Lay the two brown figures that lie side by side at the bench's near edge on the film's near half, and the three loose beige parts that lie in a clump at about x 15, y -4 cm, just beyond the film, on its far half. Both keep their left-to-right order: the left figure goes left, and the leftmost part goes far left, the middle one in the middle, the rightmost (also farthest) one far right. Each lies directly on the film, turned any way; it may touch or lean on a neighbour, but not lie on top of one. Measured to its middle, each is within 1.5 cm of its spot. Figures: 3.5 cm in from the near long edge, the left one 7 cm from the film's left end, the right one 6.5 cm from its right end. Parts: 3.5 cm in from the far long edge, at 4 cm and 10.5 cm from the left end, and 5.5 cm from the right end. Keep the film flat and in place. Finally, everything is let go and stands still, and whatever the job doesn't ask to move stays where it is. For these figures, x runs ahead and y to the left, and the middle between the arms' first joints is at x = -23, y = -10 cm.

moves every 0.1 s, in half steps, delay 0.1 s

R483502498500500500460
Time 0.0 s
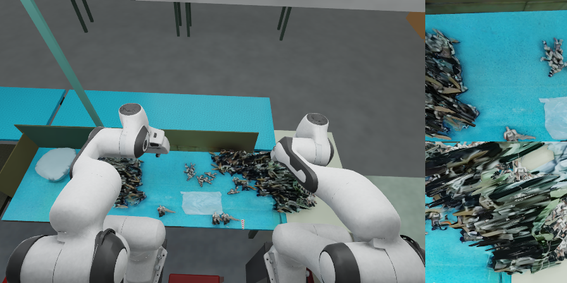C555 R590726380499600497600501499079e589636267 L436722384500600500600500497078e433637268

R466506497502500499460
R438510492502500499472
R412514488502500499494
R401518485502500501507
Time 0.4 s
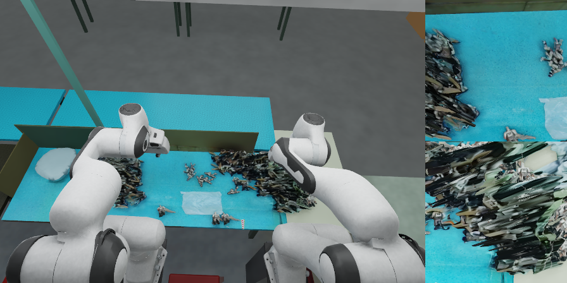C555 R586726380500600497600500500028e589636267 L436722384500600500600500497078e433637268

R398522481
R399526479
R401526479502500501500
R427524482
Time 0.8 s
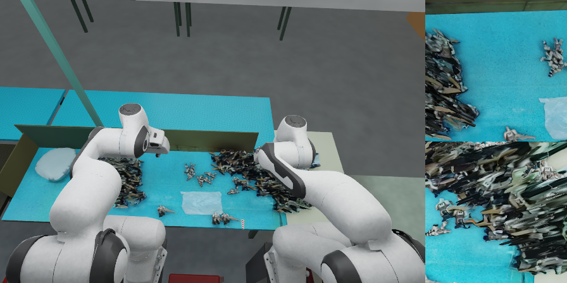C555 R572727378501600498600500501032e589636267 L436722384500600500600500497078e433637268

R428524484
R422526486
R409530485501502504500
R425528489
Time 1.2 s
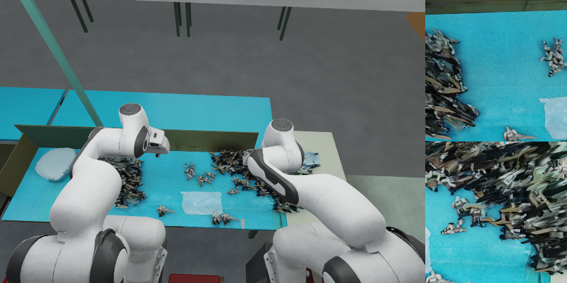C555 R561729376501600500600499502032e590636267 L436722384500600500600500497078e433637268

R421530490
R416530489
R404530490
R421524492
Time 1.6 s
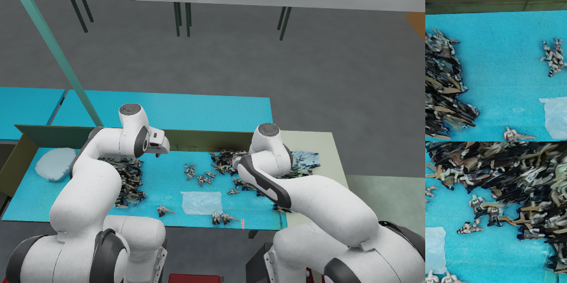C555 R550731374501600501600499502032e589636269 L436722384500600500600500497078e433637268

R416522493497502503500
R412522494
R399524494497500503500
R416522495
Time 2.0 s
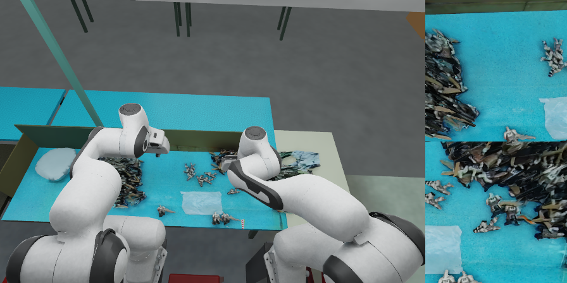C555 R539733372501600502600499503032e588634273 L436722384500600500600500497078e433637268

R414524494495500503500
R409526493495502503500
R407526492495502503500
R417524493493502504500
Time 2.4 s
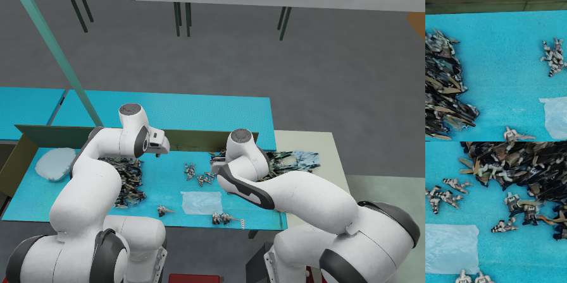C555 R528734371502600503600498504032e585633278 L436722384500600500600500497078e433637268

R426522495493502504500
R437520496493502504500
R443518496495502503500
R450518497
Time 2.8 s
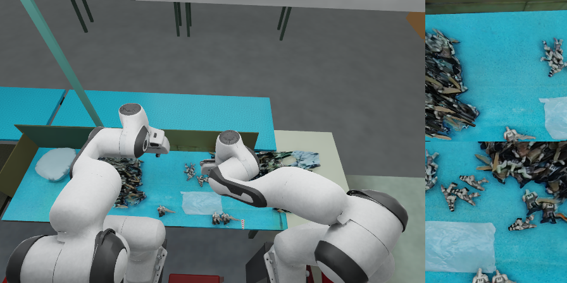C555 R519736369501600502600499504032e583632283 L436722384500600500600500497078e433637268

R456516497
R464516497
R467514499
R468514498
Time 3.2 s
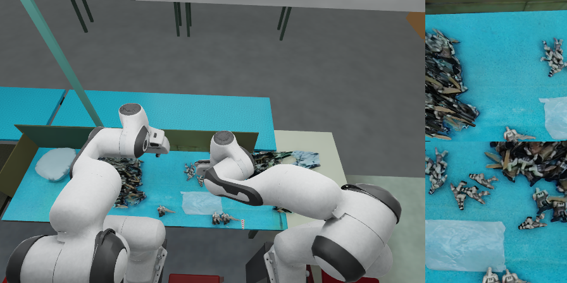C555 R514737369501600501600499504032e581631286 L436722384500600500600500497078e433637268

R468514498
R471514499
R475514500
R482514501
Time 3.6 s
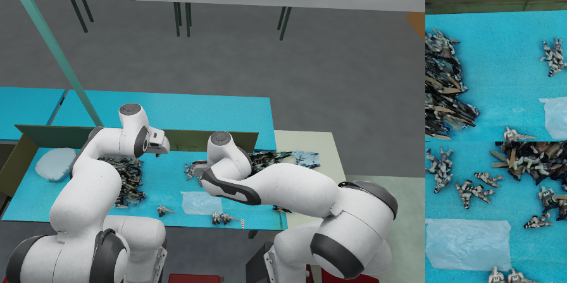C555 R511737368500600501600500504032e581631288 L436722384500600500600500497078e433637268

R486514502
R488512503
R488512503
R488512503
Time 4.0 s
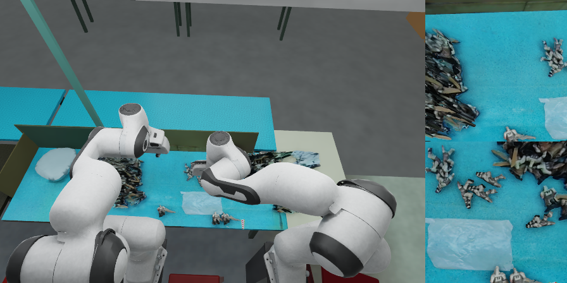C555 R511737368500600500600500504032e580631289 L436722384500600500600500497078e433637268

R490510503
R492508502
R496504501
hold
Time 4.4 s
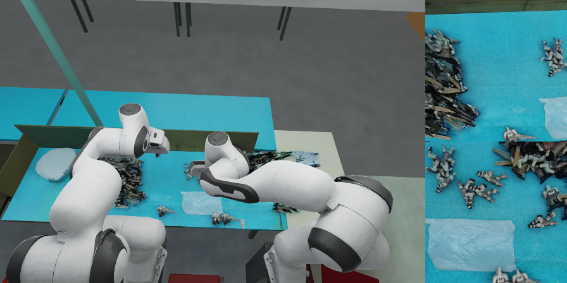C555 R509739369500600500600500504032e580631291 L436722384500600500600500497078e433637268

hold
R502496499
R504498499
R504498499
R504498499
R504498499
R504498499
R504498499
R504498499
R504498499
R504498499
R504498499
R504498499
R504498499
R504498499
R497512505
R492528510502498499500
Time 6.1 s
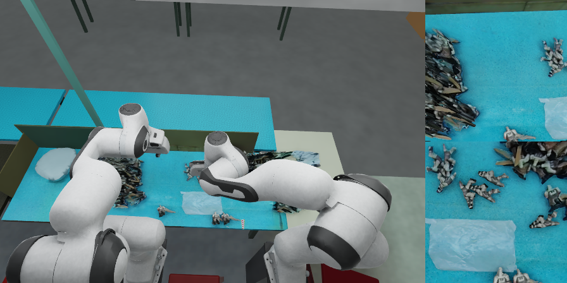C555 R509739369500600500600500504032e579631292 L436722384500600500600500497078e433637268

R482554519500496500500
R470580527498494501500
R463596531494494502500
R455608535492494502500
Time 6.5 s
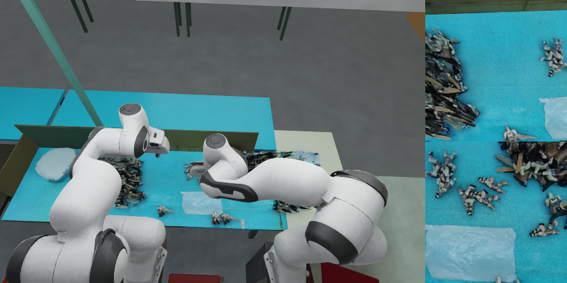C555 R508743371501600504600498506032e578631296 L436722384500600500600500497078e433637268

R451610540490494503500
R445608543489496505500
R452582538489498505500
R452580538489498505500
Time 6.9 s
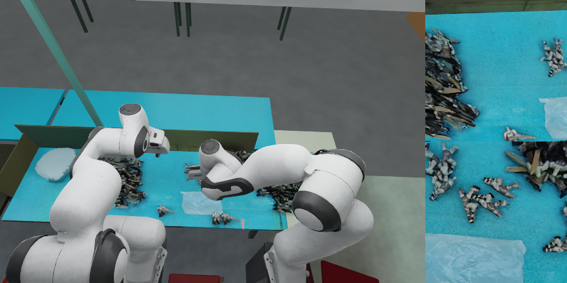C555 R504756374502600504599497510032e574633313 L436722384500600500600500497078e433637268

R457576540491498504500
R459574540493498504500
R463566533493498504500
R465562526493498504500
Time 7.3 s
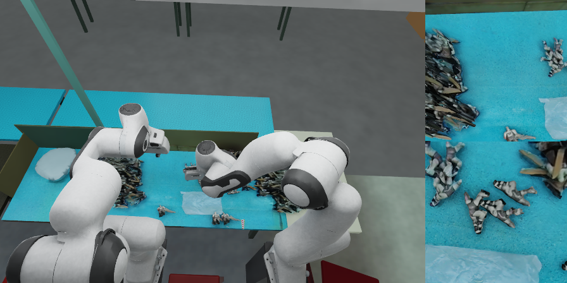C555 R500765379502600503599498512032e571637326 L436722384500600500600500497078e433637268

R467554523495498503500
R471548522
R474544519
R476540519
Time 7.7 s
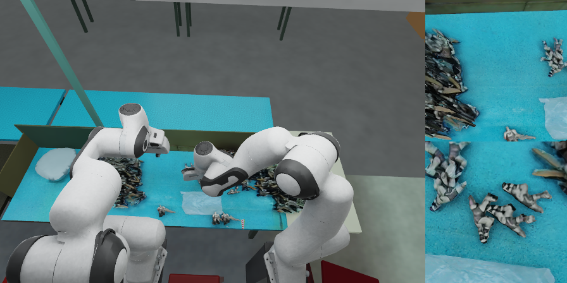C555 R498771381501600502599499514032e569640333 L436722384500600500600500497078e433637268

R478536518
R480534518
R480536518
R480536518494500502500
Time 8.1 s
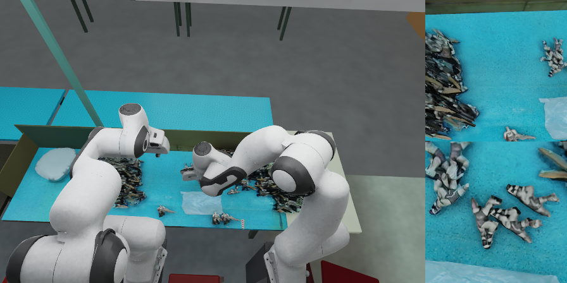C555 R496773382501600502599499514032e567642336 L436722384500600500600500497078e433637268

R481532515
R483528513
R487524512
R489522511
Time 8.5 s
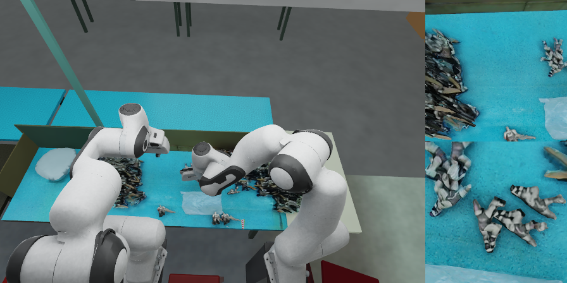C555 R496775382501600501599499514032e566644338 L436722384500600500600500497078e433637268

R489520511
R489520511
R490518511
R492514508
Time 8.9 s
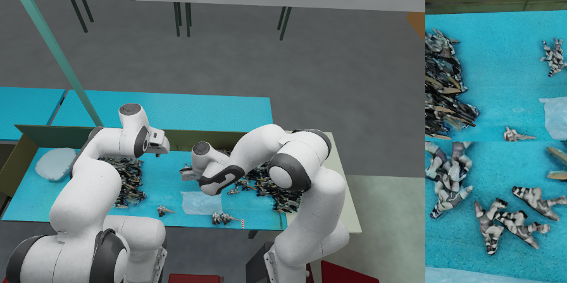C555 R495776383501600501599499514032e566644339 L436722384500600500600500497078e433637268

R495508505
hold
hold
R503494497
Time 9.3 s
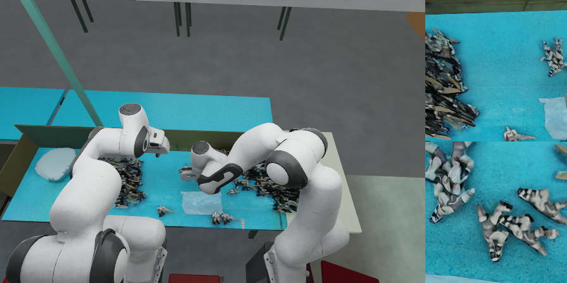C555 R494778384500600499599500514032e565646341 L436722384500600500600500497078e433637268

R503494497
R503494497
R503494497
R506494498
R506494498
R506494498
R506494498
R506494498
R505496497
R505498497
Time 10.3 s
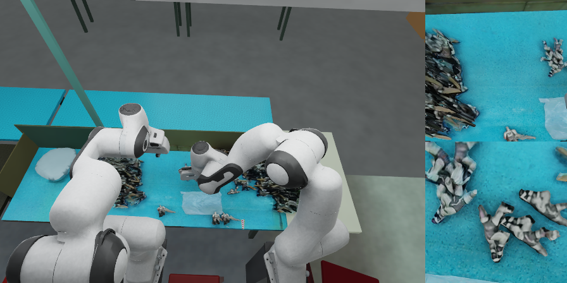C555 R493778384500600499599500514032e565646341 L436722384500600500600500497078e433637268

R505500497
R505500497
R503500497
hold
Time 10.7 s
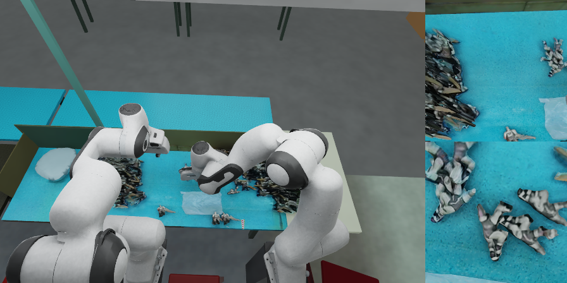C555 R494778384500600500599500514032e565646341 L436722384500600500600500497078e433637268

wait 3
R499516498
R498534499
R498558499
R493574498
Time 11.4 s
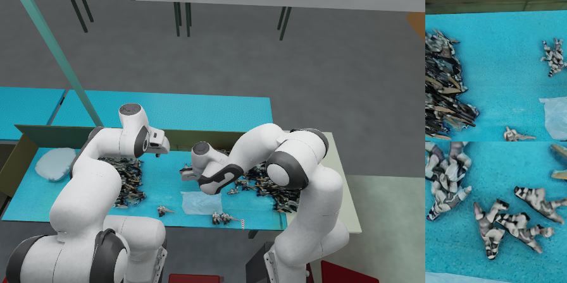C555 R495778384501600500599499515032e565646341 L436722384500600500600500497078e433637268

R485582498
R481580499499504504500
R480572501499504504500
R477560506499504504500
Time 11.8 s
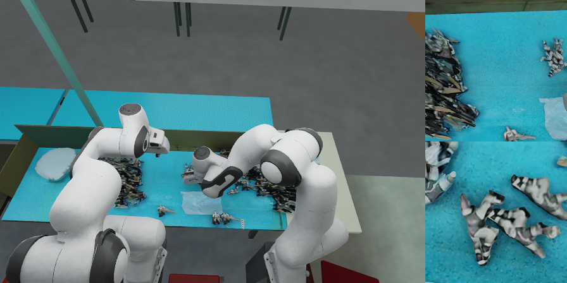C555 R497786382502600500599498515032e562649344 L436722384500600500600500497078e433637268

R475550509501504504500
R474546511502504506500
R474544511502504506500
R475540509
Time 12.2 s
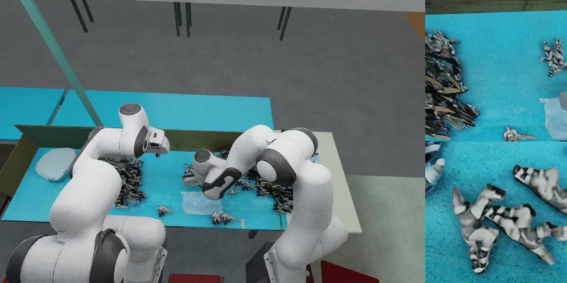C555 R497791382502600500599498515032e560652346 L436722384500600500600500497078e433637268

R475534509
R475528509
R476526511
R478524510
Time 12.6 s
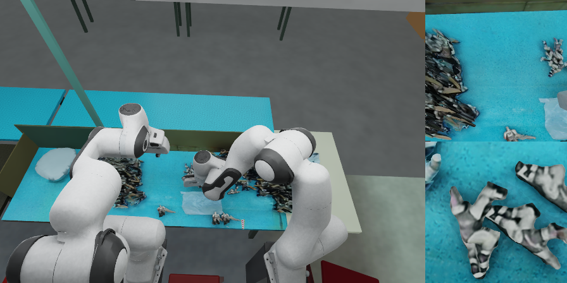C555 R497792382502600500599498515032e559653347 L436722384500600500600500497078e433637268

R477526508
R481528505
R486526504
R492518502
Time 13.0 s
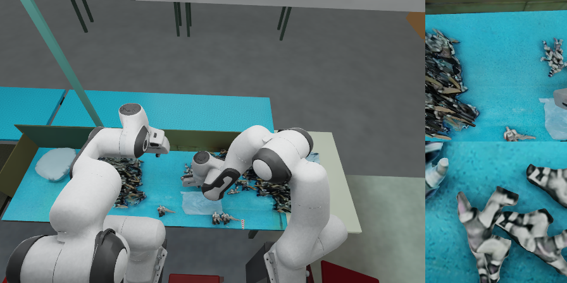C555 R495794383500600500599500514032e558655348 L436722384500600500600500497078e433637268

R497510503
R499504502
hold
R499500502
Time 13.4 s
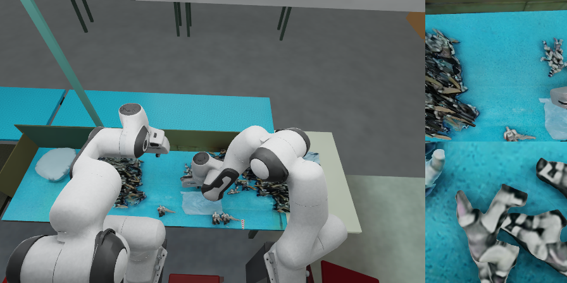C555 R494797383500600500599500513032e557657350 L436722384500600500600500497078e433637268

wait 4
R500500500500500500495
R500500500500500500495
R500500500500500500495
R500500500500500500495
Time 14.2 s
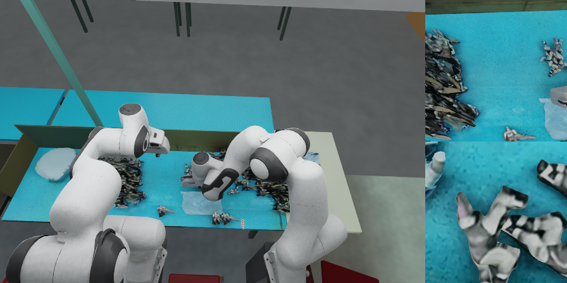C555 R494797383500600500599500513023e557657350 L436722384500600500600500497078e433637268

R500500500500500500495
R500500500500500500495
R500500500500500500495
R500500500500500500495
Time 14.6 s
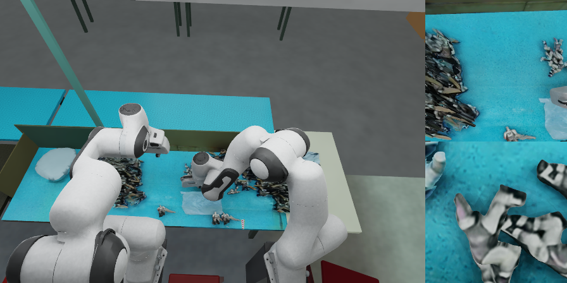C555 R494797383500600500599500513015e557657350 L436722384500600500600500497078e433637268

R500500500500500500495
R500500500500500500495
R500500500500500500495
R500486500500500500508
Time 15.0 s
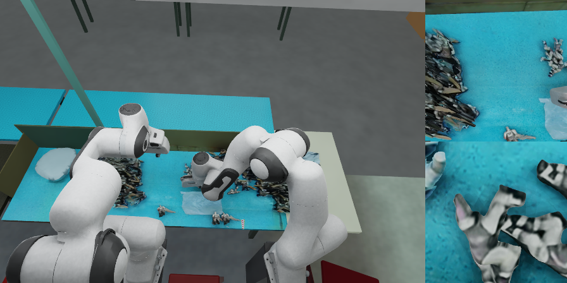C555 R494797383500600500599500513013e557657350 L436722384500600500600500497078e433637268

R500470500
R499436496500494500500
R500404492500488500500
R502406485499472498500
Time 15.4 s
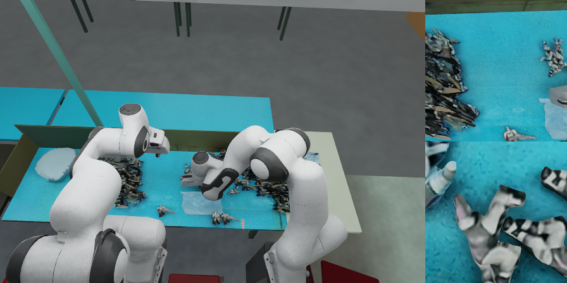C555 R492795384499600501599501514013e557656349 L436722384500600500600500497078e433637268

R509422479499458496500
R517450469497450495500
R519472462495446495500
R519482462495444495500
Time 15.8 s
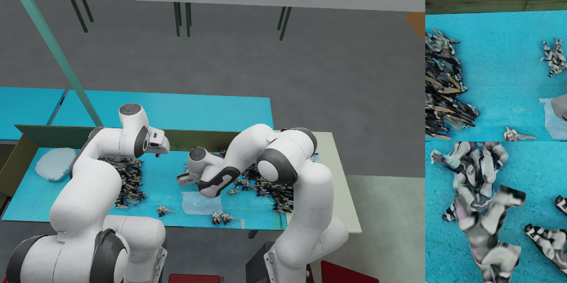C555 R489786383498600502594501533013e561652346 L436722384500600500600500497078e433637268

R517484464497442495500
R516484467497442495500
R515486469498442494500
R515486469499442496500
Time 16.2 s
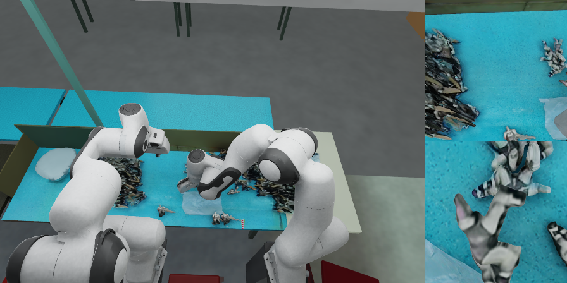C555 R488785379498600501582501558013e561651346 L436722384500600500600500497078e433637268

R513488470499440496500
R513488470499440496500
R513490470498440494500
R513492472498440494500
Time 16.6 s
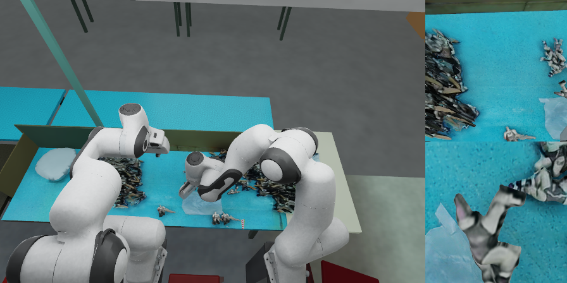C555 R487785376498600501562500579013e562651346 L436722384500600500600500497078e433637268

R513492472498442494500
R511494472497442495500
R511496472497444495500
R512496474497448497500
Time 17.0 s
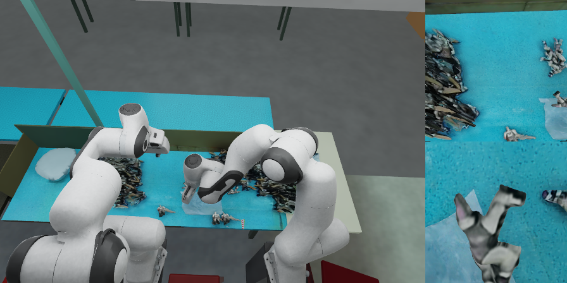C555 R486784373499600502537499593013e562651346 L436722384500600500600500497078e433637268

R512498474497450497500
R512500476497454497500
R513502478497458495500
R513514480497462495500
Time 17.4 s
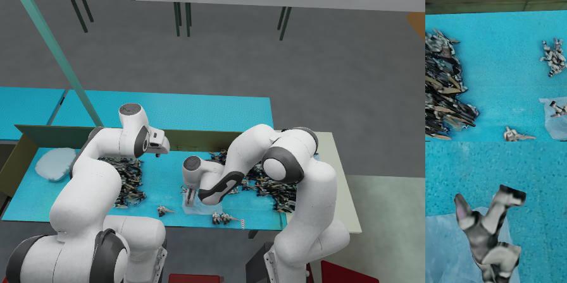C555 R484784371498600502515498599013e563651347 L436722384500600500600500497078e433637268

R513528480497466495500
R512538484495474497500
R511542489495484497500
R509538496496490499500
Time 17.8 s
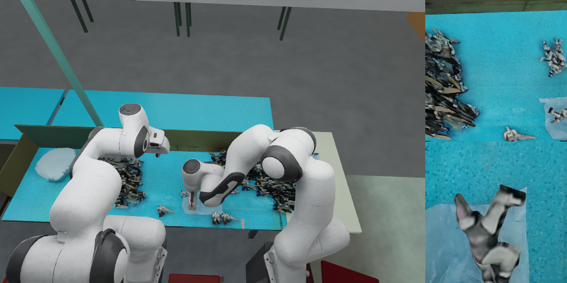C555 R485787369500600501501499600013e562653349 L436722384500600500600500497078e433637268

R504528501498492499500
R501522502498494499500
R498518501
R498518501
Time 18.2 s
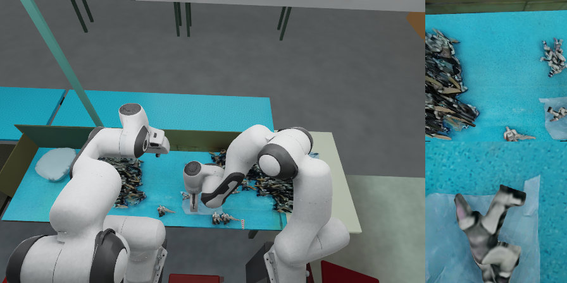C555 R486792368500600500499500600013e561656351 L436722384500600500600500497078e433637268

R500518500
R500518500
R500516500
R498512501
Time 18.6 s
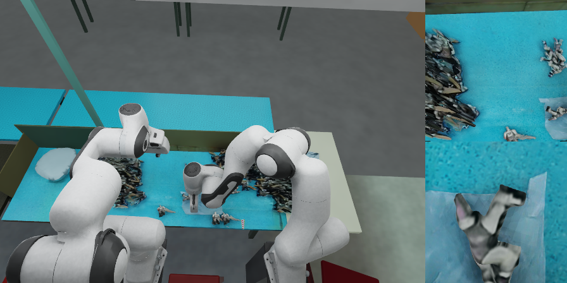C555 R486794368500600500498500600013e560657352 L436722384500600500600500497078e433637268

R498506501
hold
hold
hold
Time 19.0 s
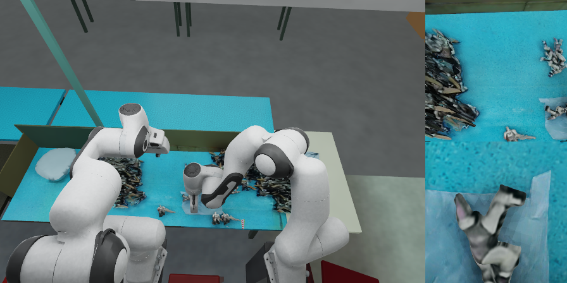C555 R486796368500600499498501600013e559658353 L436722384500600500600500497078e433637268

hold
R500500500500498500519
R500500500500498500519
R500500500500500500512
hold
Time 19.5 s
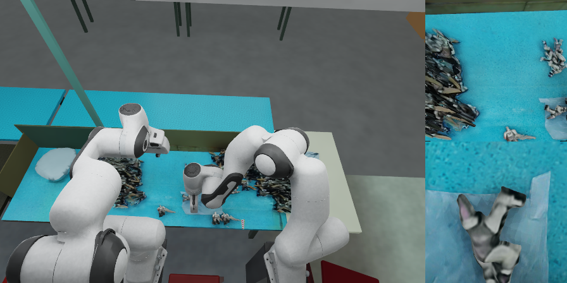C555 R486796368500600500497500600032e560658353 L436722384500600500600500497078e433637268

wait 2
R500488500
R500474500
R500440500
R502408499
R518380512499488498500
R537366523503476495500
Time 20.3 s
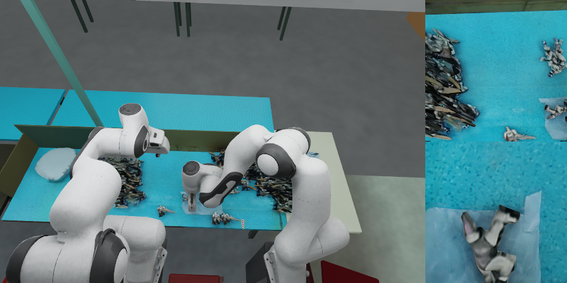C555 R483790369498600499497501600032e561656352 L436722384500600500600500497078e433637268

R559396534503462495500
R572434539502454493500
R578470537500450492540
R574492536496450493540
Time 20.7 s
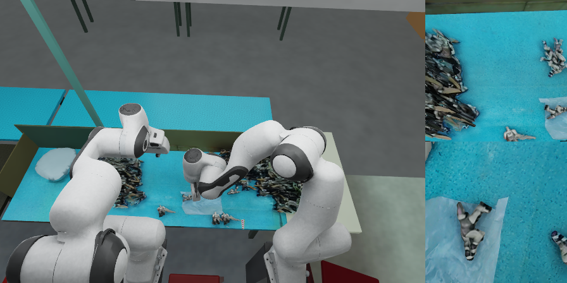C555 R486776377497600502479498598039e569649347 L436722384500600500600500497078e433637268

R565498536496448493532
R559498536497448495510
R555500535497446495500
R548502535497448495500
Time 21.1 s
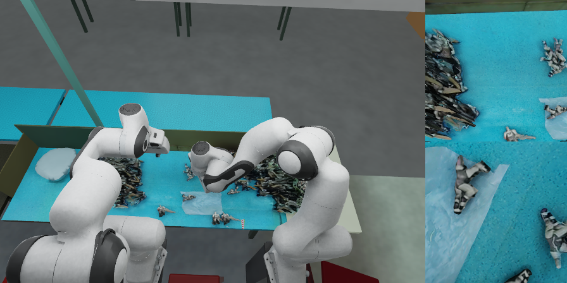C555 R494776385498600502455498589074e574649348 L436722384500600500600500497078e433637268

R537504523497460495500
R530504521495466497500
R525504518495470497500
R521502517495472497500
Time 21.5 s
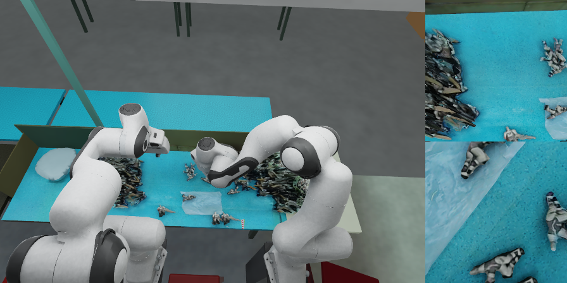C555 R499776390499600502438498578074e578649350 L436722384500600500600500497078e433637268

R518502514495476497500
R516502512495480497500
R515500510497480497500
R515500510497482497500
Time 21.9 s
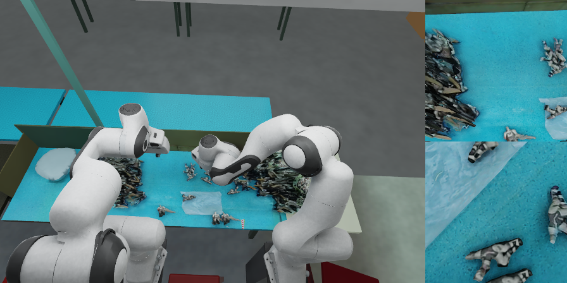C555 R501777393499600502430498571074e580650351 L436722384500600500600500497078e433637268

R515500509497484497500
R514500507495484497500
R514500507495486497500
R513500503495488497500
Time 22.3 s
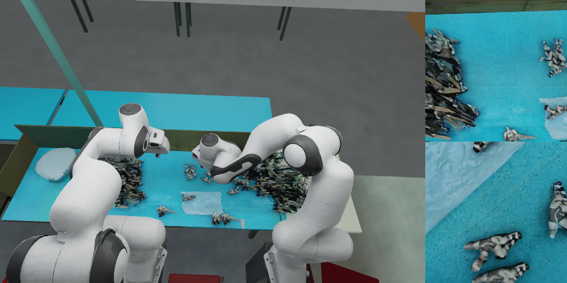C555 R502777395499600502425498566074e581650352 L436722384500600500600500497078e433637268

R511500501495492497500
R508500498495494497500
R507500496495496497500
R507498494497496497500
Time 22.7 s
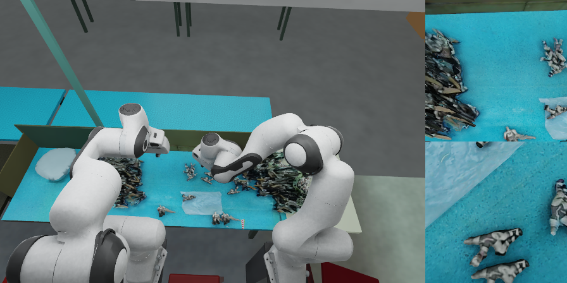C555 R503777396499600502424498565074e581651353 L436722384500600500600500497078e433637268

R507498494497496497500
R505498497
R504500499
hold
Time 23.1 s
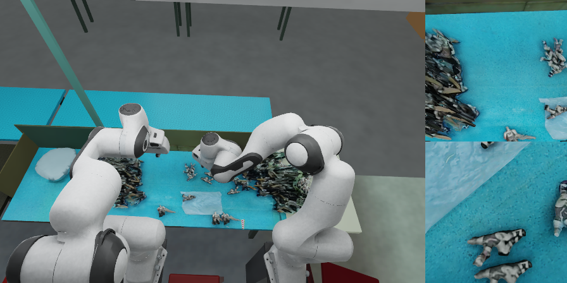C555 R503777395500600501423500564074e582651353 L436722384500600500600500497078e433637268

hold
hold
hold
hold
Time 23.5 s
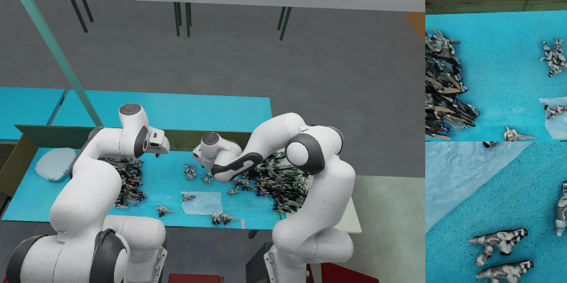C555 R504777395500600500423500563074e583651353 L436722384500600500600500497078e433637268

hold
R494506491
R488514485500498500500
R479538475
R473558468500498500500
R475554476
R480558487
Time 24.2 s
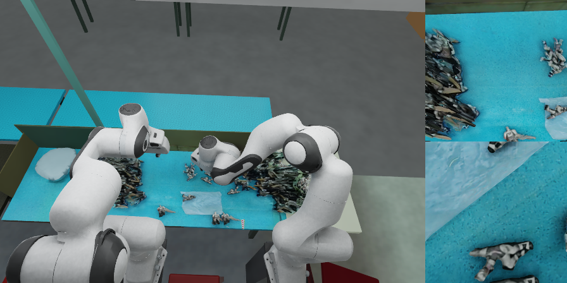C555 R502781392501600500421501561074e581653355 L436722384500600500600500497078e433637268

R487554497
R491550504501504504500
R493546506501506504500
R493538504503506503500
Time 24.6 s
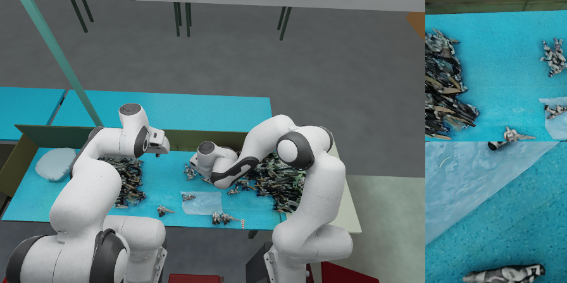C555 R501789390502600499420502560074e578658359 L436722384500600500600500497078e433637268

R491532504503506503500
R490522503503504503500
R491518504503504503500
R493516504505504503500
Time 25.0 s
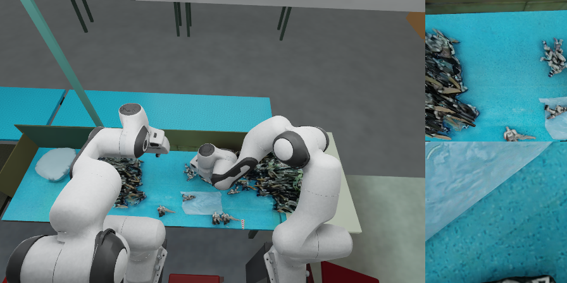C555 R501794390502600498420502560074e577661362 L436722384500600500600500497078e433637268

R493512504505504503500
R493508504505506503500
R493504504503506503500
R493500504503504503500
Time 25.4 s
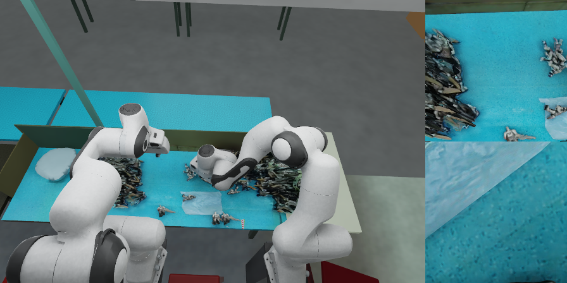C555 R501795391502600498420502560074e576662362 L436722384500600500600500497078e433637268

R493502504503504503500
R495504503503504503500
R494506502503504503500
R496506501
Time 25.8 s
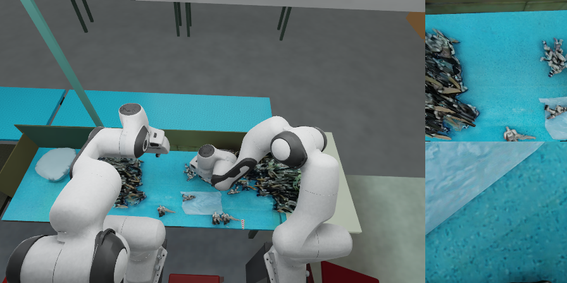C555 R500795391501600499421501561074e576662362 L436722384500600500600500497078e433637268

R498506501
R499506502
R499506502
R499506502
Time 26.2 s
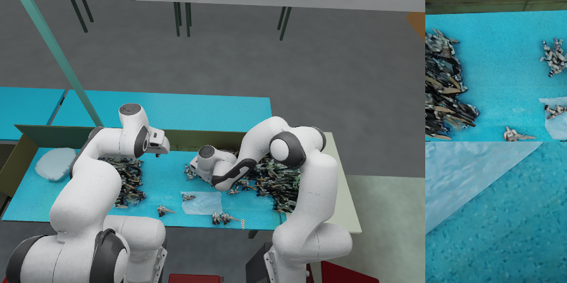C555 R500796391500600499421501561074e575663362 L436722384500600500600500497078e433637268

R498504501
hold
hold
hold
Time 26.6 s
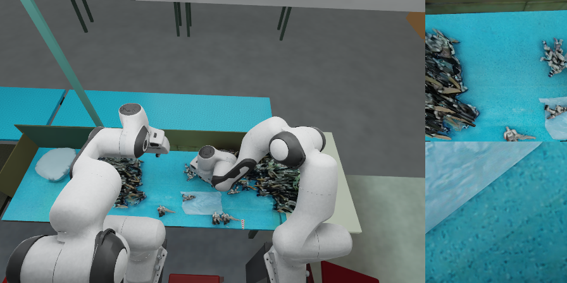C555 R500797391500600499421501561074e575663363 L436722384500600500600500497078e433637268

hold
hold
hold
hold
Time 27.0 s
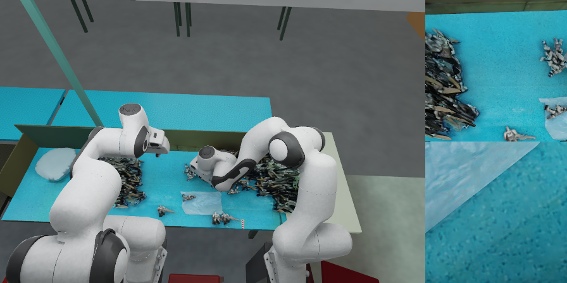C555 R500797391500600500421500562074e575663363 L436722384500600500600500497078e433637268

hold
R501498502500500500495
R501498502500500500495
R500498500500500500495
R500498500500500500495
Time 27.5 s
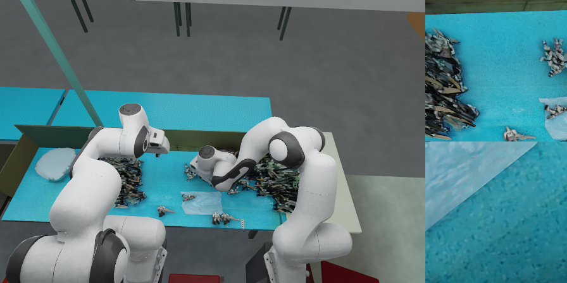C555 R500797391500600500421500562067e574663363 L436722384500600500600500497078e433637268

R502498499500500500495
R500498500500500500495
R502498499500500500508
R500498500
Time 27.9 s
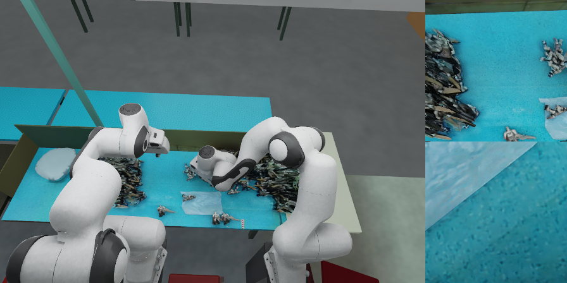C555 R500797391500600500421500562066e574663363 L436722384500600500600500497078e433637268

R502488499
R502476499
R498446494500502500500
R499418488500504500500
R496414460499514498500
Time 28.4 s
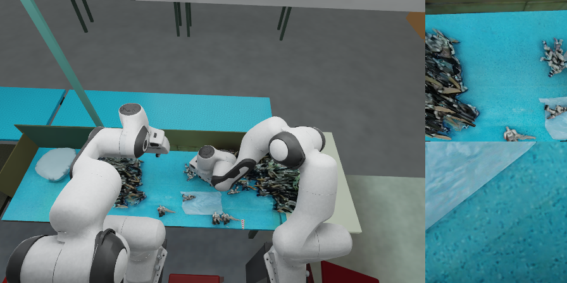C555 R498795391498600500422499562066e575662362 L436722384500600500600500497078e433637268

R500422430498522494500
R509446425498522492500
R508466411498526492500
R505480408498528492500
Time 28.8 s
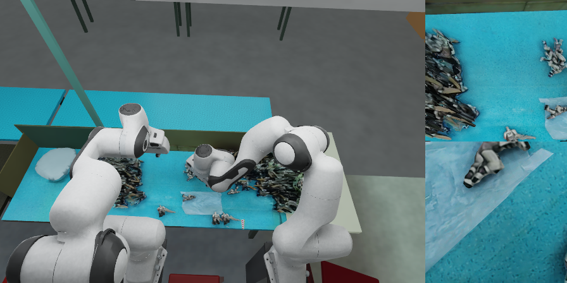C555 R494786386497600501428497569066e575656357 L436722384500600500600500497078e433637268

R500492405498530494500
R496498406499530496500
R503498433499522496500
R510510452501518496500
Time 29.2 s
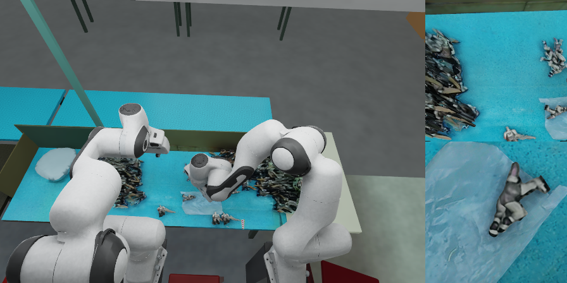C555 R491786373498600500438499578066e571653353 L436722384500600500600500497078e433637268

R512516468501514496500
R515518477501512498500
R514522482501506498500
R513522486
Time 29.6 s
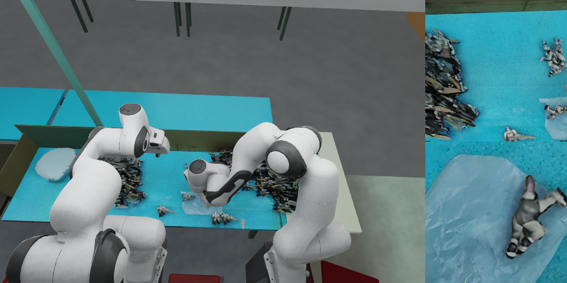C555 R491789368500600500444500583066e567653351 L436722384500600500600500497078e433637268

R512524491
R510522491
R508524490
R506526490
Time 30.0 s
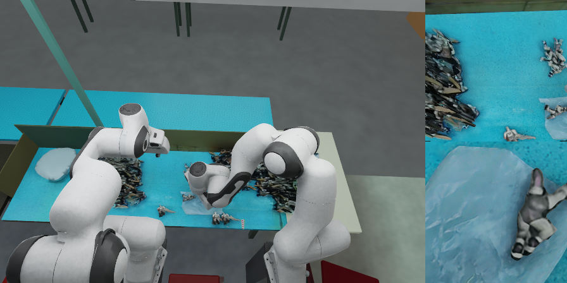C555 R492791368500600501444499583066e565654351 L436722384500600500600500497078e433637268

R504526491
R502524493
R501522496
R499518496
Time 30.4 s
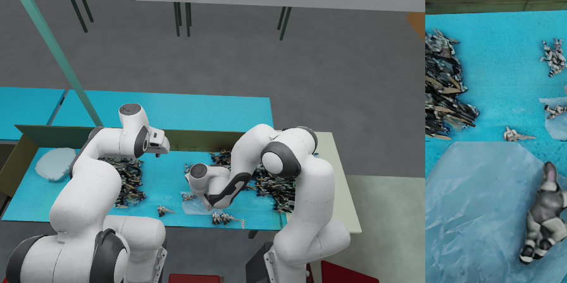C555 R493794367500600501444499583066e564655352 L436722384500600500600500497078e433637268

R498514499
R498510499
R496508499
R496508499
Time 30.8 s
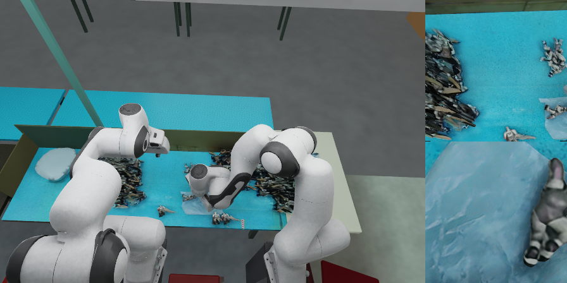C555 R493795367500600501444500583066e564656353 L436722384500600500600500497078e433637268

R498508499
R498508499
R498506501
hold
hold
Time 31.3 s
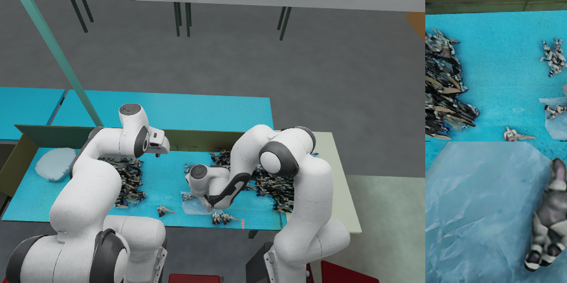C555 R493796367500600500444500583066e563657353 L436722384500600500600500497078e433637268

hold
hold
hold
R502498499500500500514
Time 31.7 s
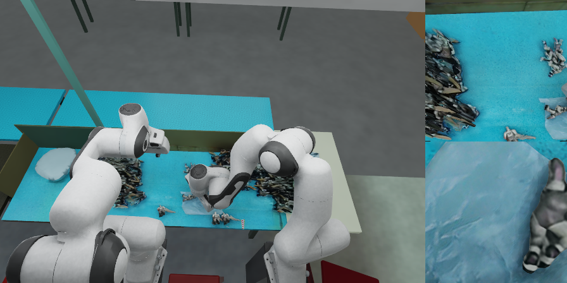C555 R492796367500600500444500583066e563657354 L436722384500600500600500497078e433637268

R502498499500500500512
R502498499500500500508
hold
hold
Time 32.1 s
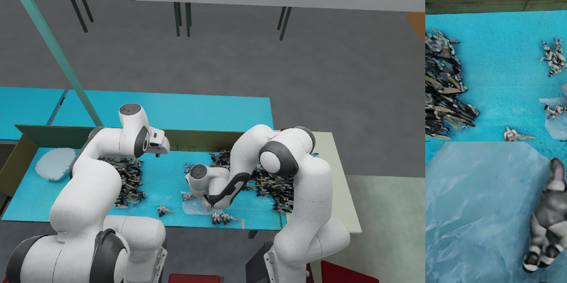C555 R492796367500600500444500583077e564656353 L436722384500600500600500497078e433637268

hold
R502484499
R502472499
R502434499
R504398501
R523378533499488498500
R549374561503476495500
R568410579502470493500
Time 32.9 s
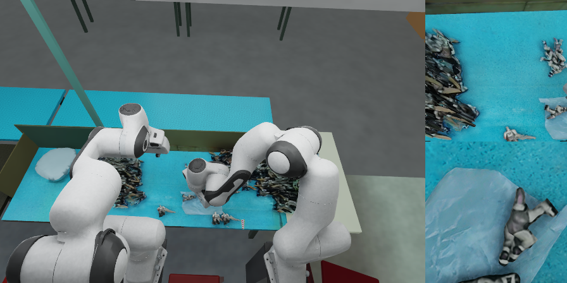C555 R489785370497600499442499582077e568652351 L436722384500600500600500497078e433637268

R573450582502468491500
R569482575498468492500
R547496545494476493500
R536498550495476495500
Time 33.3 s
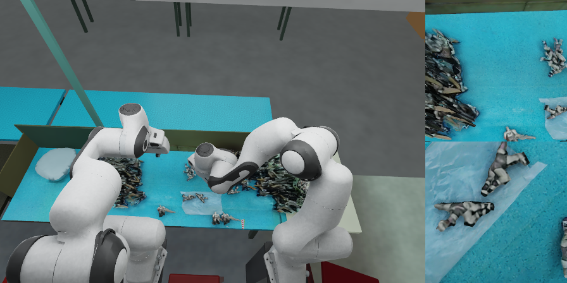C555 R498776384498600503431497572077e577647348 L436722384500600500600500497078e433637268

R528500553495476495500
R526502557493474498500
R522506550493480498500
R520510544491482498500
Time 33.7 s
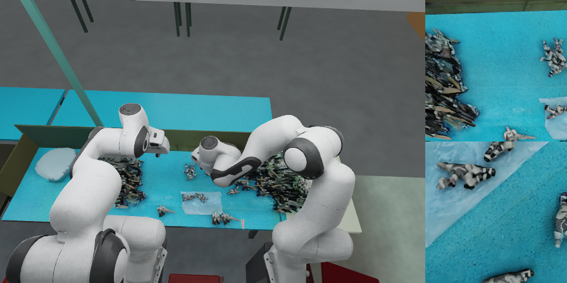C555 R503775393499600504423497564077e580648349 L436722384500600500600500497078e433637268

R516512535491484498500
R514510529493486498500
R511508526493488498500
R512508522495488497500
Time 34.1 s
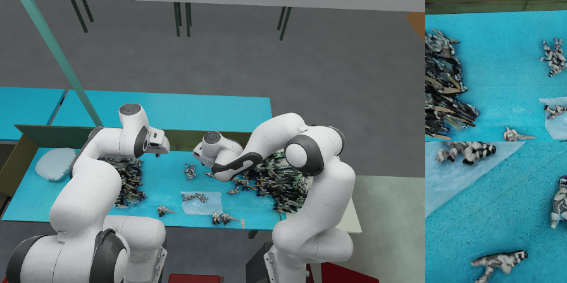C555 R505776398499600502419498559077e582650352 L436722384500600500600500497078e433637268

R511506518495490497500
R510506516495490497500
R511506518495490497500
R511506520495490497500
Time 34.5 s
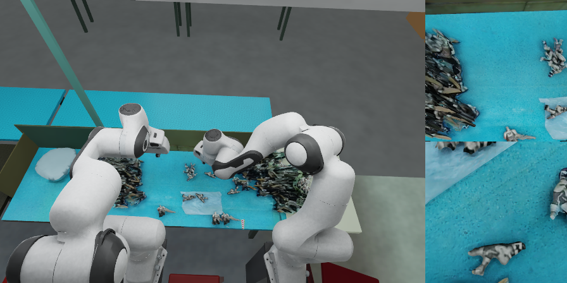C555 R506776401499600502417498556077e583651353 L436722384500600500600500497078e433637268

R510506514495492497500
R508508508495494497500
R505506505495494497500
R505506503495494497500
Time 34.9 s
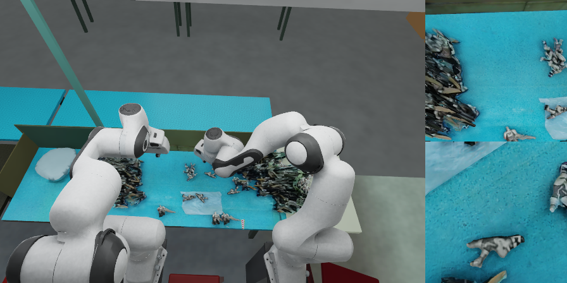C555 R506776403499600502416498554077e583651354 L436722384500600500600500497078e433637268

R505504503495494497500
R504504501495496497500
R502504501
hold
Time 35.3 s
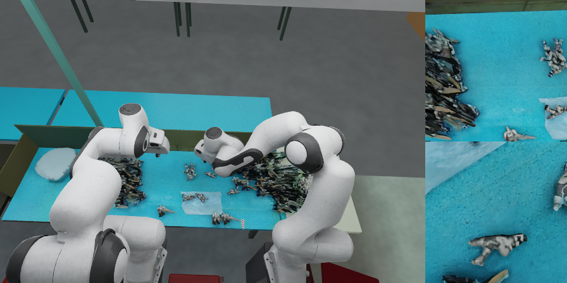C555 R507777403500600501415500553077e583652354 L436722384500600500600500497078e433637268

hold
R497498497
R499498496
R499498498
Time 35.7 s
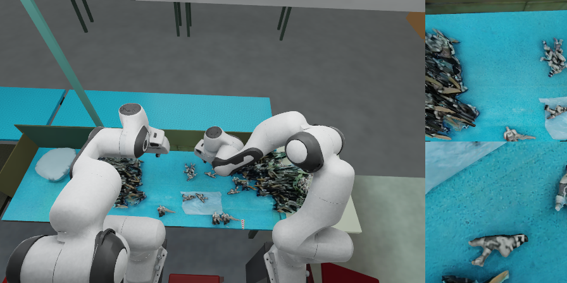C555 R507777404500600500415500552077e584653355 L436722384500600500600500497078e433637268

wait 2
R498508492
R492516486
R488542478
R483562474
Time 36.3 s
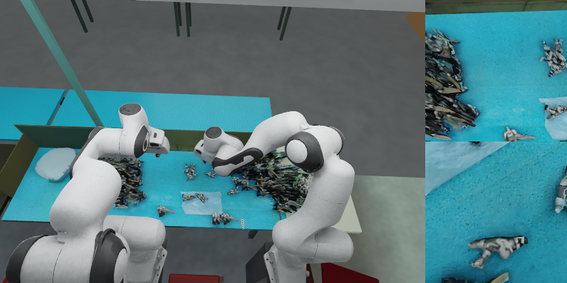C555 R507778403500600499415501552077e584653356 L436722384500600500600500497078e433637268

R486558479
R486560487
R491554498505504503500
R491548506505504503500
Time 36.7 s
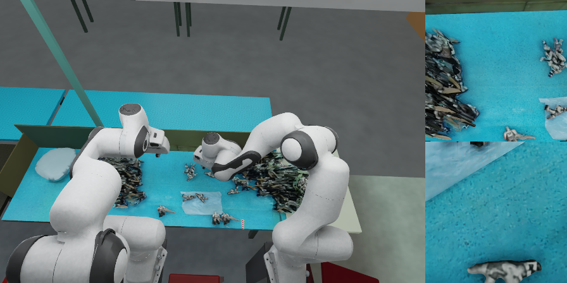C555 R506786399501600498414502551077e582657359 L436722384500600500600500497078e433637268

R492544508505504503500
R491538506505504503500
R489532507505504503500
R491524506507504502500
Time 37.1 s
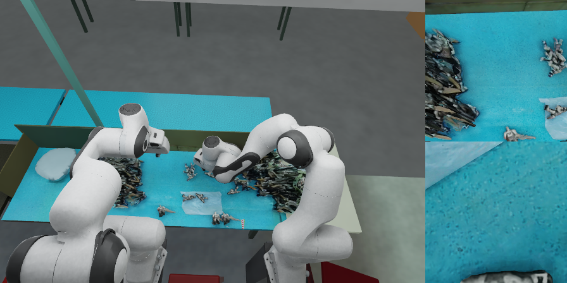C555 R506791399501600497414502551077e580660362 L436722384500600500600500497078e433637268

R491520506507502502500
R491518506507502502500
R491514506505504503500
R491510506505504503500
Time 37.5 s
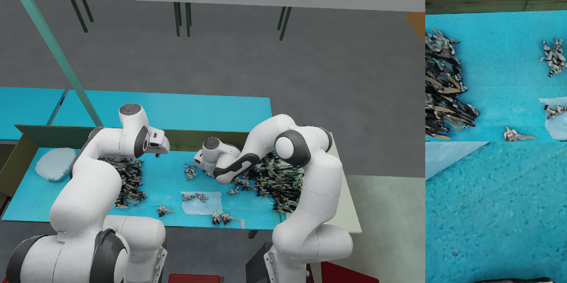C555 R506794399501600498414502551077e579662363 L436722384500600500600500497078e433637268

R491508506505504503500
R493506506505504503500
R493508506507504502500
R493510506506504500500
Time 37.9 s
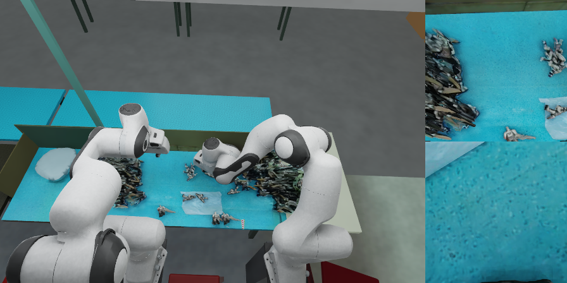C555 R505794399501600498414502552077e579663363 L436722384500600500600500497078e433637268

R495510503
R495508503
R495508503
R495508505
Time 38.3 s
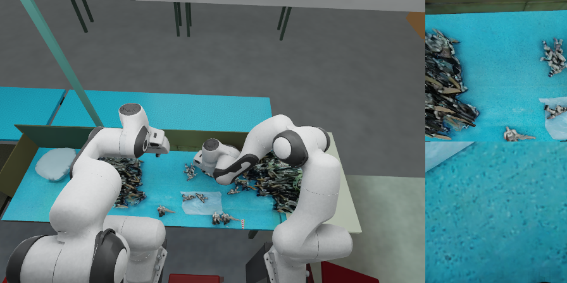C555 R505795399501600499415501552077e578663363 L436722384500600500600500497078e433637268

R495508505
R495508505
R495506503
R495506503
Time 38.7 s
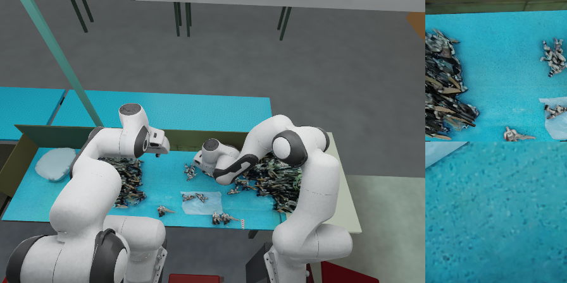C555 R505796400501600499415502552077e578663364 L436722384500600500600500497078e433637268

R495504503
R495504503
R497502503
hold
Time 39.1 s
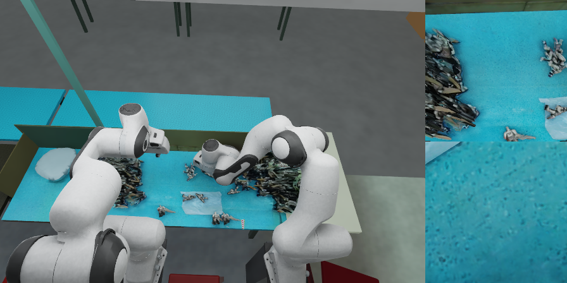C555 R505797400501600500415501553077e577664364 L436722384500600500600500497078e433637268

hold
hold
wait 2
R502498499500498500495
R502498499501498502495
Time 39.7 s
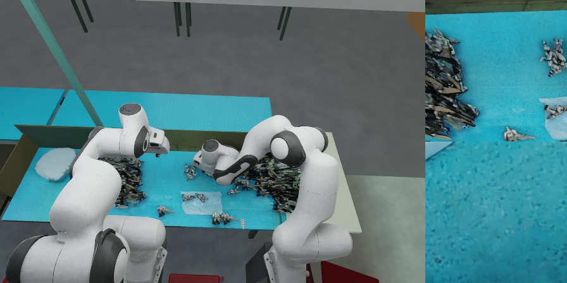C555 R505797400501600500415500553076e577664364 L436722384500600500600500497078e433637268

R502498499499498502495
R502498499498500501495
R504500499498500501495
R504500499498500501495
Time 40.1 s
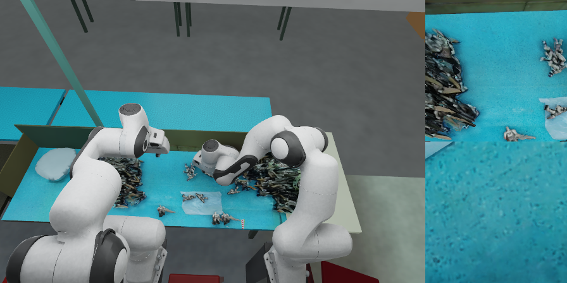C555 R504797400500600501415500553067e577664364 L436722384500600500600500497078e433637268

R504500499498500501495
R502500499498500501495
R501500498498500501508
hold
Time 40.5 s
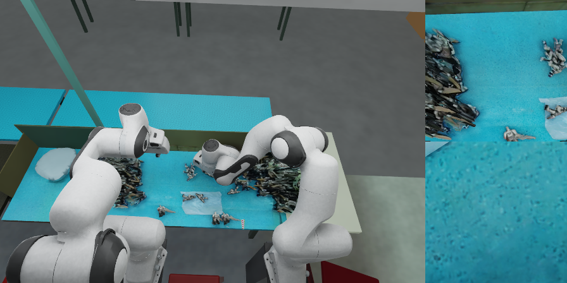C555 R505797400500600501415500553066e577664364 L436722384500600500600500497078e433637268

R499486496
R499474496
R500442485498502501500
R504412474498506499500
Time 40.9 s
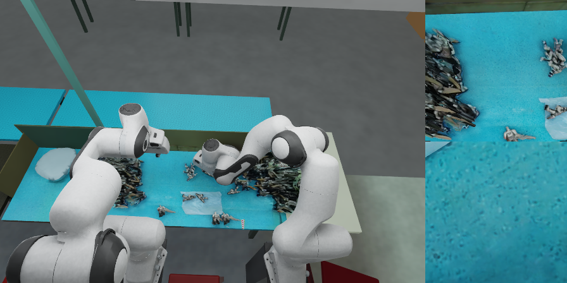C555 R504796401499600500415499553066e578663363 L436722384500600500600500497078e433637268

R510416444499514496500
R519428416502520493500
R524450405504522491500
R524468394502526491500
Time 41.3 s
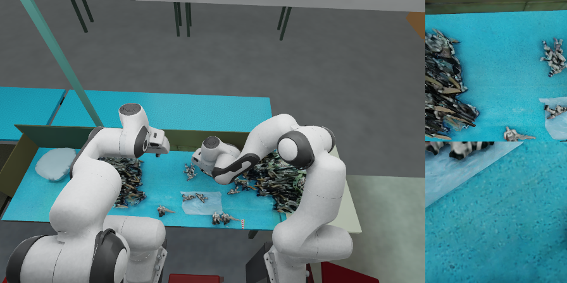C555 R502787395497600499418498557066e580657359 L436722384500600500600500497078e433637268

R521476393502530493500
R518480412503526495500
R516484413505526497500
R515488415505528497500
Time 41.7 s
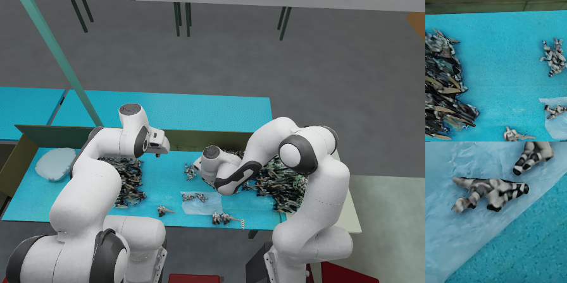C555 R504786381498600498425500566066e578652353 L436722384500600500600500497078e433637268

R514488436505522497500
R514502445505520495500
R515510457507518496500
R514512467507514496500
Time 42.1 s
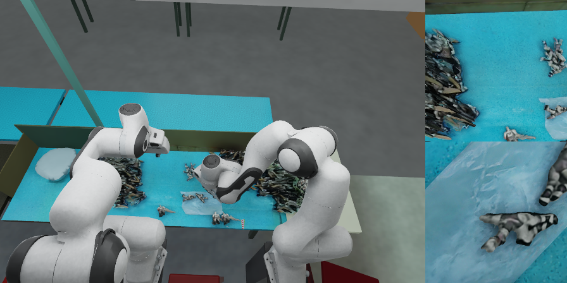C555 R504787371498600497432501573066e575649349 L436722384500600500600500497078e433637268

R513518478507510496500
R510518489507506496500
R507520496506504498500
R505518497506504498500
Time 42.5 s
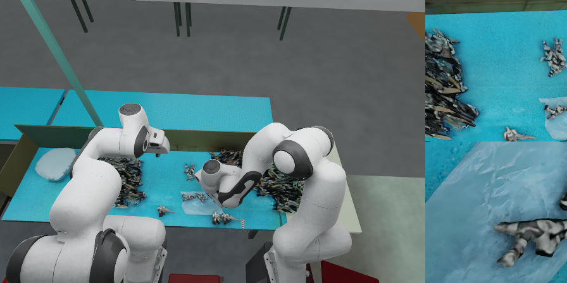C555 R505790368500600498435501576066e572649349 L436722384500600500600500497078e433637268

R503520495
R500522494
R498524494
R497520497
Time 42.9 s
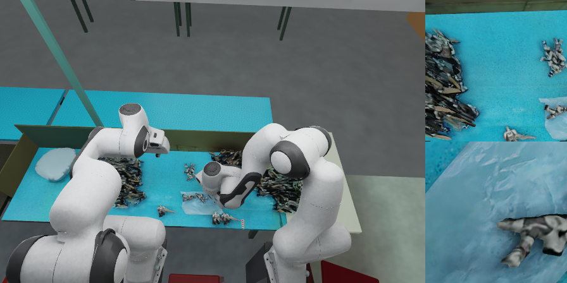C555 R506792368500600499435501576066e571650349 L436722384500600500600500497078e433637268

R496520499
R492518502
R491514504
R491510504
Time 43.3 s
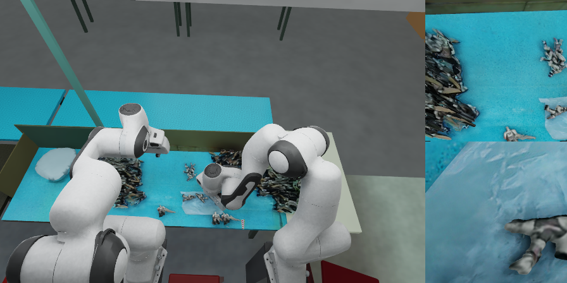C555 R507794367500600499435501576066e570651350 L436722384500600500600500497078e433637268

R491508504
R491506504
R491506504
R491506504
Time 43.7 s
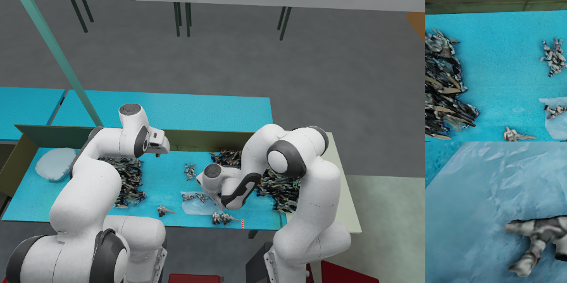C555 R507795367500600499435501576066e569652351 L436722384500600500600500497078e433637268

R495504503
R497504503
hold
hold
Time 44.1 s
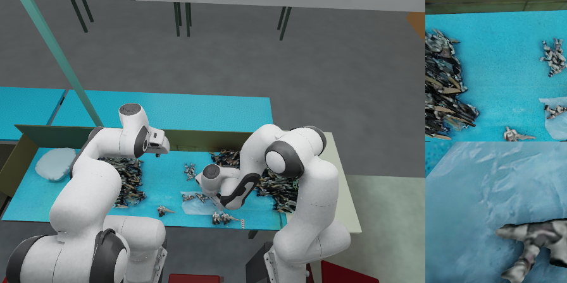C555 R506796367500600500436500577066e568652351 L436722384500600500600500497078e433637268

hold
hold
hold
R502498499500500500514
R502498499500500500512
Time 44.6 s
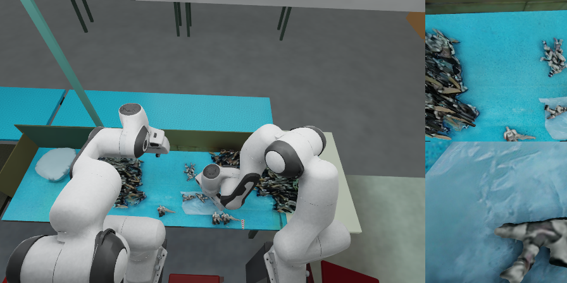C555 R506796368500600500436500577068e568653351 L436722384500600500600500497078e433637268

R502498499500500500508
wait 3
R502484499
R502472499
R501436498
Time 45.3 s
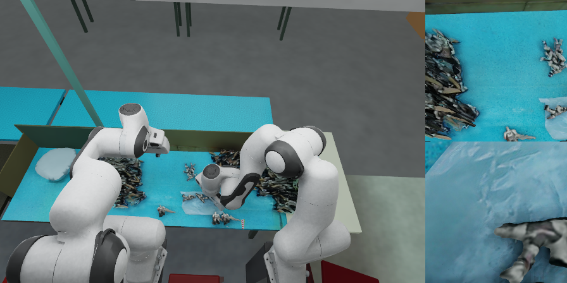C555 R505795367500600500436500577077e569652350 L436722384500600500600500497078e433637268

R504400499
R527382468
R553376434502498493500
R577412407504498491500
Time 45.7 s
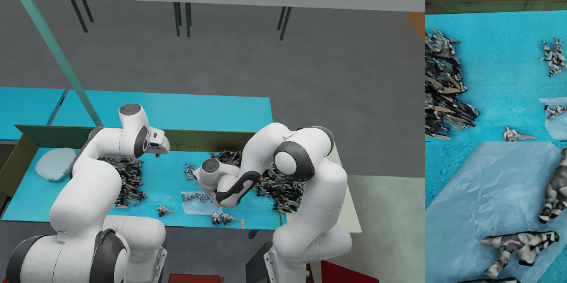C555 R501785367495600497437499578077e573647346 L436722384500600500600500497078e433637268

R588452404507498488500
R589484414509500485500
R570496438506500490500
R556500452504500493495
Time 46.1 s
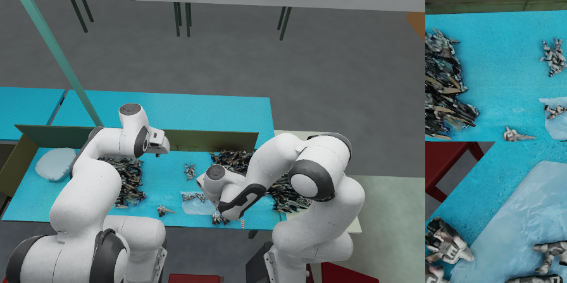C555 R508776354497600498437500578077e576637330 L436722384500600500600500497078e433637268

R547500465505500495495
R544502472
R541502475
R540502479505500495500
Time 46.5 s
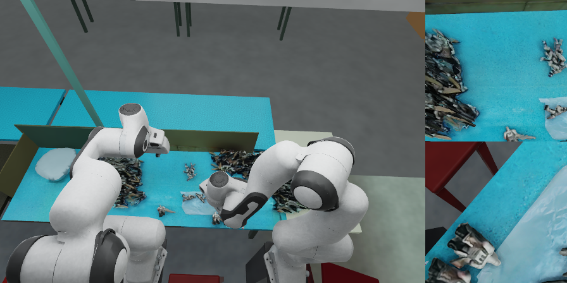C555 R511777348498600498438500578069e575635323 L436722384500600500600500497078e433637268

R537502484505500495500
R536502486505500495500
R536502486505500495500
R536502486505498495500
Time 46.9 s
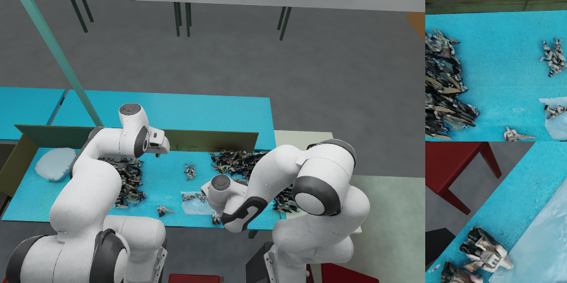C555 R512777344498600498438501579069e575634320 L436722384500600500600500497078e433637268

R535502491505498495500
R532502498507498494500
R532502502507498494500
R530504503507500494500
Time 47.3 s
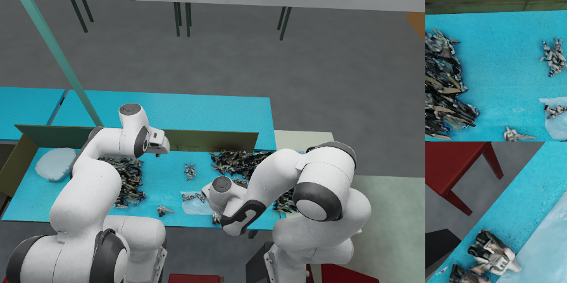C555 R513776343498600497438501578069e574634317 L436722384500600500600500497078e433637268

R528504503505500495500
R528504503505500495500
R524502504505500497500
R518500504
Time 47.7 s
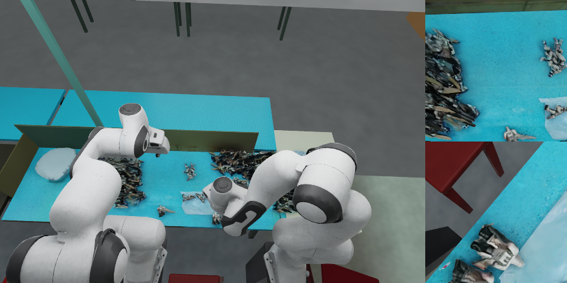C555 R515777343499600498438501579069e574633316 L436722384500600500600500497078e433637268

R509500502
hold
hold
R495500497
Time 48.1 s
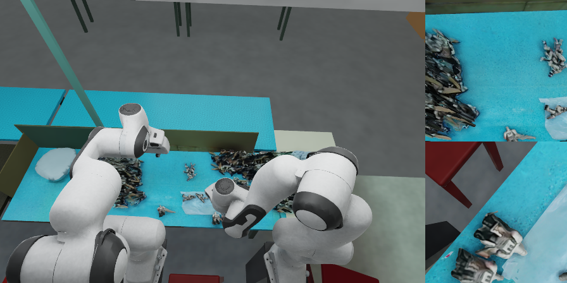C555 R518777344500600501438499578069e573633312 L436722384500600500600500497078e433637268

R495500495
R495500495
R495500497
R496500499
hold
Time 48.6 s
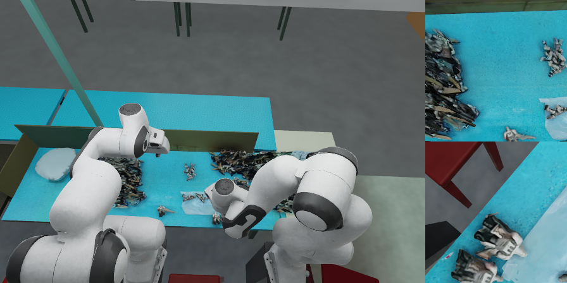C555 R517777343500600501438499578069e573633312 L436722384500600500600500497078e433637268

hold
hold
hold
hold
R496500499
R496500499
R496500499
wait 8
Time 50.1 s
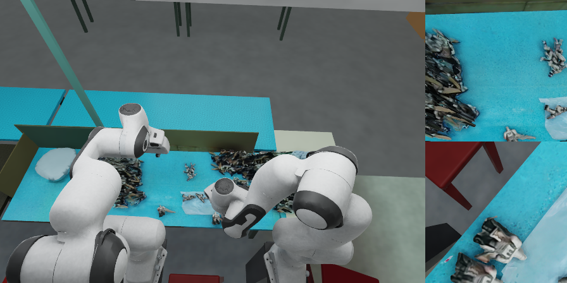C555 R516777343500600500438500578069e573633313 L436722384500600500600500497078e433637268

hold
R495508495499498498500
R487514489499496498500
R474538478498494499500
R465556468496492499500
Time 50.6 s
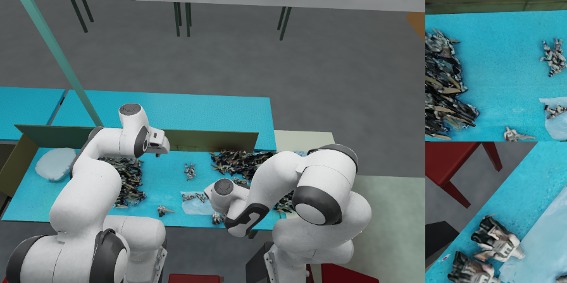C555 R516777343500600502437499578069e573634317 L436722384500600500600500497078e433637268

R467554469496494499500e468540597
R475560476496496499500
R480554487
R485546498
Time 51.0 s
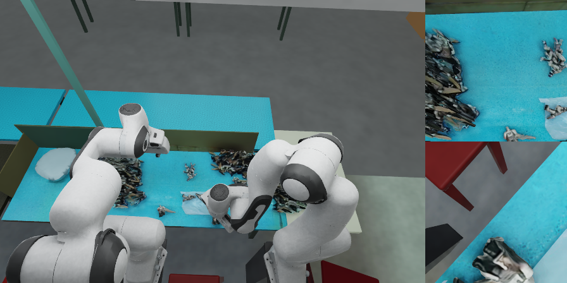C555 R514785339501600499435501576069e570639330 L436722384500600500600500497078e433637268

R485540500
R484532500
R483524498502496506500
R481516499502496506500
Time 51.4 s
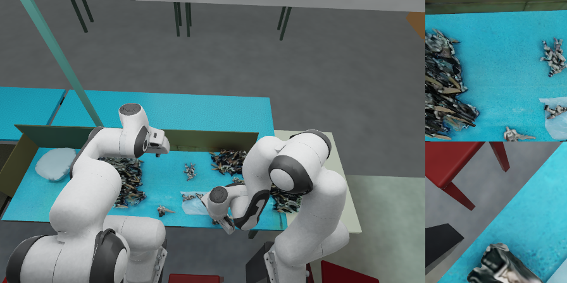C555 R514792339502600499436503576069e566644337 L436722384500600500600500497078e433637268

R481512499503496505500
R483510498503498505500
R483506498503498505500
R483500498503498505500
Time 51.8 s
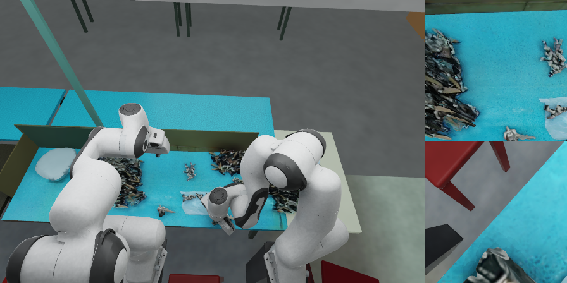C555 R514795339502600498436503576069e563646340 L436722384500600500600500497078e433637268

R483496498503496505500
R484494500503496505500
R484496500503496505500
R483498498503496505500
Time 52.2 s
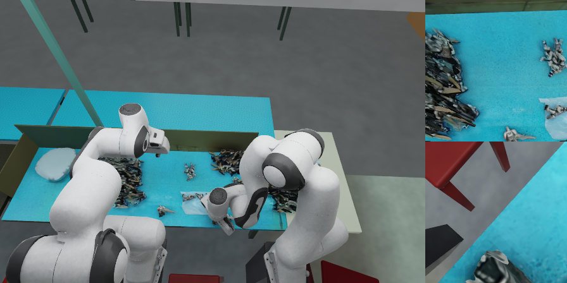C555 R514795339502600498435502576069e563647340 L436722384500600500600500497078e433637268

R487500499
R489502499
R489504499
R489504499
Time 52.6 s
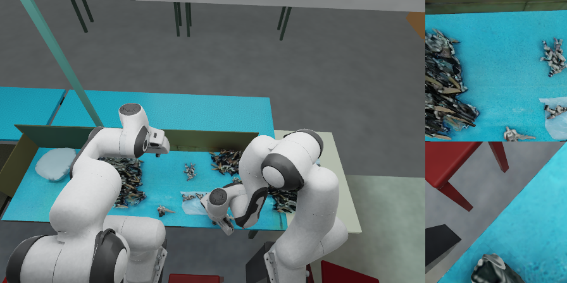C555 R513796339501600499435501576069e562647340 L436722384500600500600500497078e433637268

R489502499
R489502499
R489500499
R489498499
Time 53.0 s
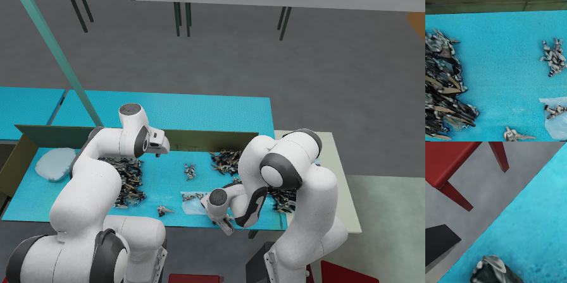C555 R513797339501600499435502576069e561648341 L436722384500600500600500497078e433637268

R489498499
R489496499
R491496498
R494498500
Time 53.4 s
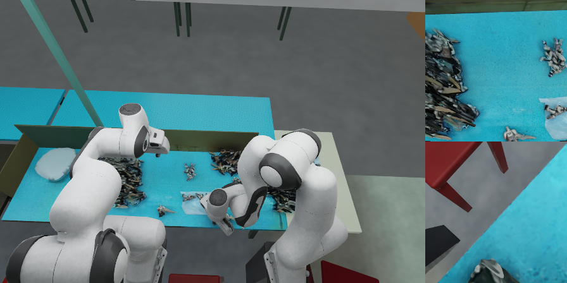C555 R512797339500600499434501576069e561648341 L436722384500600500600500497078e433637268

hold
hold
hold
hold
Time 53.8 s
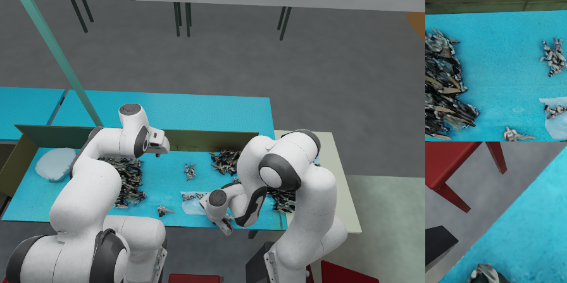C555 R512796339500600500434500575069e560648341 L436722384500600500600500497078e433637268

R502500499500500500495
R502498499500502500495
R500498500500502500495
R500498500500500500495
R500500500500500500495
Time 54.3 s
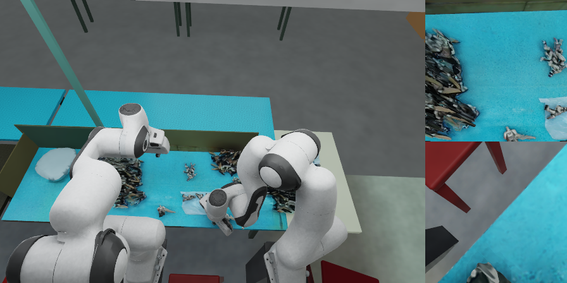C555 R512796339500600500435500576061e560648341 L436722384500600500600500497078e433637268

R500500500500500500495
R502500499500500500495
R502500499500500500495
R502486499500500500495
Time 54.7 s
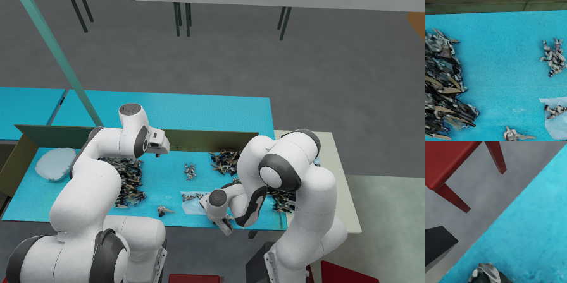C555 R512796339500600500435500576054e561648341 L436722384500600500600500497078e433637268

R502472499500500500508
R497438503500506500500
R497404505499510498500
R498410515503522497500
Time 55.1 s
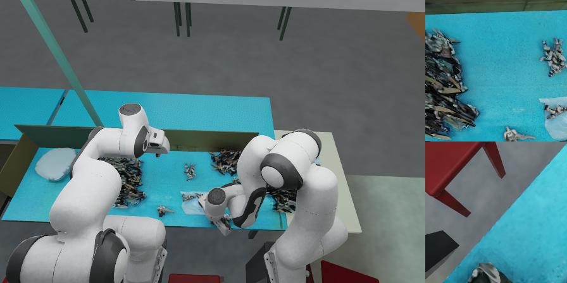C555 R508794339498600497437501577054e562647340 L436722384500600500600500497078e433637268

R506428523509534494500
R507460525510544489500
R497480521506550490500
R486490518502554491500
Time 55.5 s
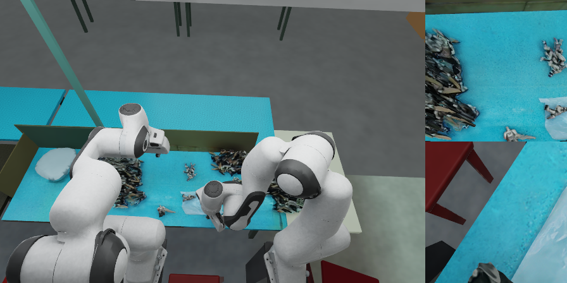C555 R505784342497600499451499587054e568641333 L436722384500600500600500497078e433637268

R475494521500556494500
R469496525500556494500
R465498526500556494500
R465502524498556492500
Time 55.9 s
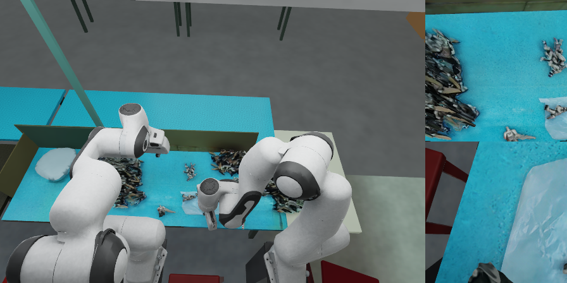C555 R501783346497600501477499597054e566641332 L436722384500600500600500497078e433637268

R462506520496556493500
R460508521495554495500
R460510521495554495500
R462510520495554495500
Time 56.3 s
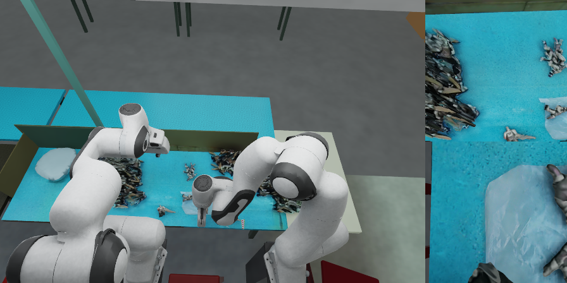C555 R495782350498600502505498600054e564642333 L436722384500600500600500497078e433637268

R463510518495552495500
R465508516495548495500
R467506515495546495500
R471508514497542495500
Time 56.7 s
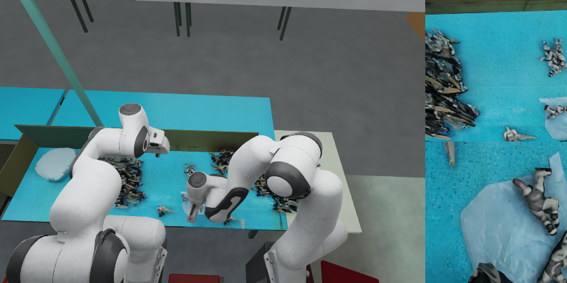C555 R489783353497600501530499595054e561644335 L436722384500600500600500497078e433637268

R473508513497538495500
R476522511497534495500
R477536508495530495500
R485546504495522495500
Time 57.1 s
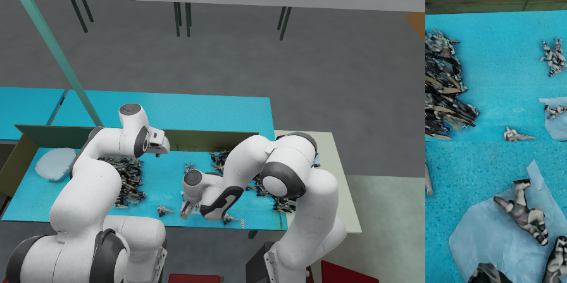C555 R486784355498600502547499588054e558646336 L436722384500600500600500497078e433637268

R488548501495514495500
R491544498497508497500
R492532500
R492524500
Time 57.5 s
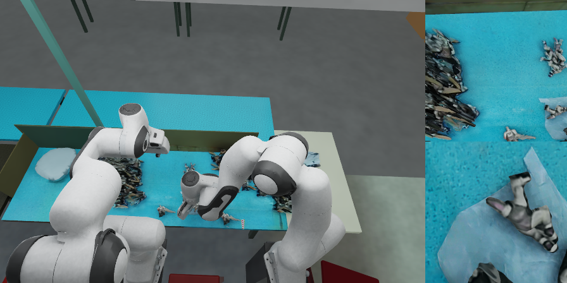C555 R485790356500600500554500584054e554650338 L436722384500600500600500497078e433637268

R494520500
R494518500
R494518500
R494518500
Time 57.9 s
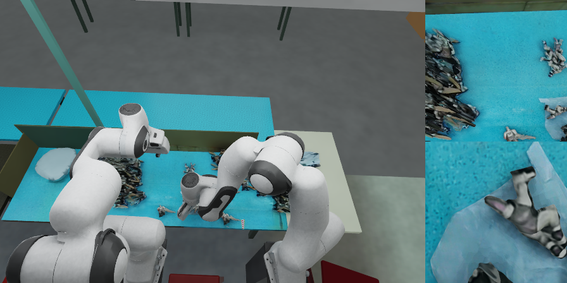C555 R485793356500600500554500584054e552652340 L436722384500600500600500497078e433637268

R494518500
R494512500
R494508500
R494504502
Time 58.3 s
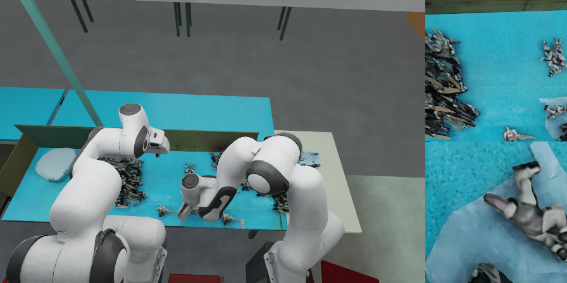C555 R485795356500600500554500584054e551653340 L436722384500600500600500497078e433637268

R494502502
R494502502
R496502499
R496502499
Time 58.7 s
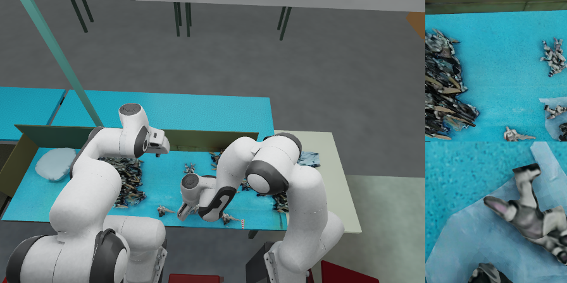C555 R484795356500600500554500584054e550653340 L436722384500600500600500497078e433637268

hold
hold
hold
hold
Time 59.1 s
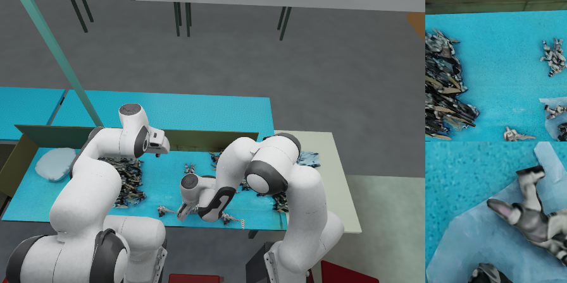C555 R484795356500600500554500584054e550654341 L436722384500600500600500497078e433637268

hold
R502500499500500500514
R502500499500500500511
R502500499500500500506
hold
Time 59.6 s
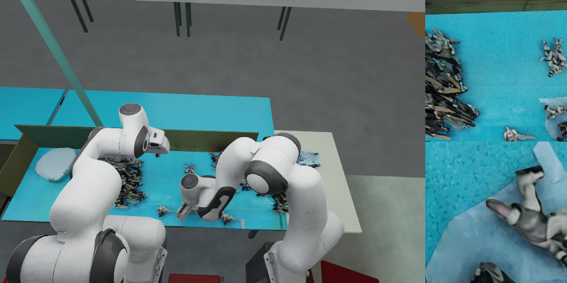C555 R484795356500600500554500584066e550654341 L436722384500600500600500497078e433637268

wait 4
R502486499
R502474499
R502440499
R502404499
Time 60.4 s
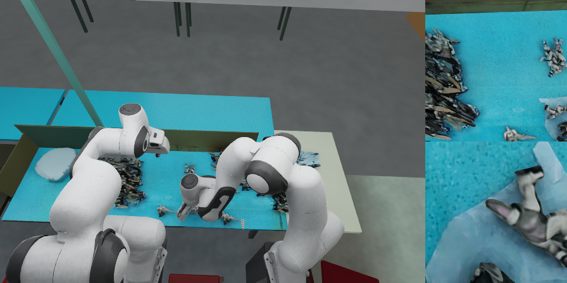C555 R483795356500600500554500584063e551653340 L436722384500600500600500497078e433637268

R536380488499496498500
R577368478499492496500
R613400464497490490500
R636434458498490486500
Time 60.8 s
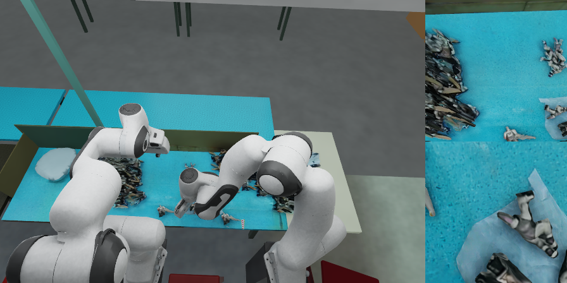C555 R483782355497600499554503584063e558646336 L436722384500600500600500497078e433637268

R641464454498490484500
R608480463498492486500
R602488465496492486510
R600490465496490486510
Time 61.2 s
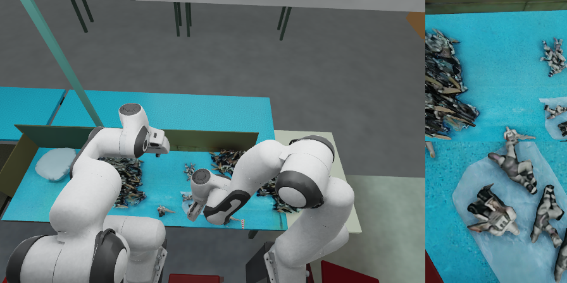C555 R498777350502600497550501586064e566638326 L436722384500600500600500497078e433637268

R612492462494490485507
R594490471496492486500
R598488472498492486500
R596488473498492484500
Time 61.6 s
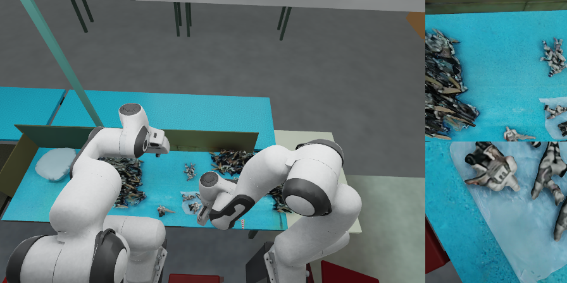C555 R508778345506600494547503588072e569636320 L436722384500600500600500497078e433637268

R596490473498492484500
R585490478500492485500
R576490482500494485500
R568490484498494486500
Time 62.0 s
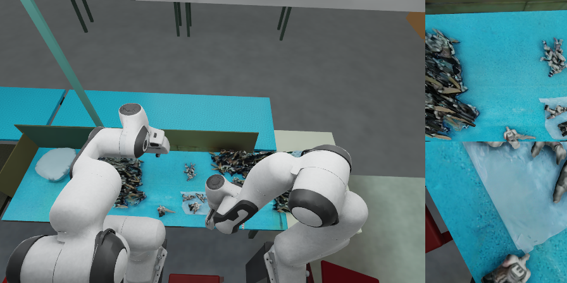C555 R517778342511599493545502590072e571634314 L436722384500600500600500497078e433637268

R562490486497494488500
R557490487497496488500
R552490486497496490500
R546490488499496490500
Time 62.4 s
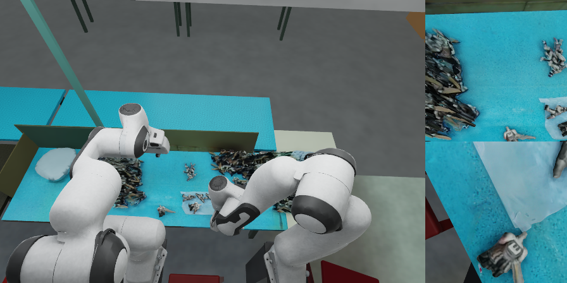C555 R523778340515598491543501590072e572633311 L436722384500600500600500497078e433637268

R544490488499496488500
R544490488496496486500
R544490488496496485500
R539490492496496486500
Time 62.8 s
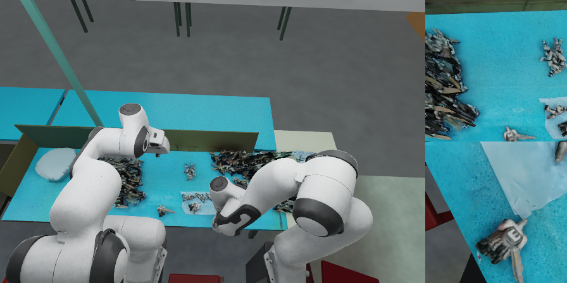C555 R525778339519598490542501591072e572633309 L436722384500600500600500497078e433637268

R533490493497496490500
R528490497500496494500
R524490498500496494500
R524490498500498494500
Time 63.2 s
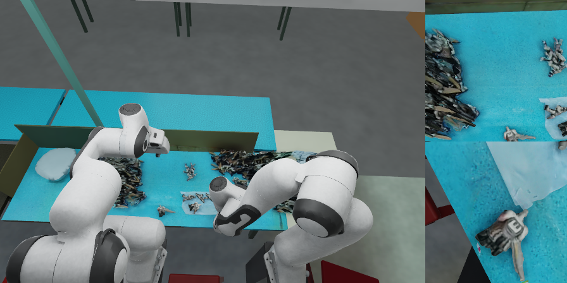C555 R527778338521597489542501591072e572632309 L436722384500600500600500497078e433637268

R524490498500498494500
R523490500
R516492500
R512494499
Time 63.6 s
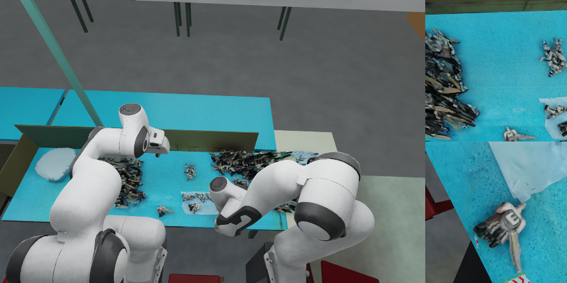C555 R529777338524597489541500591072e573632307 L436722384500600500600500497078e433637268

R506498498
hold
hold
R496502499
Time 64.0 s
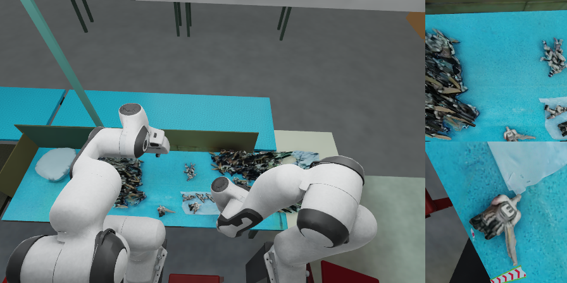C555 R531777338524597490541499591072e573632304 L436722384500600500600500497078e433637268

R496502499
R496502499
R496502499
R496502499
R496502499
R496502499
R496502499
R496502499
R496502499
R496502499
R496502499
R496502499
R486512504502500506500
R479520506503500512500
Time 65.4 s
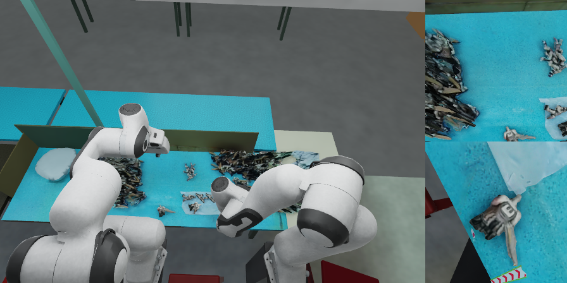C555 R530777338524597490541499591072e573632305 L436722384500600500600500497078e433637268

R470544510507500517500
R468564513507500517500
R477560506504504514500
R485566498498506515500
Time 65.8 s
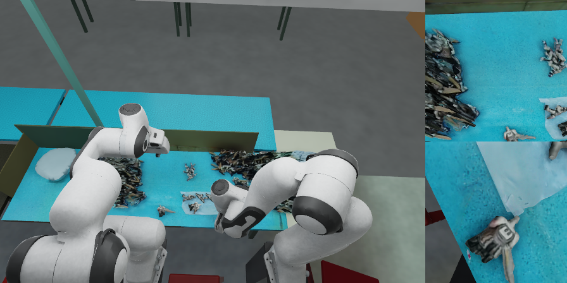C555 R527780340518598496539497592072e572633312 L436722384500600500600500497078e433637268

R487560499498504515500
R489552499502504514500
R490546494504502514500
R490538492506500513500
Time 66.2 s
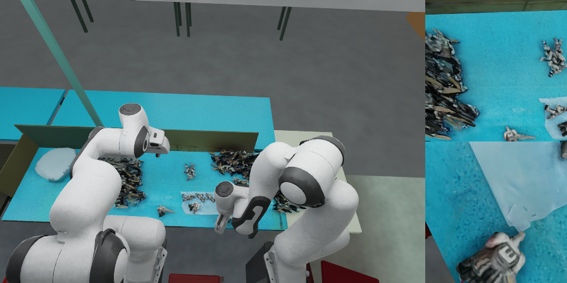C555 R526789341511599495541500591072e569638327 L436722384500600500600500497078e433637268

R487530491505500511500
R488522493504500509500
R488518493506500513500
R488516495507500517500
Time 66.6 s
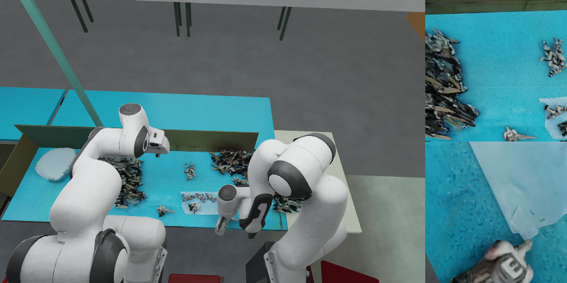C555 R526793341507600497542500591072e565641332 L436722384500600500600500497078e433637268

R490512494504500514500
R492510492502500508500
R489506490
R489502490
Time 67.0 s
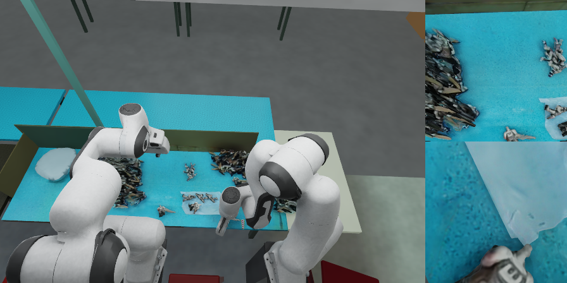C555 R526795341502600500542499591072e560643333 L436722384500600500600500497078e433637268

R491502490
R494502491
R494506493e494508510
R497508495
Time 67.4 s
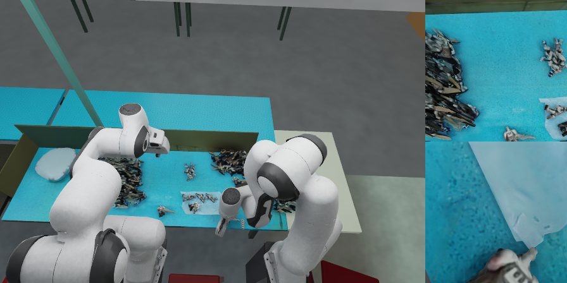C555 R525795341501600500542499591072e559644333 L436722384500600500600500497078e433637268

R495508497
R498508499
R498506499
R498504499
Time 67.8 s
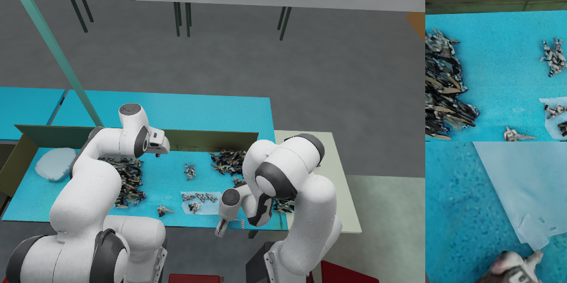C555 R525796340501600500541499591072e558645334 L436722384500600500600500497078e433637268

hold
hold
hold
hold
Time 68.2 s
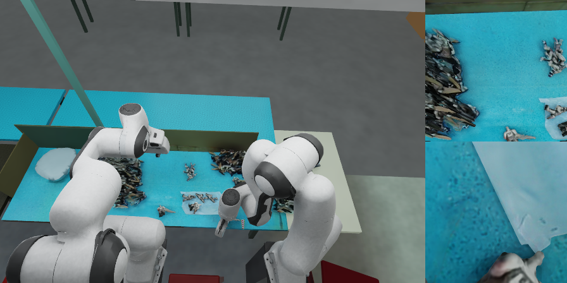C555 R525797340501600500542500591072e558645334 L436722384500600500600500497078e433637268

hold
hold
R500502500500500500495
R500502500500500500495
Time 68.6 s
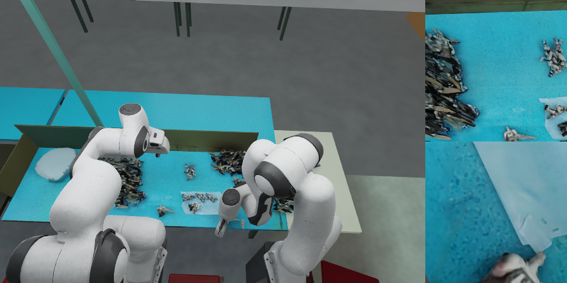C555 R525796340500600500542500591071e558645334 L436722384500600500600500497078e433637268

R500500500500500500495
R500500500500500500495
R500500500500500500495
R500500500500500500495
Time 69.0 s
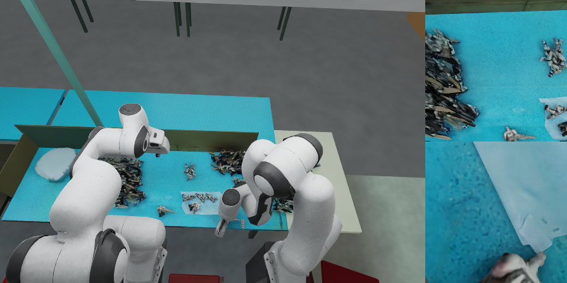C555 R525797340500600500542500591059e557646334 L436722384500600500600500497078e433637268

R500500500500500500495
R500500500500500500495
R500488500500500500495
R500474500500500500508
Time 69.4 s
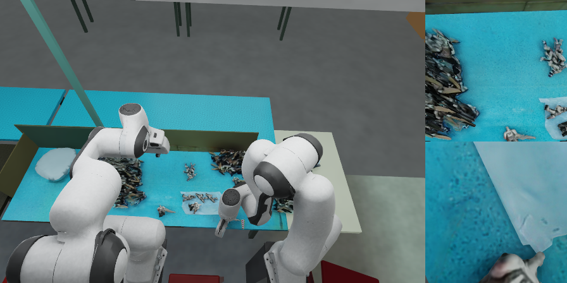C555 R525797340500600500542500591056e558645334 L436722384500600500600500497078e433637268

R495442503500496500500
R497412505500494500500
R491408519503478497500
R488416532507464494500e581442429
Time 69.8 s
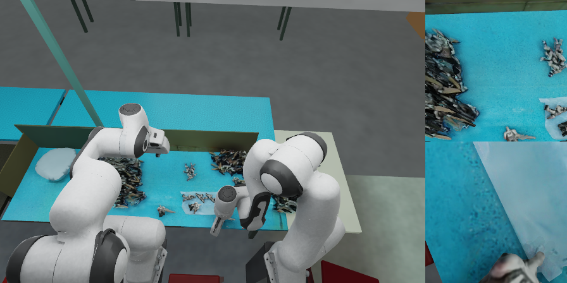C555 R518792340497600496540505591056e562643334 L436722384500600500600500497078e433637268

R485442539510456491500
R477468539508456492500
R468486537504458493500
R462494535502460493500
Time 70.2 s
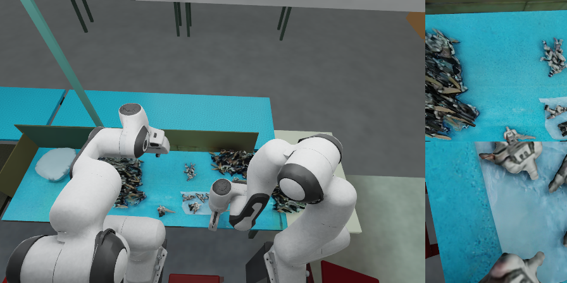C555 R512784346497600500521501598056e569639330 L436722384500600500600500497078e433637268

R461504531498462492500
R462514527496464493500
R469532523496470493500
R475542517497474495500
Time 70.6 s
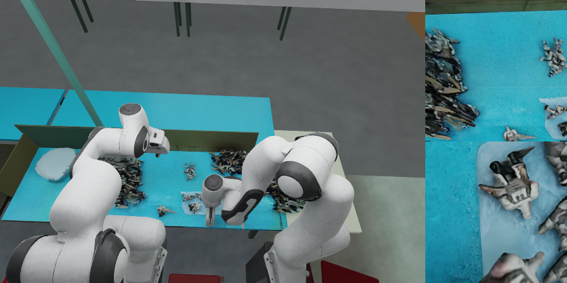C555 R505783350497600502504498600056e568640333 L436722384500600500600500497078e433637268

R487542512496482493500
R496542507496488493500
R502538506498492494500
R505534505500494494500
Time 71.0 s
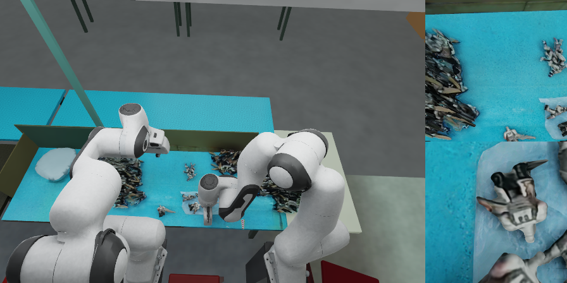C555 R501788352498600500495500600056e565645339 L436722384500600500600500497078e433637268

R507524504501496496500
R505520503
R504518501
R502518501
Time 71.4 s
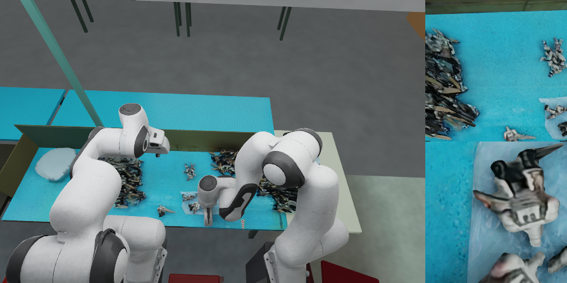C555 R502792352499600500493500600056e562648342 L436722384500600500600500497078e433637268

R502514501
R502512501
R503510503
R503506503
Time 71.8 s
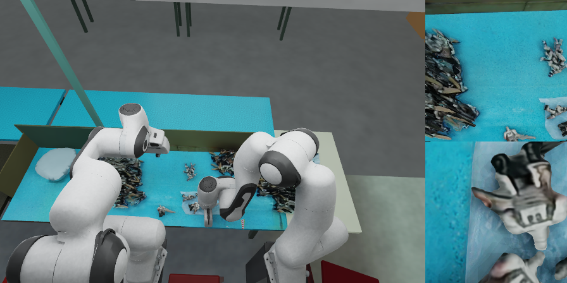C555 R502795352499600500493500600056e561650344 L436722384500600500600500497078e433637268

R503504503
hold
hold
hold
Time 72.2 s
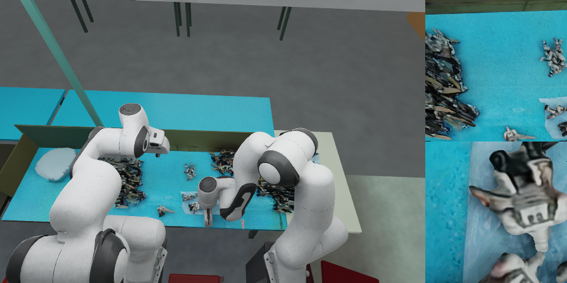C555 R502796352499600500493500600056e560650344 L436722384500600500600500497078e433637268

hold
hold
R502498501499500498514
R502498499499500498508
hold
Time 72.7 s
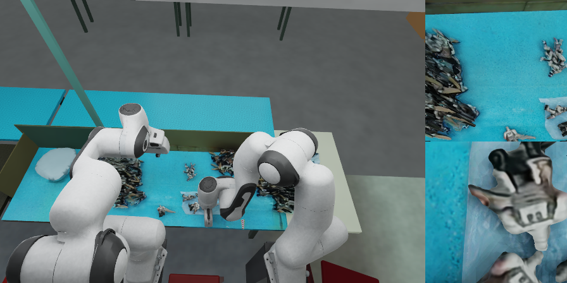C555 R502796352499600500493500600063e560650344 L436722384500600500600500497078e433637268

hold
hold
hold
hold
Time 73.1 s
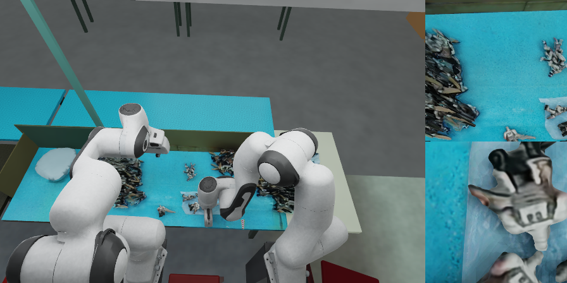C555 R502796352499600500493500600061e560650344 L436722384500600500600500497078e433637268

R502486499
R501474502
R501442502
R505412505
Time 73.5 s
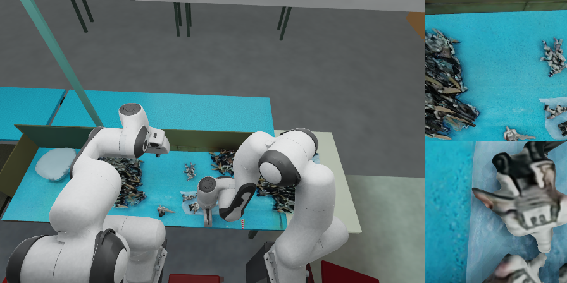C555 R501795352500600498494502600061e562649344 L436722384500600500600500497078e433637268

R513376511
R528354511506498498500
R544344517510498497500
R558346522513498494500
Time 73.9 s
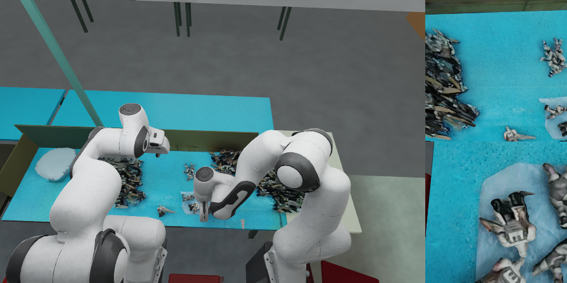C555 R496779353497600494495506600061e569642335 L436722384500600500600500497078e433637268

R566354530516496490516e493440192
R567354536518496489516e486468197
R560350540518498491509e494490228
R546346540519498495500
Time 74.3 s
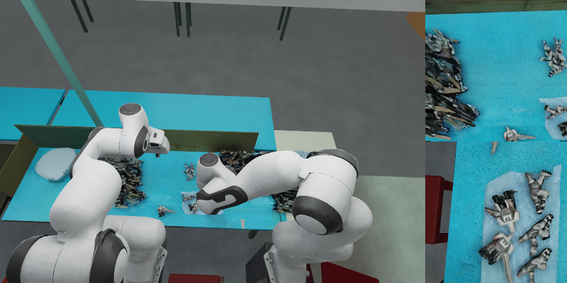C555 R501760356498600492494508599077e572633307 L436722384500600500600500497078e433637268

R531364533518498497500
R525392524510500499500
R521426517506500500500
R518450512
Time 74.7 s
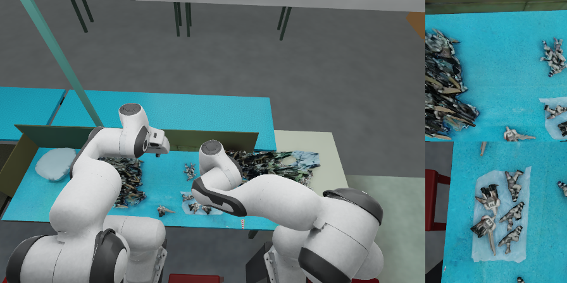C555 R505741361501600499493501600077e573633283 L436722384500600500600500497078e433637268

R514470507
R511480501
R510486499
R508486498
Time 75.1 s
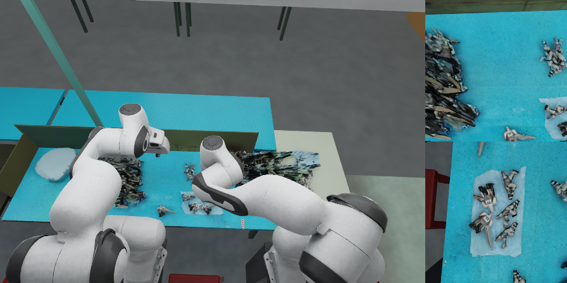C555 R506738363502600499494501600077e574634281 L436722384500600500600500497078e433637268

R508486498
R508486498
R508488498
R508492498
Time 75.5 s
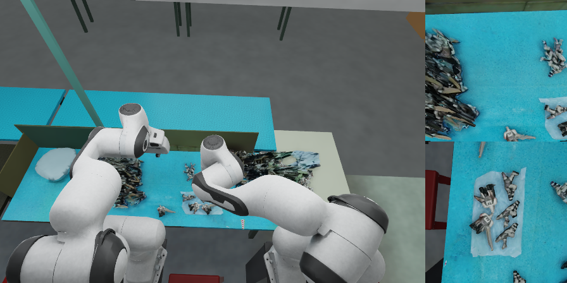C555 R506737363501600499493501600077e574634280 L436722384500600500600500497078e433637268

R508498498
R508502498
R508506498
R506506498
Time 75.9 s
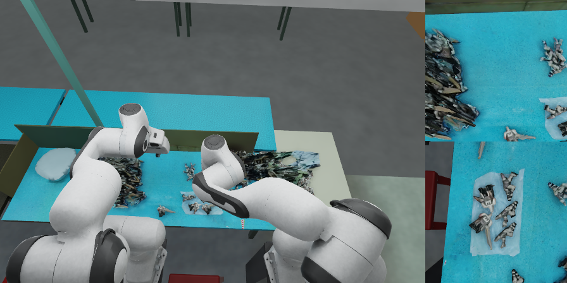C555 R507735362500600500493500600077e575634278 L436722384500600500600500497078e433637268

R502504501
hold
hold
hold
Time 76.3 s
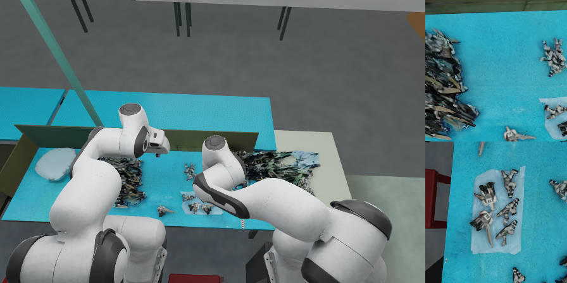C555 R507736362501600500494500600077e575634277 L436722384500600500600500497078e433637268

hold
hold
hold
hold
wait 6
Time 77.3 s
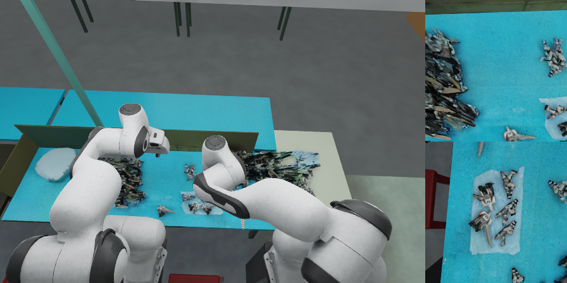C555 R507736362501600500494500600077e575634277 L436722384500600500600500497078e433637268

hold
hold
hold
hold
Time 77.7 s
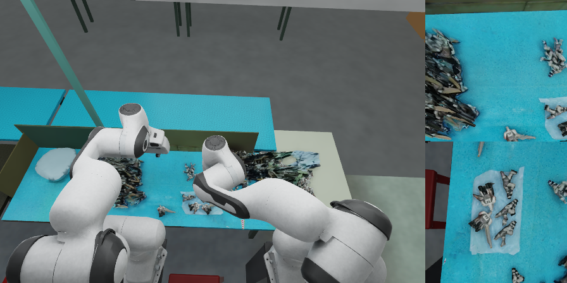C555 R507736362501600500494500600077e575634277 L436722384500600500600500497078e433637268

hold
hold
hold
hold
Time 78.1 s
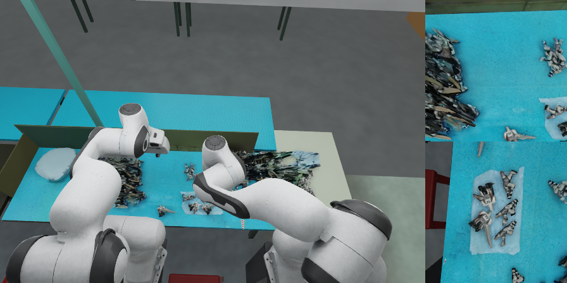C555 R507736362501600500494500600077e575634277 L436722384500600500600500497078e433637268

done
